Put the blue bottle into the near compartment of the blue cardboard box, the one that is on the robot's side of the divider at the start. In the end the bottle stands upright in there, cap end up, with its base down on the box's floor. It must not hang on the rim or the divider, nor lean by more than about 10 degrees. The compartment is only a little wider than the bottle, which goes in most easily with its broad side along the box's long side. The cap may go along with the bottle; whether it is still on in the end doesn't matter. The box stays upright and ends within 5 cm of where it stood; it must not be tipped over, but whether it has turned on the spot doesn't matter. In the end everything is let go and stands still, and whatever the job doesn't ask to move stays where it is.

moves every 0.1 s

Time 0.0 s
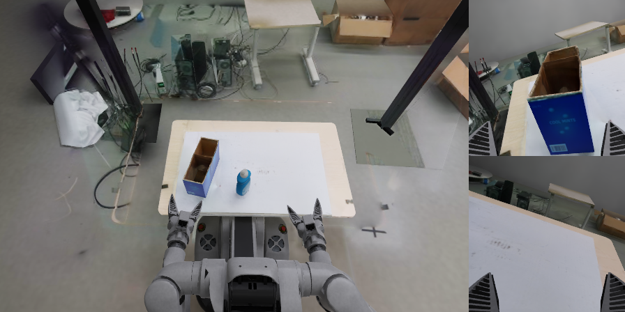C558 R572787372501539592595470512119e605731219 L444785379504537593595526485119e454747215

R494499502500498501500
R489499505500497502500
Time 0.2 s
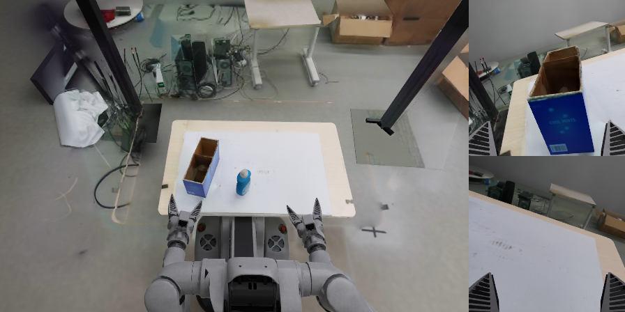C558 R571787372500539592595471513119e605732219 L444785379504537593595526485119e454747215

R486498507500496502495
R486498507499495502495e497513504
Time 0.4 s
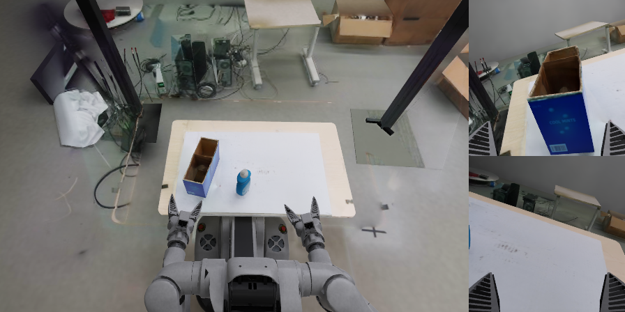C558 R568787374496540592595472516115e606733220 L444785379504537593595526485119e454747215

R486498507499495502500e496514503
R487497508500496503500
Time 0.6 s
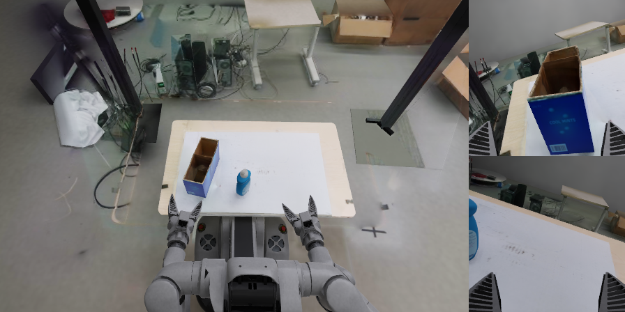C558 R565787375493540591595474519114e605736221 L444785379504537593595526485119e454747215

R486496508500496503500
R489497507500497502500
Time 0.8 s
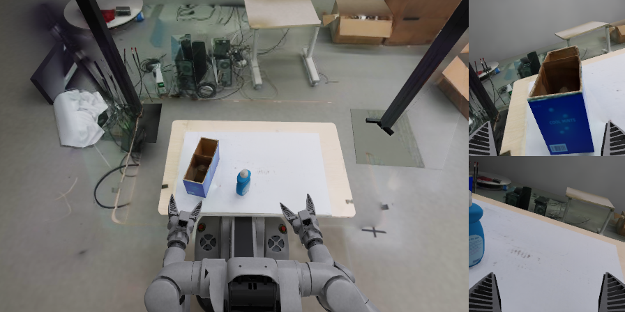C558 R563787376490540591595476521114e606738222 L444785379504537593595526485119e454747215

R489498506500496501494
R486498506500496502494
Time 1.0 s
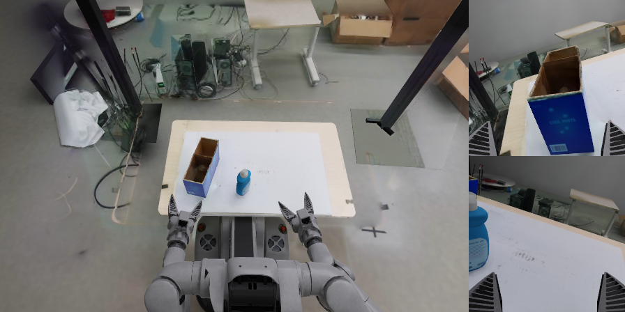C558 R561786378487540591594477524110e607739224 L444785379504537593595526485119e454747215

R486498507500496502500
R485498507500495502500
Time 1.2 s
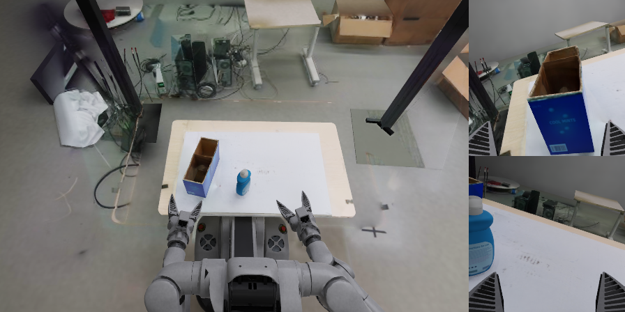C558 R558786379484540590594478527108e608741226 L444785379504537593595526485119e454747215

R485499507500495502500
R487498507500496502500
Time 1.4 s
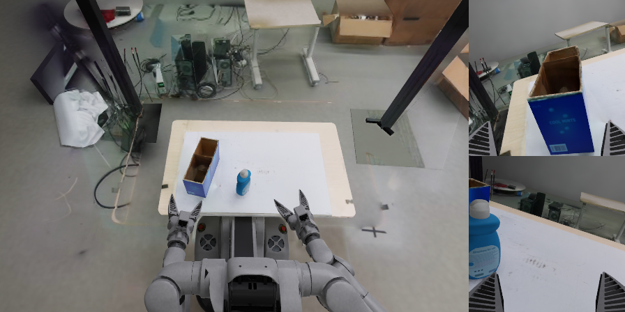C558 R555785380480540590593480529108e609742228 L444785379504537593595526485119e454747215

R486498507499496502500
R489499505499496502500
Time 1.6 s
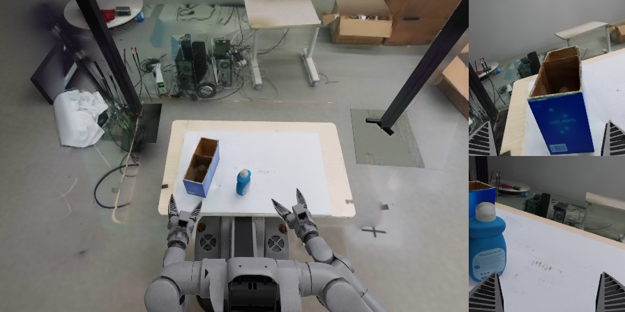C558 R553785381477540589593481532108e610744230 L444785379504537593595526485119e454747215

R490498506500496502495
R488498506500496502495
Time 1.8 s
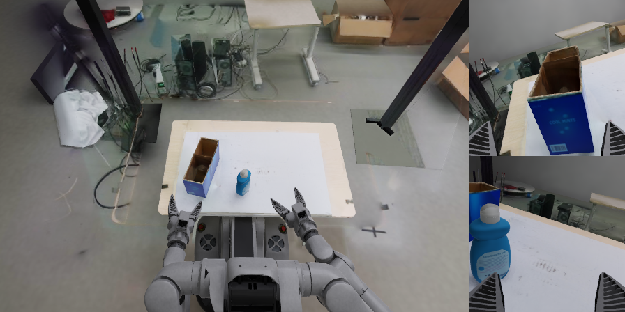C558 R551785382475540588592483534105e610745232 L444785379504537593595526485119e454747215

R486496508500496502500
R485498507500496502500
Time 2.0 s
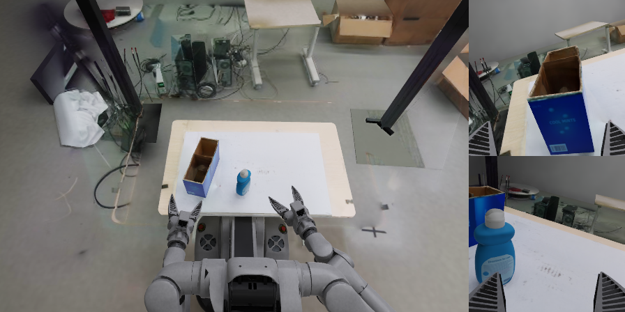C558 R548785384472540587592484537103e612747235 L444785379504537593595526485119e454747215

R485498507500495502500e511503518
R485498507500495503500e512501518
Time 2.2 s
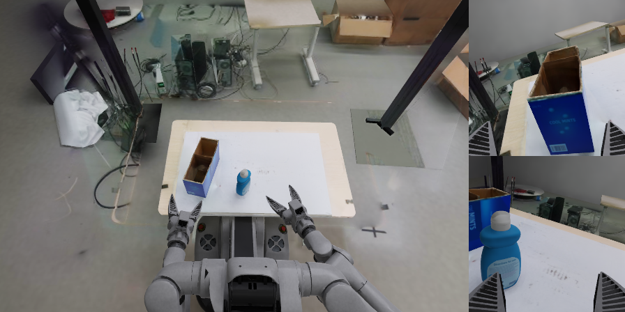C558 R546785385468539586591486540103e613748238 L444785379504537593595526485119e454747215

R485497507500495502500
R489498505500497502500
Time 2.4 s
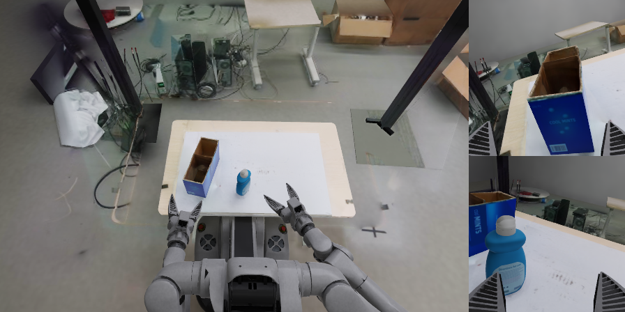C558 R543784386466539585590487542103e615748241 L444785379504537593595526485119e454747215

R489498505500497502494
R487498506499496502494
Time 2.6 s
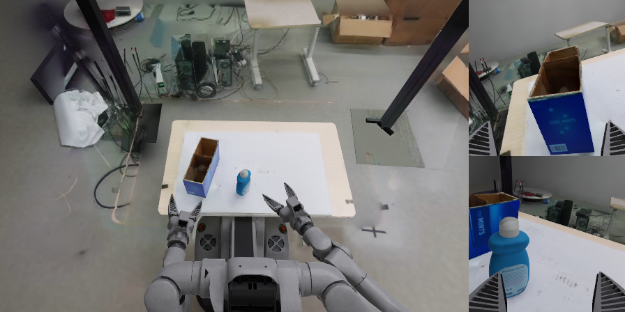C558 R541784387463539585589488544099e616749243 L444785379504537593595526485119e454747215

R485496507500495502500
R485497507500495502500
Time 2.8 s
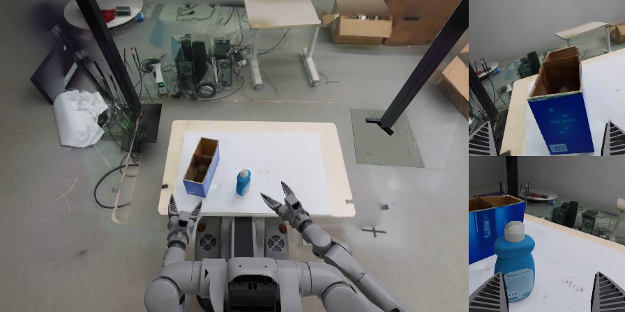C558 R538784389460539583588490547097e617750246 L444785379504537593595526485119e454747215

R485497507500496503500
R486496508500496502500e508500519
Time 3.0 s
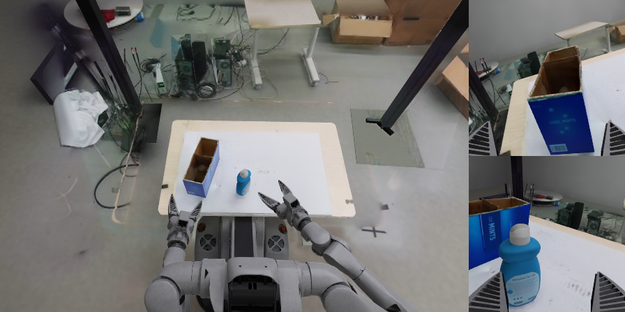C558 R535784390457538582587491549097e618751250 L444785379504537593595526485119e454747215

R486496508500495502500e508499520
R490497506501496502500
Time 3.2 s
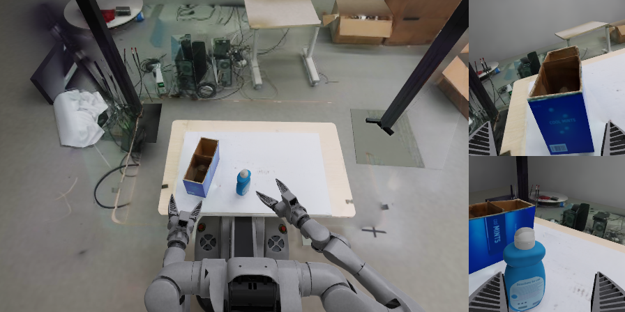C558 R533783391454538580585492552097e619751253 L444785379504537593595526485119e454747215

R490497505500497502495
R488497506500497502495
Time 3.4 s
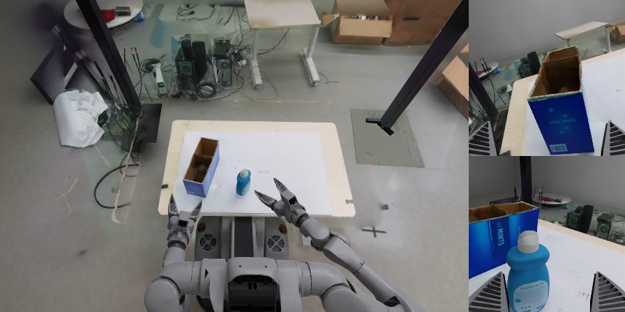C558 R531783392452537579584494554094e620751255 L444785379504537593595526485119e454747215

R488497507500496502500
R489496507500496502500
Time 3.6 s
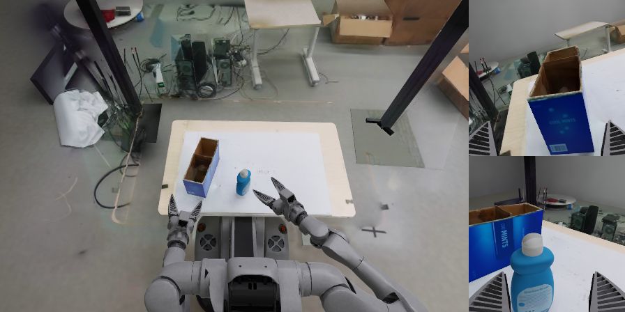C558 R529783393449537578583495556093e621752258 L444785379504537593595526485119e454747215

R490496506500497502500
R491496505501497501500
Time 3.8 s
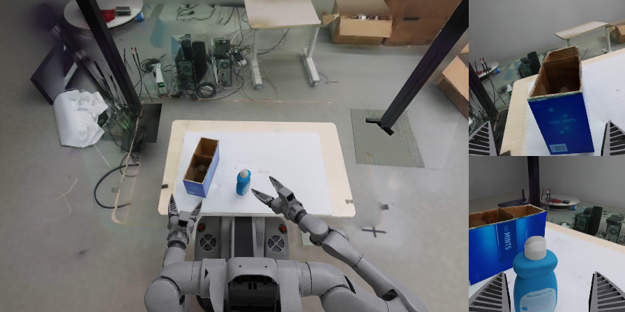C558 R527783394448536577582496558093e621752260 L444785379504537593595526485119e454747215

R492497504501497501500
R492497504
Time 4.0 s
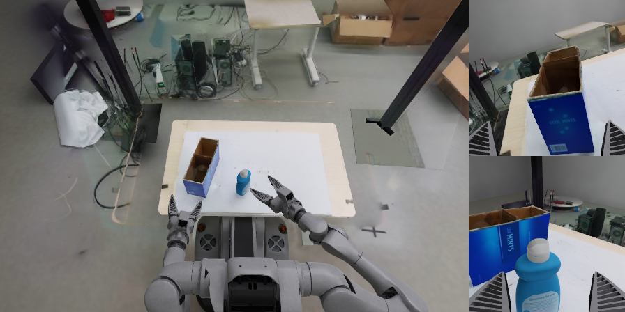C558 R525783395446536576581496559093e621752262 L444785379504537593595526485119e454747215

R493497504500498501500
R495497505
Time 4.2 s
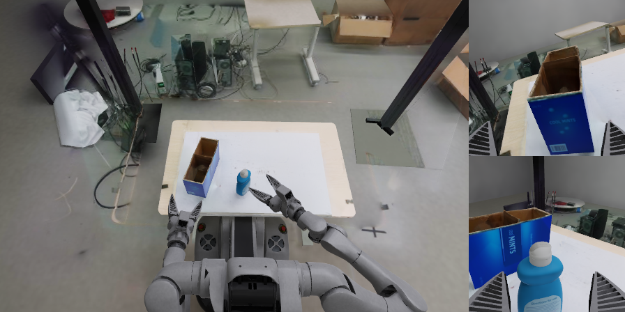C558 R524782395445536576580497560093e622753263 L444785379504537593595526485119e454747215

R496499503500499501500
R496499502500499501500
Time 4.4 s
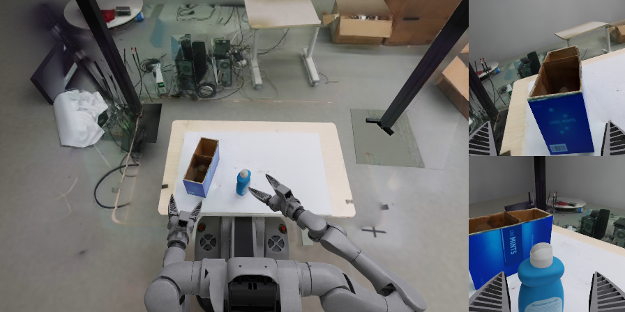C558 R524782396444535575580497560093e622753265 L444785379504537593595526485119e454747215

R496499502500498501500
R495498502
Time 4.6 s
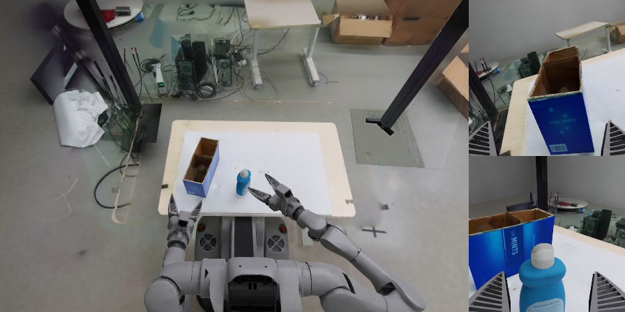C558 R523782396443535574579497561093e622753265 L444785379504537593595526485119e454747215

R494498503500499501500
R494497503500499502500
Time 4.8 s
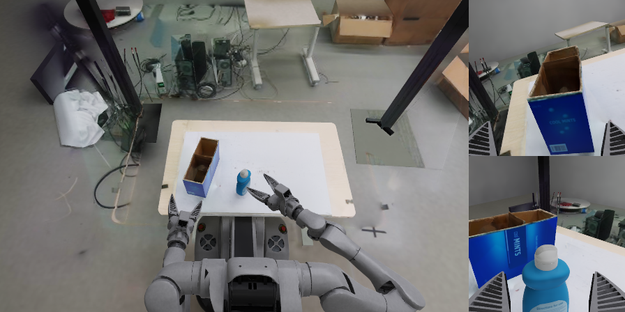C558 R522782396442535574578498562093e622753266 L444785379504537593595526485119e454747215

R497497504500499501500
R496498503500498501500
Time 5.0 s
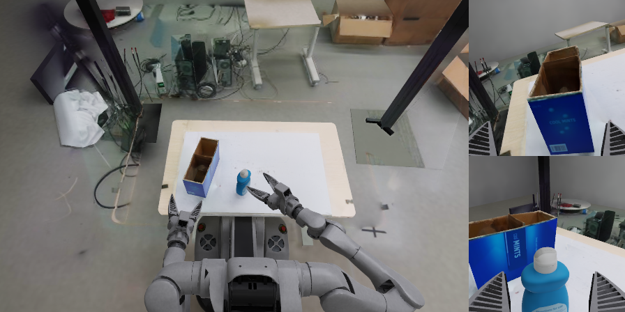C558 R521782397442535573578498563093e622754267 L444785379504537593595526485119e454747215

R495499502
R495498502500498501500
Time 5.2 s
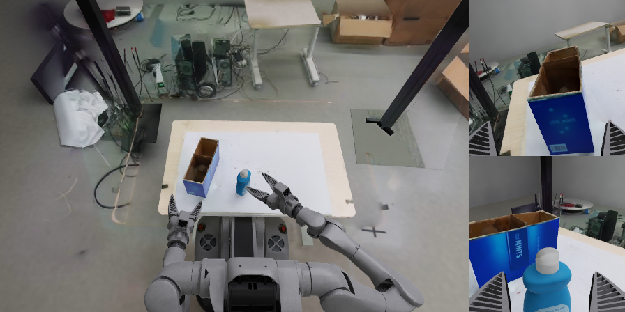C558 R520782397441535573577499564093e622754268 L444785379504537593595526485119e454747215

R495497503
R496498502
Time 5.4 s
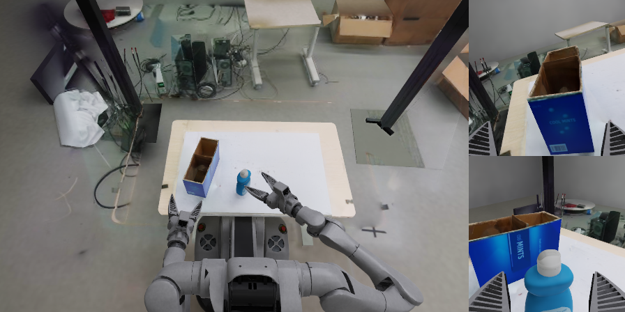C558 R519781398440534572577499564093e622754269 L444785379504537593595526485119e454747215

R498498501
hold
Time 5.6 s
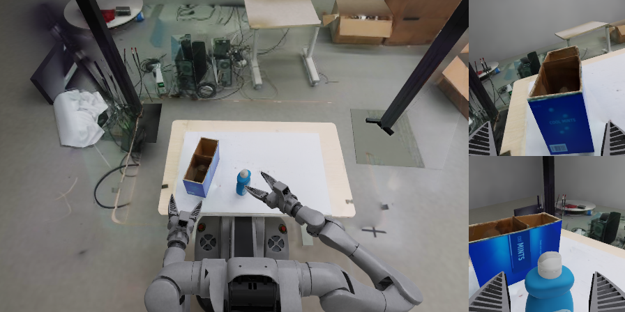C558 R519781398440534572576499564093e622754270 L444785379504537593595526485119e454747215

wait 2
R497503504
R493506508
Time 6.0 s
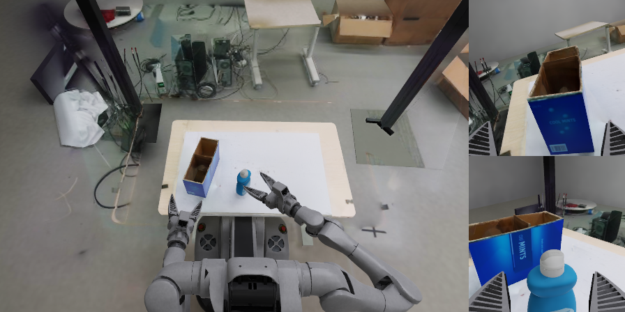C558 R518783398439535572576500565093e621755271 L444785379504537593595526485119e454747215

R493504512
R494501515501500500492
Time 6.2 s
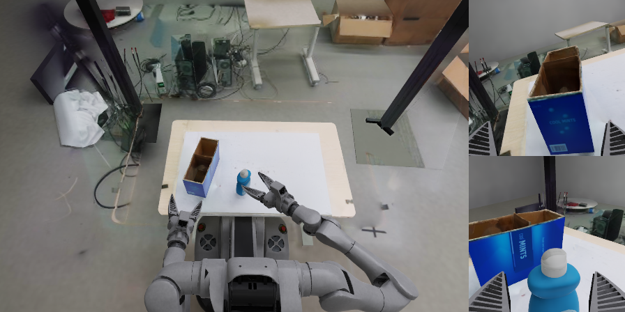C558 R516784400439535571576501565091e621757274 L444785379504537593595526485119e454747215

R494500515501500500492
R494500514
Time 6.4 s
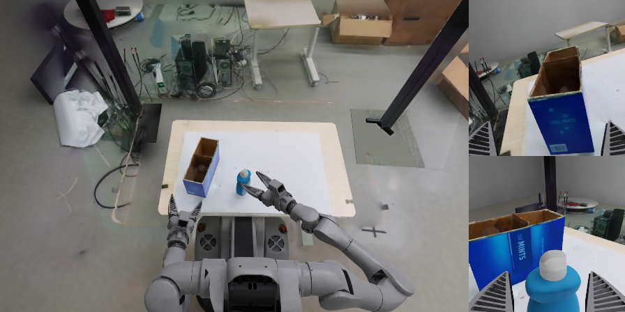C558 R514785402439535571576501565084e619759276 L444785379504537593595526485119e454747215

R494500513
R495500512
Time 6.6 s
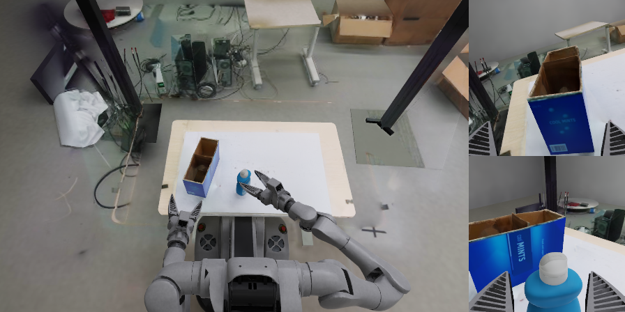C558 R513786404439535571576501565084e618761278 L444785379504537593595526485119e454747215

R496500511
R496501510
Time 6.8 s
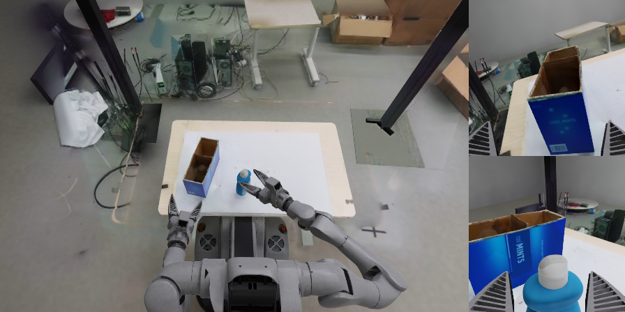C558 R512786405439535571576501565084e617762280 L444785379504537593595526485119e454747215

R497501509
R497500508501501500491
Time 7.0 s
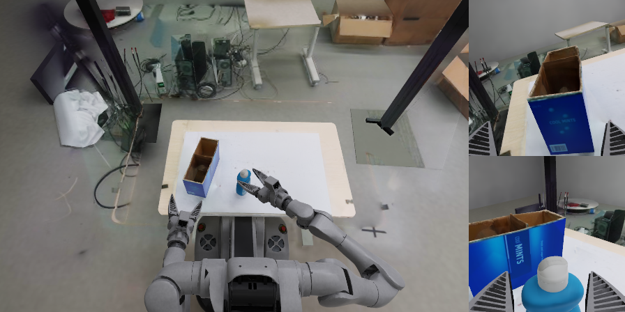C558 R511787407439534571576501565082e616763281 L444785379504537593595526485119e454747215

R498500507501501500491
R498500507501501500495
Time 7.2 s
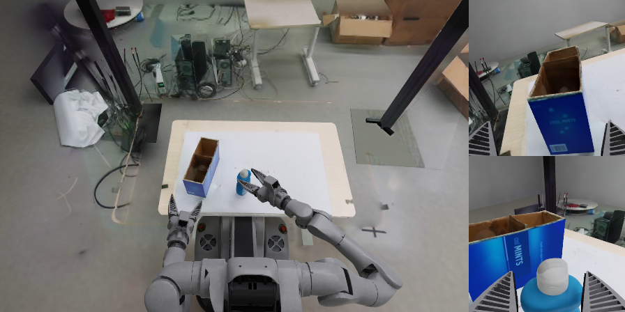C558 R510787408439534572576501565075e615764282 L444785379504537593595526485119e454747215

R498500507
R498500506
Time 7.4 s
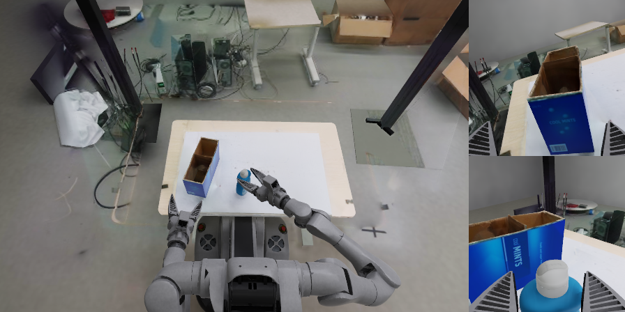C558 R509787408439534572576501564075e614765283 L444785379504537593595526485119e454747215

R498500506
R498500506
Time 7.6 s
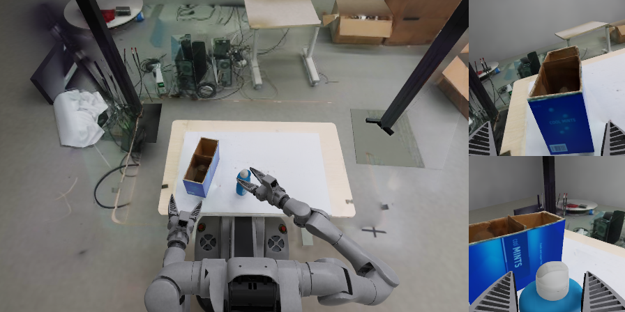C558 R509787409439534572576501564075e613766283 L444785379504537593595526485119e454747215

R498500506
R498500506
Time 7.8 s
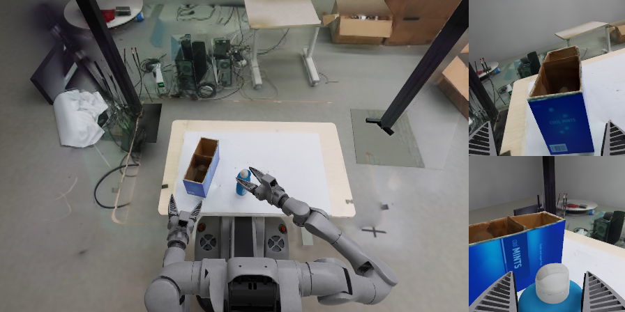C558 R508787410439534572576501564075e613767284 L444785379504537593595526485119e454747215

R498500506
R499500506
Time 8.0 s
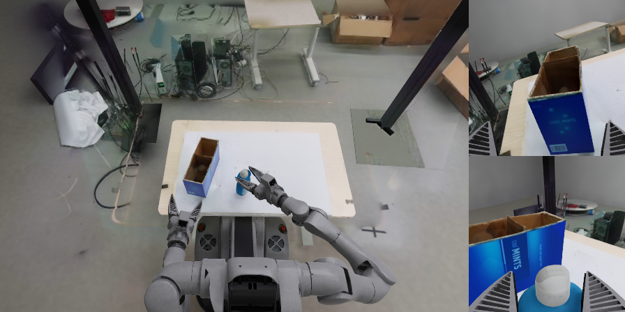C558 R508787411439534572576501564075e612767285 L444785379504537593595526485119e454747215

R499501505
R498501505
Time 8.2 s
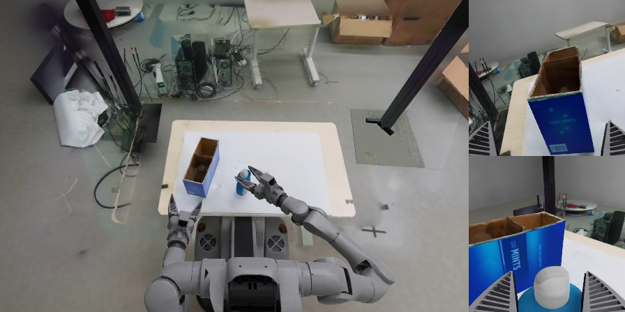C558 R507788411439534572576501564075e611768286 L444785379504537593595526485119e454747215

R499500504
R500499503501500499460
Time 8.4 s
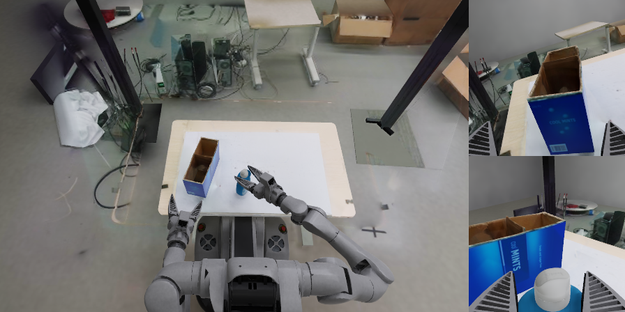C558 R507788412439534572576500564066e611768286 L444785379504537593595526485119e454747215

R501500502500500499460
R501500502500500499460
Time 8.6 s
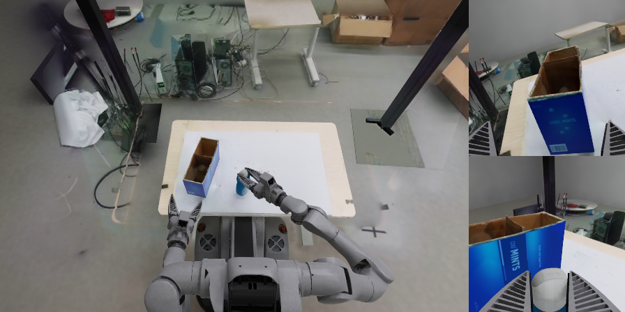C558 R507788412439534572576500565039e611768287 L444785379504537593595526485119e454747215

R501500501500500500461
R501500501500500500461
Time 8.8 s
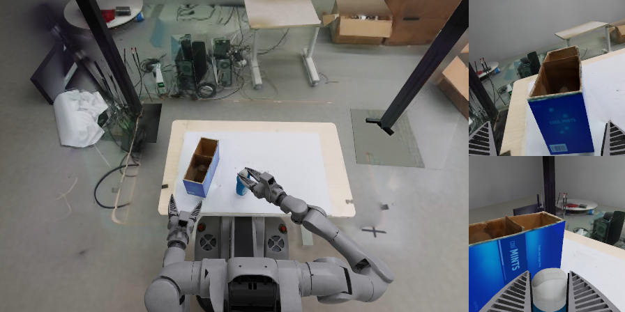C558 R507788412439534572576500565039e611768287 L444785379504537593595526485119e454747215

R500500501500500500461
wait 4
R499494500
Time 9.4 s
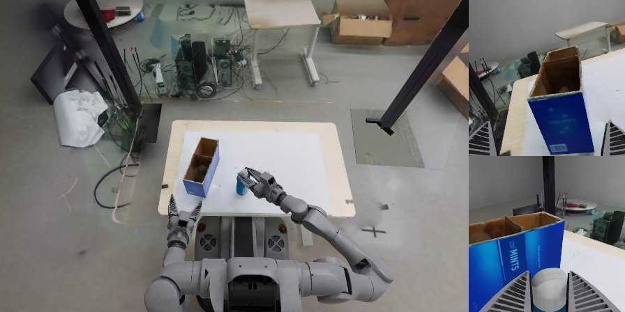C558 R507788412439534572576500565039e611768287 L444785379504537593595526485119e454747215

R498488500
R492472501501498500490
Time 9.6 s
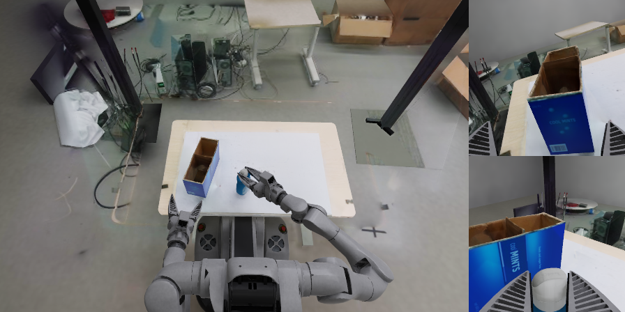C558 R506785412439535571576500565039e611768289 L444785379504537593595526485119e454747215

R487459502501496501490
R481447503501494501490
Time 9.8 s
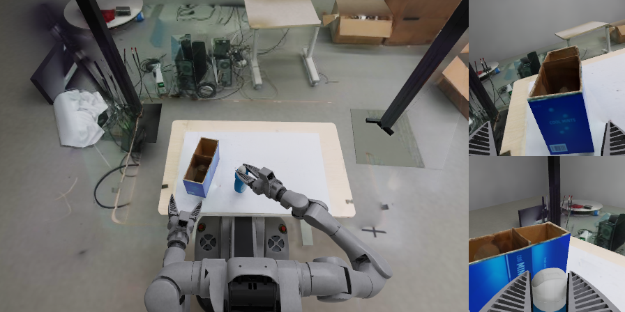C558 R503777412436535569574501568039e610768295 L444785379504537593595526485119e454747215

R476443504501493500490
R474438506502493500490
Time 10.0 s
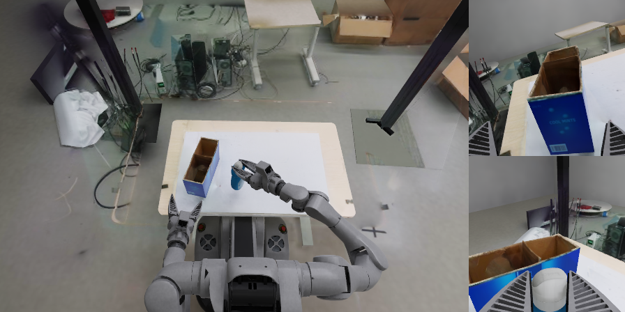C558 R499767412433535565570501571039e608767304 L444785379504537593595526485119e454747215

R474436507503493500490
R473438506502492500490
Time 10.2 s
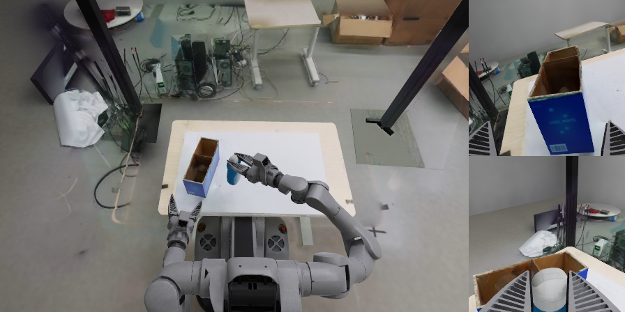C558 R493756413430535562566501575039e604764316 L444785379504537593595526485119e454747215

R473439506502492500490
R468448507502493501490
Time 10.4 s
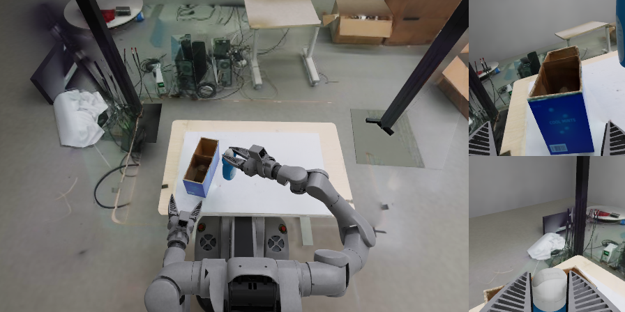C558 R488746414426535558562500578039e600760327 L444785379504537593595526485119e454747215

R462457507502493501490
R468474504501494501490e487478530
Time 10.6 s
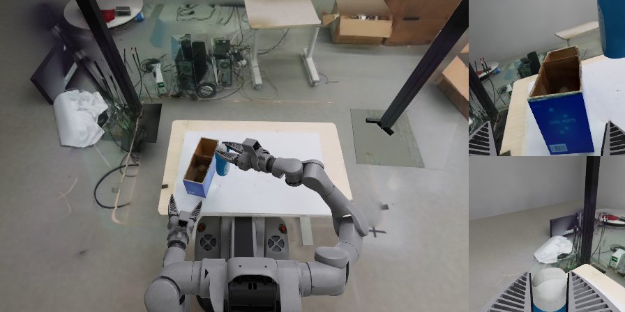C558 R481741415424535554558500581039e595757334 L444785379504537593595526485119e454747215

R479485504501497500490e498483517
R486492504501499500490
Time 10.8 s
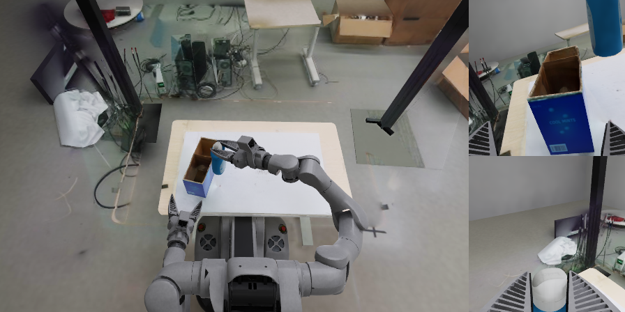C558 R477739416423535553556500583039e595754337 L444785379504537593595526485119e454747215

R486494504501499501490
R484495503501498501490
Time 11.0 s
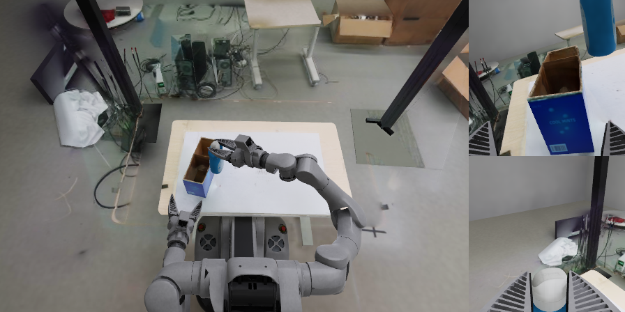C558 R474739417422535552556500583039e593753339 L444785379504537593595526485119e454747215

R484496502e496493508
R484495502500498501490e497492508
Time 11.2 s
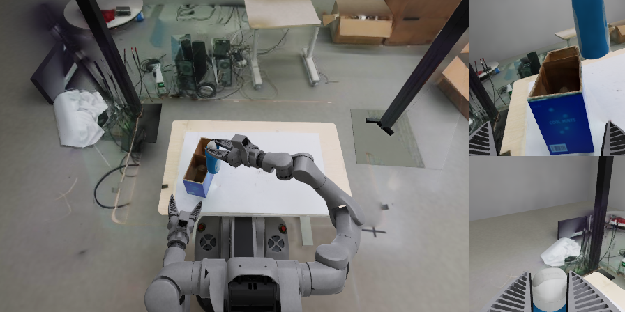C558 R471739417421535551554500584039e592752340 L444785379504537593595526485119e454747215

R488494503
R487495502501498501490
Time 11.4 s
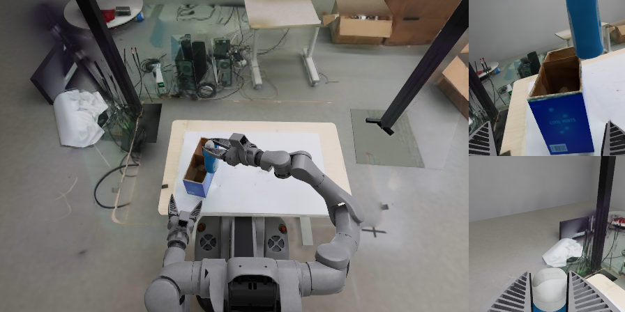C558 R469738417421535550554500584039e591751342 L444785379504537593595526485119e454747215

R485497502
R484498502500498500490
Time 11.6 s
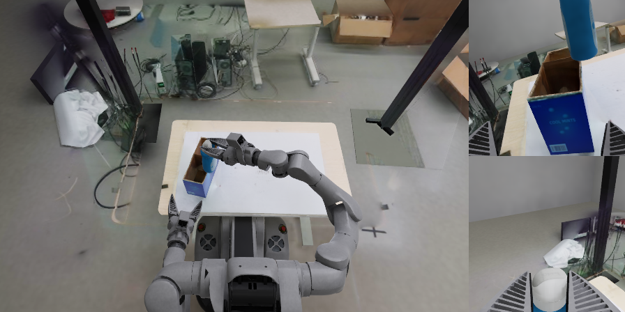C558 R466738418420535549552500585039e590751343 L444785379504537593595526485119e454747215

R485497502
R487497503501498501490
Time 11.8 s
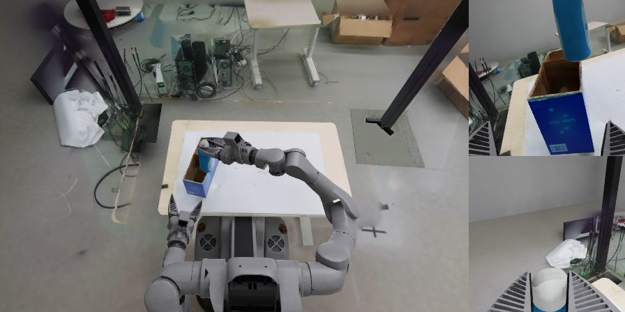C558 R463738418420535548551500586039e588750344 L444785379504537593595526485119e454747215

R488499502
R489498502
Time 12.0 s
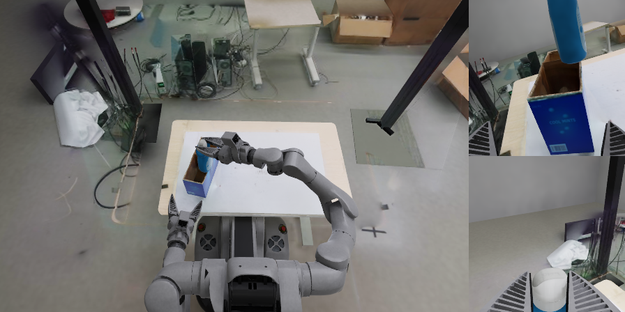C558 R461739419419534547550500586039e586750344 L444785379504537593595526485119e454747215

R490497501500499500490
R491497502
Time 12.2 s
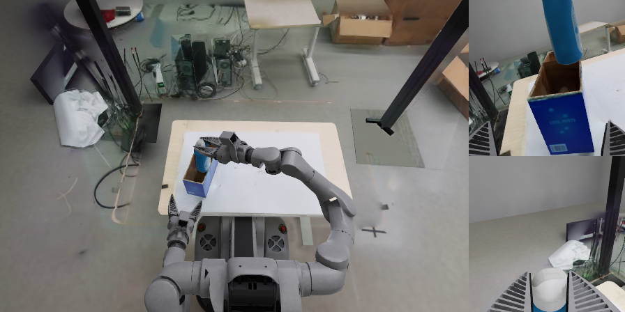C558 R459738419419534547550500587039e585750345 L444785379504537593595526485119e454747215

R492498502
R495500501
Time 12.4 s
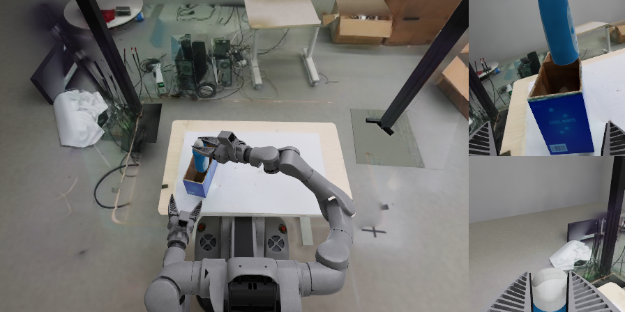C558 R458738419418534546549500587039e584749346 L444785379504537593595526485119e454747215

R496499502501499500490
R495499502
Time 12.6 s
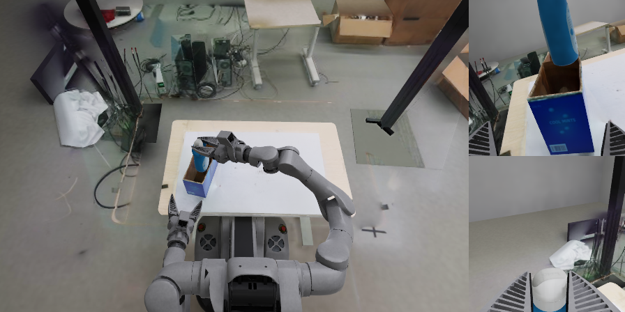C558 R457739419418535546549500587039e584749346 L444785379504537593595526485119e454747215

R494498502
R494498501
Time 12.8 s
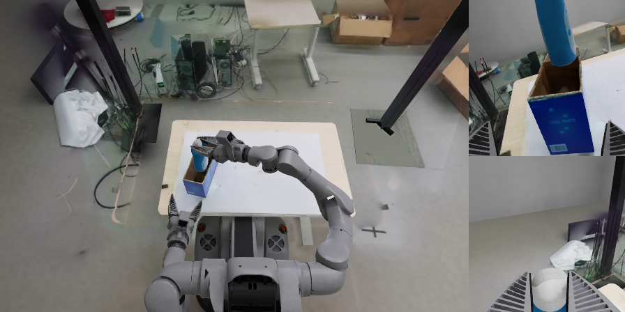C558 R456739419418535546549499587039e583749347 L444785379504537593595526485119e454747215

R494498501
R494498501
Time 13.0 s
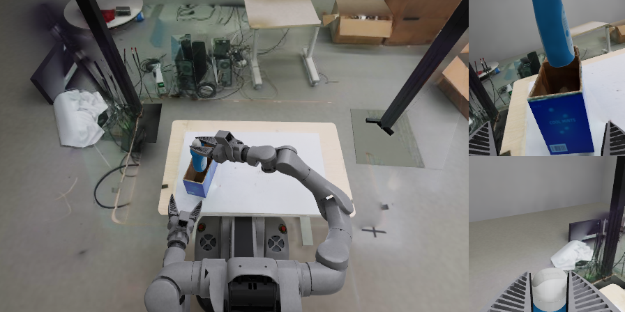C558 R455739419418535546548500587039e582749347 L444785379504537593595526485119e454747215

R494498502500499501490
R494498502
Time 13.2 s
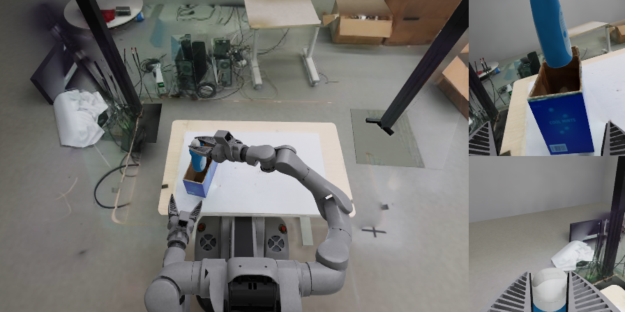C558 R454739420418535545548500588039e582749347 L444785379504537593595526485119e454747215

R494498501
R494498500
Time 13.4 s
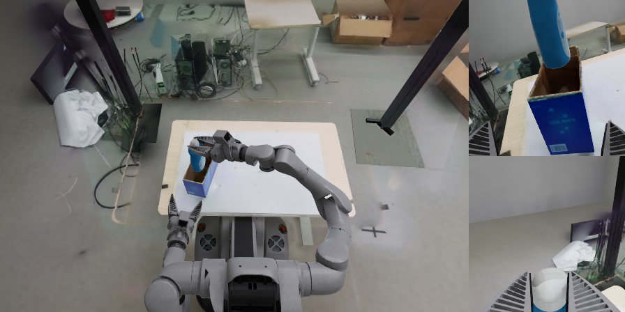C558 R453739420417535545548500588039e581749347 L444785379504537593595526485119e454747215

R494498501
R495498502
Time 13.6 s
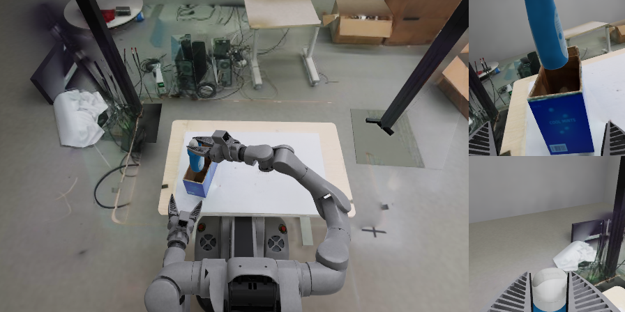C558 R452739419417535544547500588039e580749348 L444785379504537593595526485119e454747215

R497497503
R499497503
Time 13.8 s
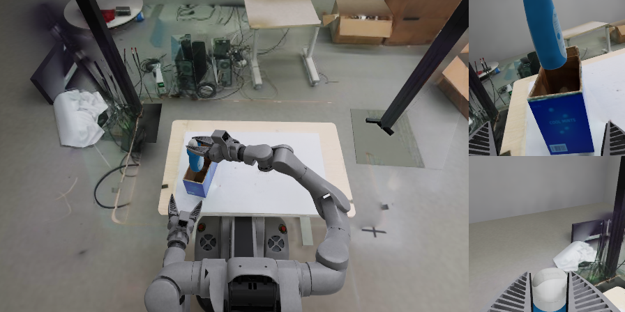C558 R452739420417534544547500588039e580749348 L444785379504537593595526485119e454747215

R500498502
R500498501
R500498501
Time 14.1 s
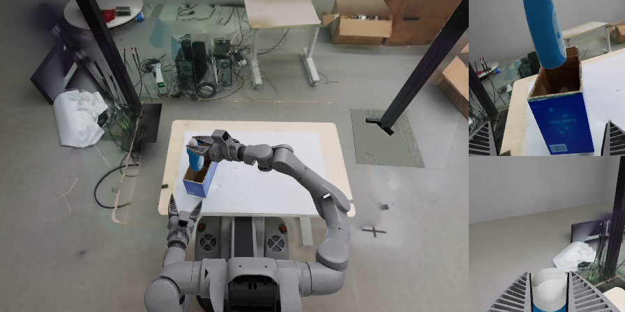C558 R452738420417534545548500588039e580749348 L444785379504537593595526485119e454747215

R499499501
hold
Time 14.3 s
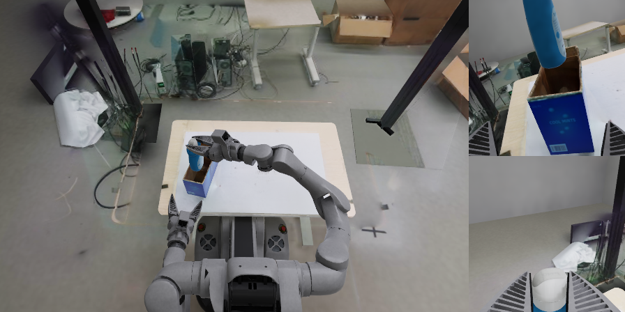C558 R452738420417534545548500588039e580749348 L444785379504537593595526485119e454747215

hold
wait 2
R501506500
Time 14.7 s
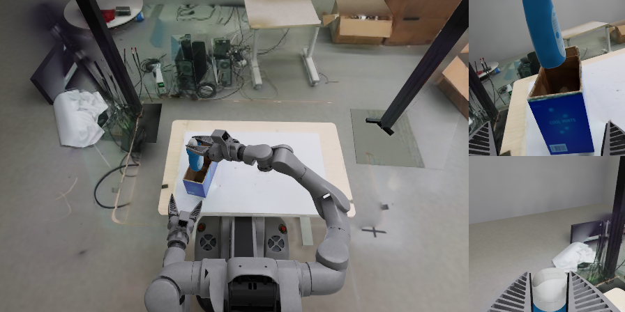C558 R452738420417534545548500588039e580749348 L444785379504537593595526485119e454747215

R502512500500499501490
R501513498
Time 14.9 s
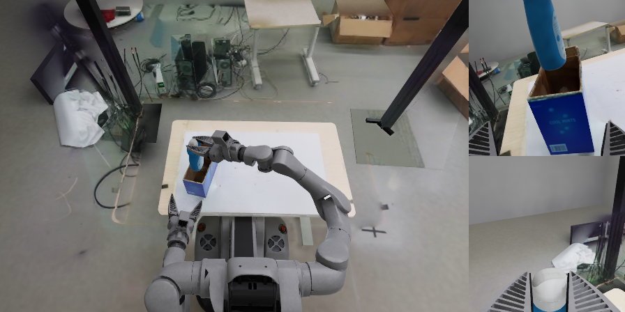C558 R452740421417533545548500588039e581750347 L444785379504537593595526485119e454747215

R501514498
R500515498
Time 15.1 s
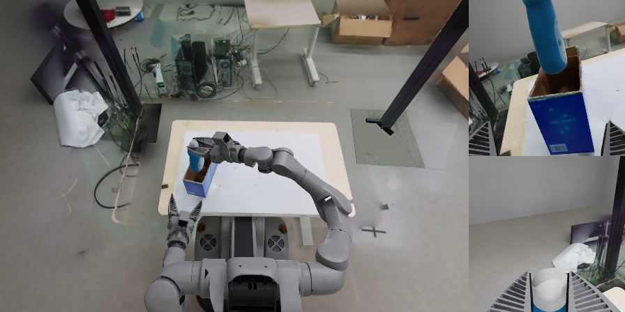C558 R452743421417533545547500588039e582751346 L444785379504537593595526485119e454747215

R500517498
R500517498
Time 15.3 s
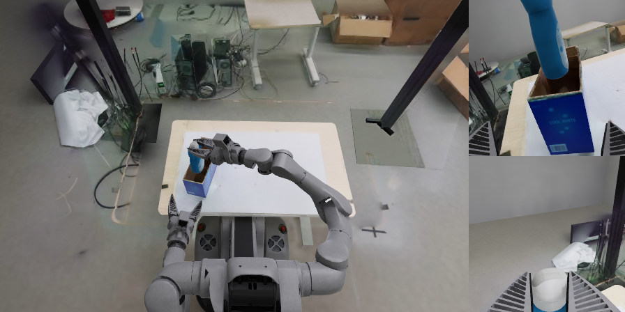C558 R452746421417533545547500588039e583752344 L444785379504537593595526485119e454747215

R500517497499500501490
R500517497
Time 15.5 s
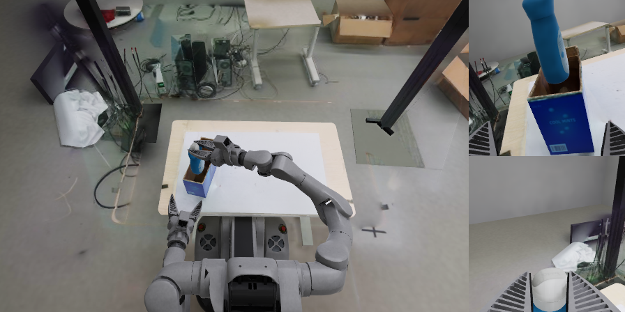C558 R452748421417533545548500588039e583754343 L444785379504537593595526485119e454747215

R500513497
R500513497
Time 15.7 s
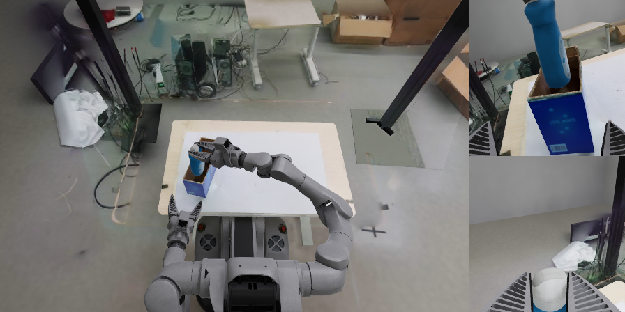C558 R452751421417532545548500588039e584755342 L444785379504537593595526485119e454747215

R500515497
R500517497
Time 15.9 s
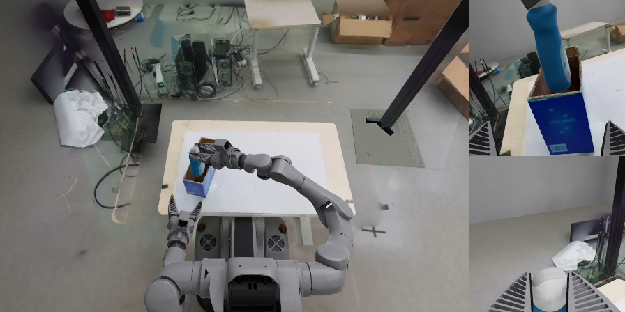C558 R452753421417532545548500588039e584756341 L444785379504537593595526485119e454747215

R500517498
R500518498
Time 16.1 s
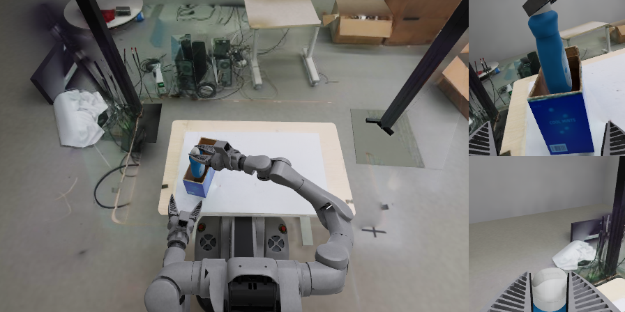C558 R452756421417532545548500588039e585757339 L444785379504537593595526485119e454747215

R500518498
R500515498
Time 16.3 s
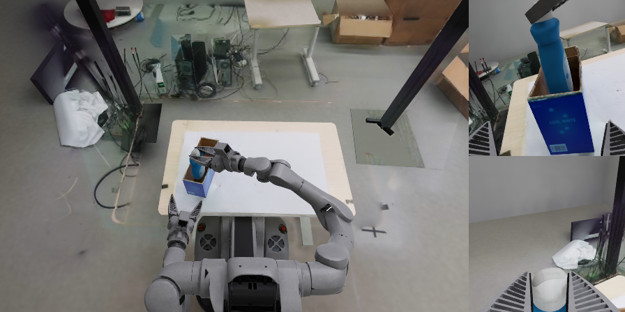C558 R452759421417532545548500588039e585758338 L444785379504537593595526485119e454747215

R500515498
R500516498
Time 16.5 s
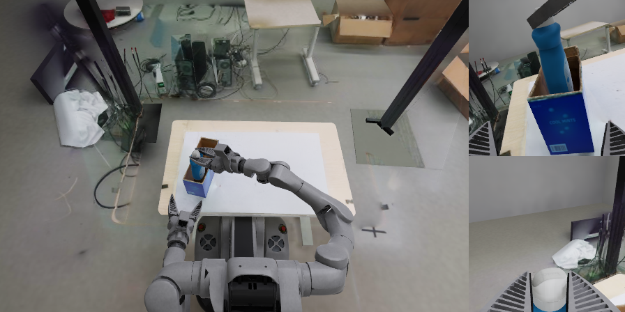C558 R452761421417532545548500588039e586759337 L444785379504537593595526485119e454747215

R500518498
R501518498
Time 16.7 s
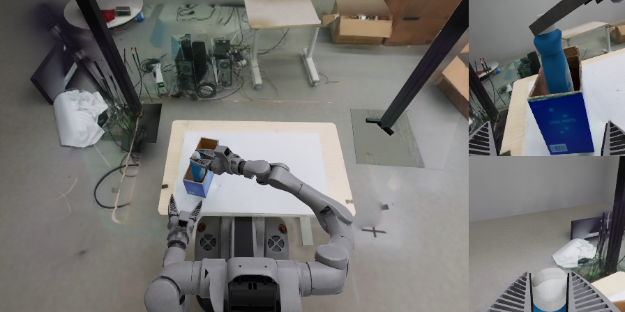C558 R452764421417532545548500588039e586760336 L444785379504537593595526485119e454747215

R501518498
R500518498e498509491
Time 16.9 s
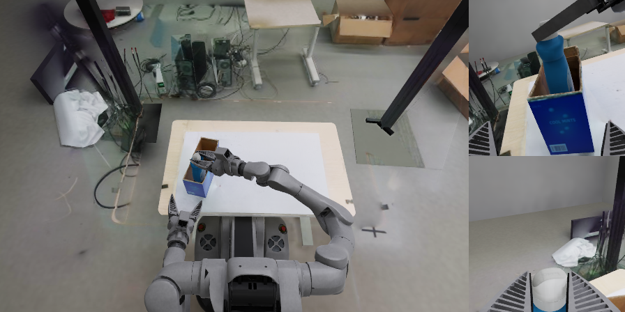C558 R453768421417532545548500588039e586762335 L444785379504537593595526485119e454747215

R500515498e497509492
R499515497
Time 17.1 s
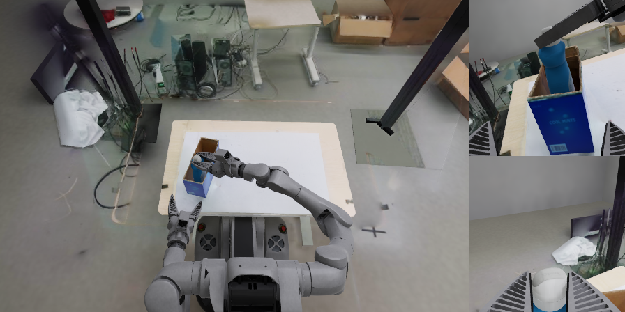C558 R453770421417533545548500588039e586763333 L444785379504537593595526485119e454747215

R499515498
R499516498
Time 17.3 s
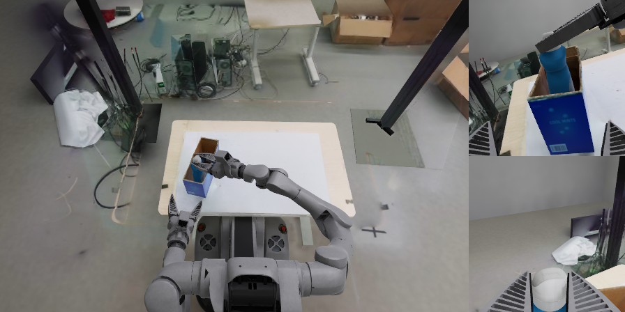C558 R452773421417532545548500588039e586764332 L444785379504537593595526485119e454747215

R500515498
R500514498
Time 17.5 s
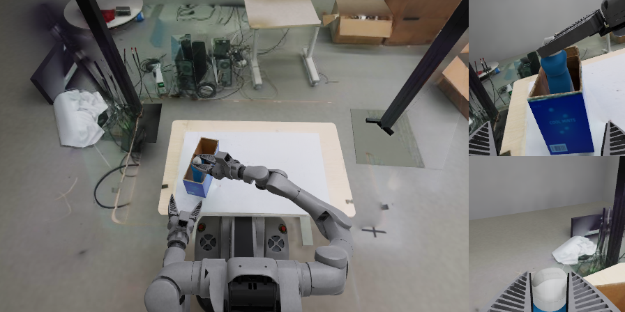C558 R452775421417532545548500588039e586765331 L444785379504537593595526485119e454747215

R500513497
R500512497
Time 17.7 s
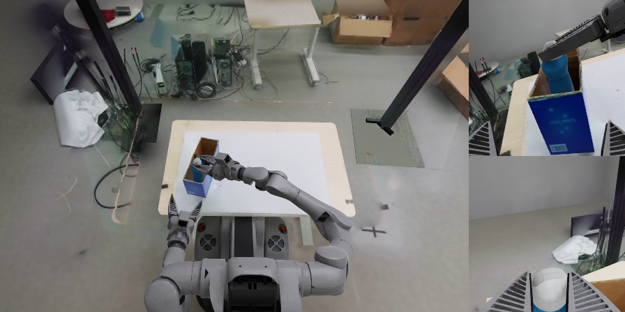C558 R452777421417532545548500588039e586765330 L444785379504537593595526485119e454747215

R500511498
R500511498
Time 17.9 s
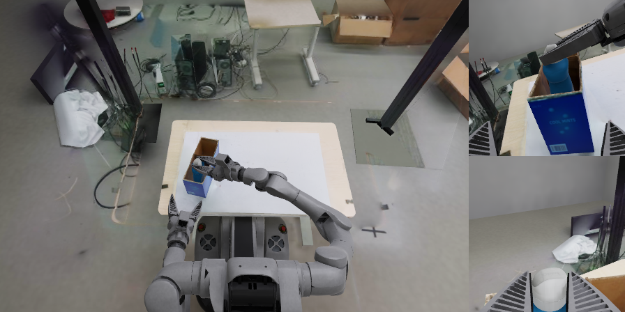C558 R452779421417532545548500588039e586766330 L444785379504537593595526485119e454747215

R500507498
R500507498
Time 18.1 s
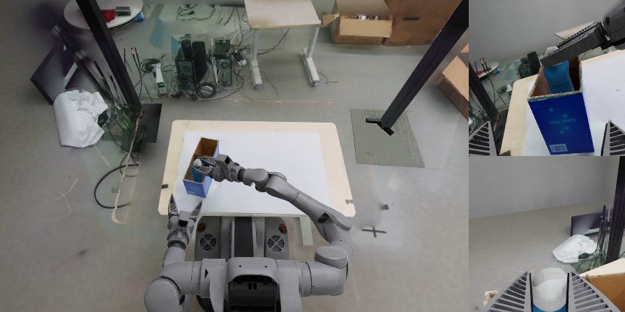C558 R452780421417532545548501588039e586766330 L444785379504537593595526485119e454747215

R500507498
R500508497
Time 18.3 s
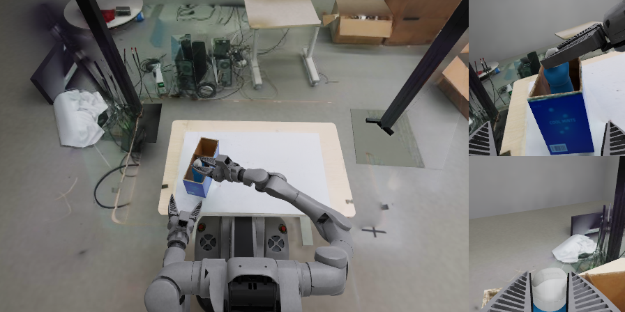C558 R452781421417532545548500588039e586766329 L444785379504537593595526485119e454747215

R500508497
R500508498
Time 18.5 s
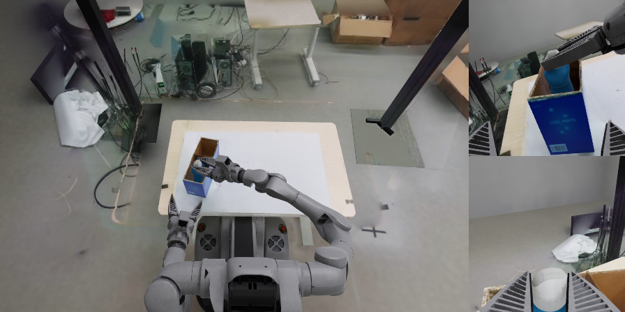C558 R452782421417532545548500588039e586767329 L444785379504537593595526485119e454747215

R500508498
R500507498
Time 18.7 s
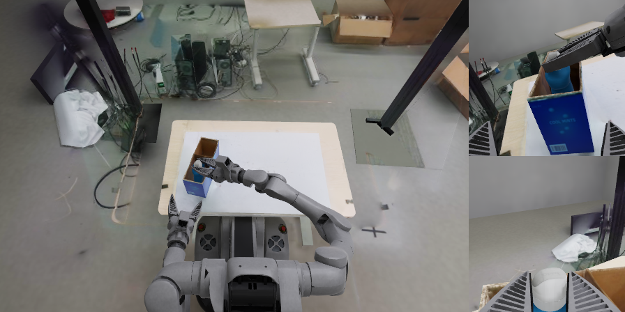C558 R453783421417532545548500588039e586767329 L444785379504537593595526485119e454747215

R500507497
R500508497
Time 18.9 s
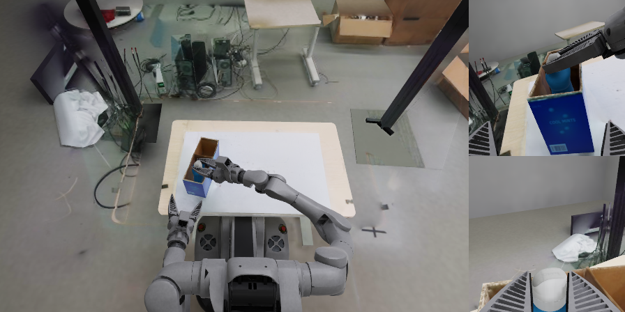C558 R452784421417532545548500588039e586767328 L444785379504537593595526485119e454747215

R500508497
R500508498
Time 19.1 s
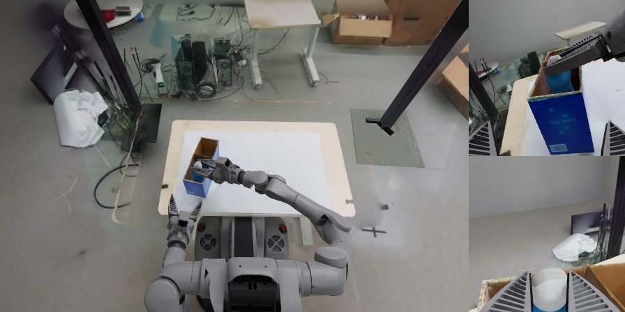C558 R453785421417532545548501588039e586767328 L444785379504537593595526485119e454747215

R500507498
R500506498
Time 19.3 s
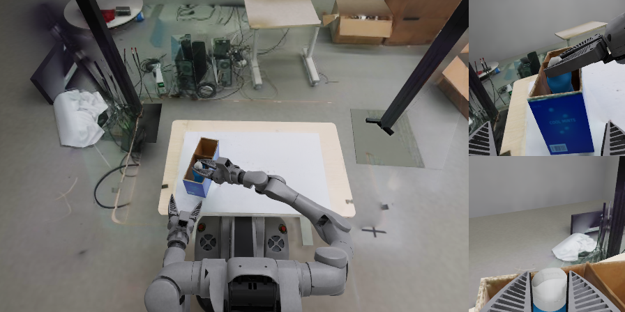C558 R453786421417532545548500588039e586768328 L444785379504537593595526485119e454747215

R499504497
R499503497
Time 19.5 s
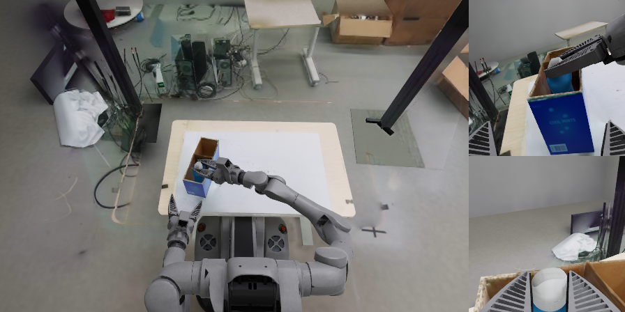C558 R453786421417532545548501588039e586768328 L444785379504537593595526485119e454747215

R499502497
R499502497
R499502497
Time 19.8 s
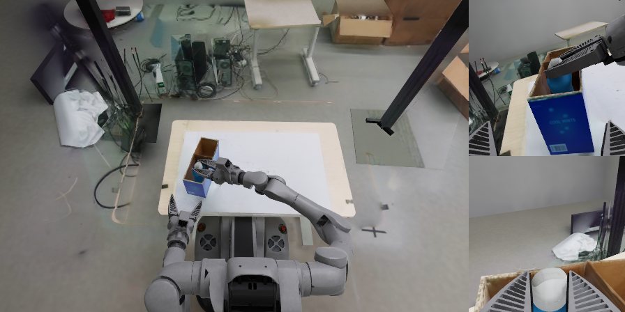C558 R453786421417533545548501588039e586768327 L444785379504537593595526485119e454747215

R500501498
hold
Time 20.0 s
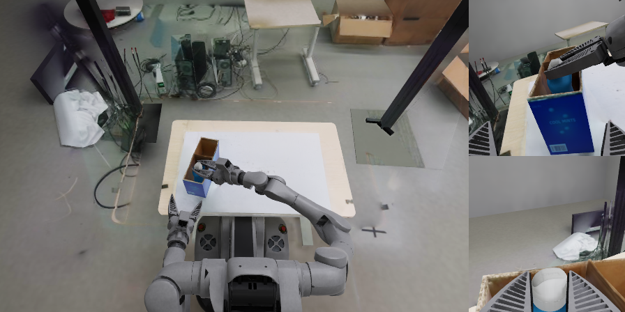C558 R452787420417533545547501588039e586768327 L444785379504537593595526485119e454747215

hold
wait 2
R500500500500500500517
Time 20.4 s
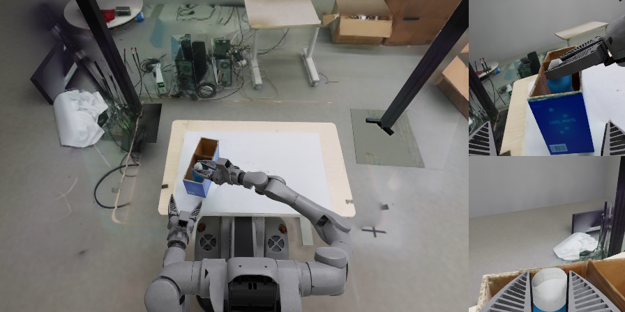C558 R453787420417533545547501588039e586768327 L444785379504537593595526485119e454747215

R500500500500500500517
R500500500500500500516
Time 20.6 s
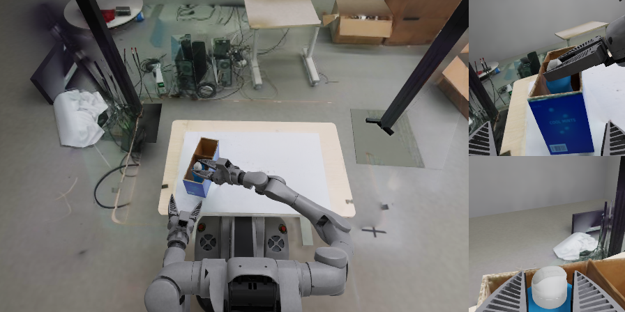C558 R453787420417533545547501588052e586768327 L444785379504537593595526485119e454747215

R500500500500500500505
hold
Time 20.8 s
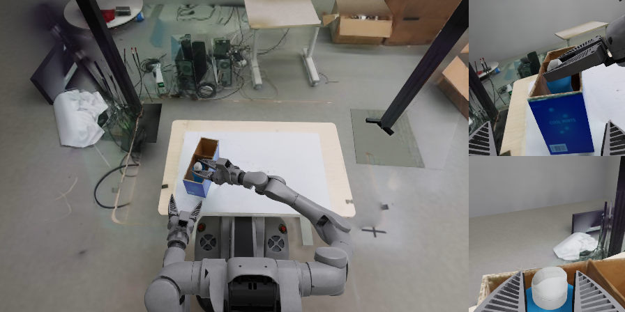C558 R453787420417533545547501588054e586768327 L444785379504537593595526485119e454747215

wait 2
R505494498500500500506
R510489495500500500506
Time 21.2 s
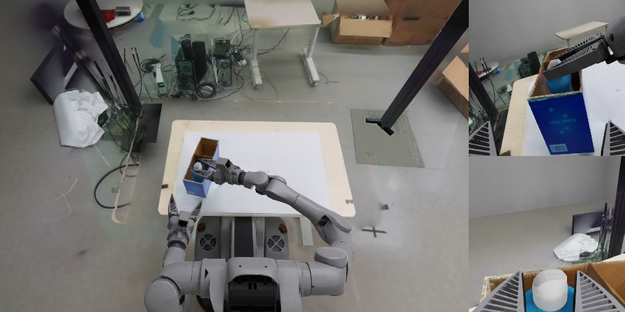C558 R453785420416532544547501588057e587767327 L444785379504537593595526485119e454747215

R520479490499500500516
R529472487499500500513
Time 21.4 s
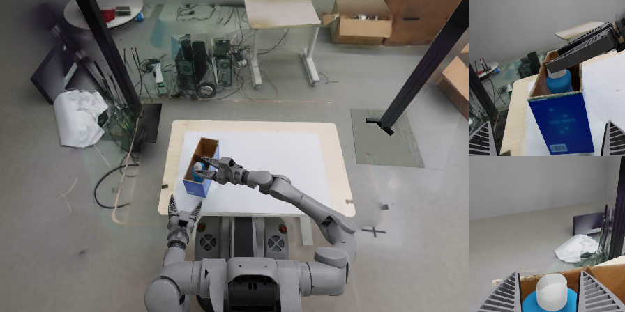C558 R457779417416532544547502588067e591766326 L444785379504537593595526485119e454747215

R529474488500500499515
R525480490500501499510
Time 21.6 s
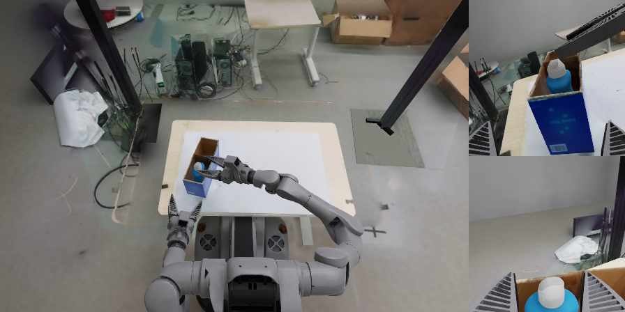C558 R462773415416532544547501588075e596764325 L444785379504537593595526485119e454747215

R515491495499501499506
R506500498
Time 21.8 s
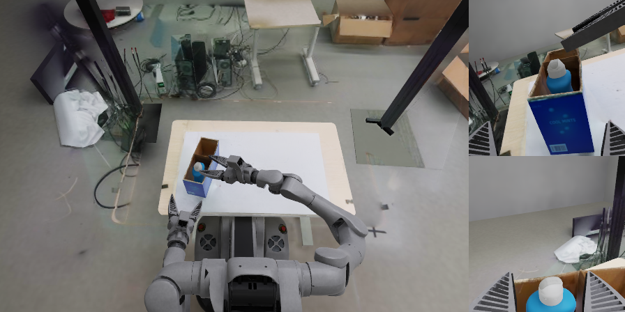C558 R465772413416532544547501588078e598763325 L444785379504537593595526485119e454747215

R502502500
hold
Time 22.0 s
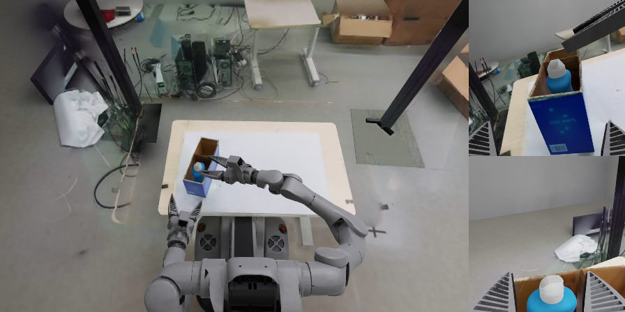C558 R465772413416532544547502588078e598763325 L444785379504537593595526485119e454747215

R501501502
R501501502
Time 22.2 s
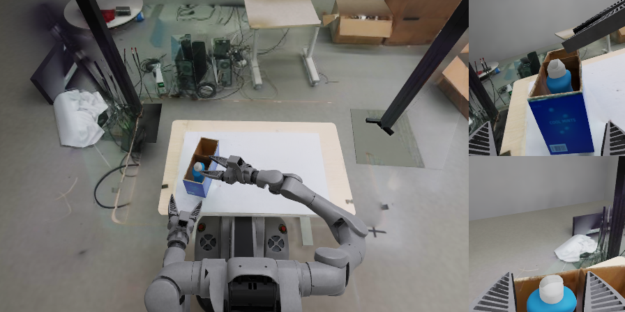C558 R465772413416533544547502588078e598763325 L444785379504537593595526485119e454747215

hold
hold
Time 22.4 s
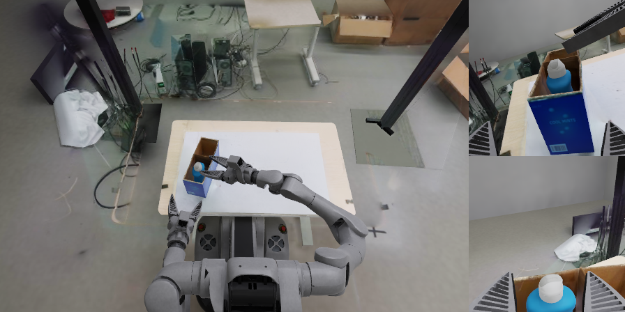C558 R465772413416533544547502588078e598763325 L444785379504537593595526485119e454747215

hold
hold
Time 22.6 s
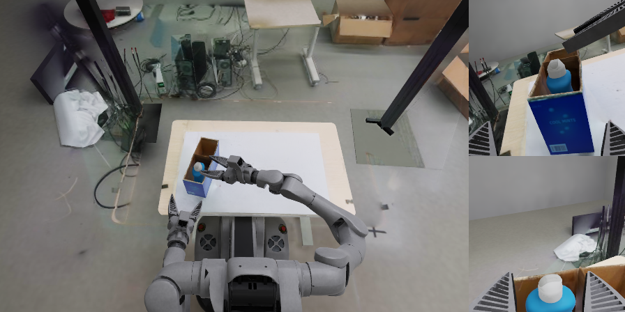C558 R465772414416533544547502588078e598763325 L444785379504537593595526485119e454747215

hold
hold
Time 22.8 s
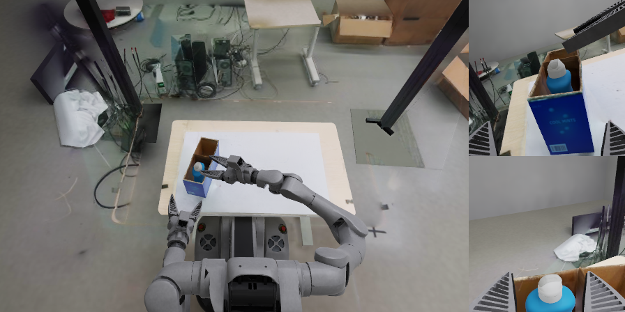C558 R465772414416533544547502588078e598763325 L444785379504537593595526485119e454747215

hold
hold
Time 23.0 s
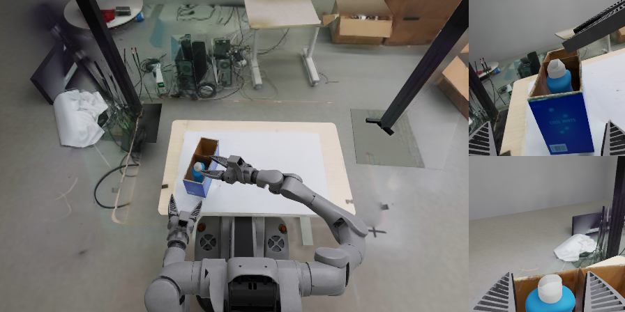C558 R465772414416533544547502588078e598763325 L444785379504537593595526485119e454747215

done
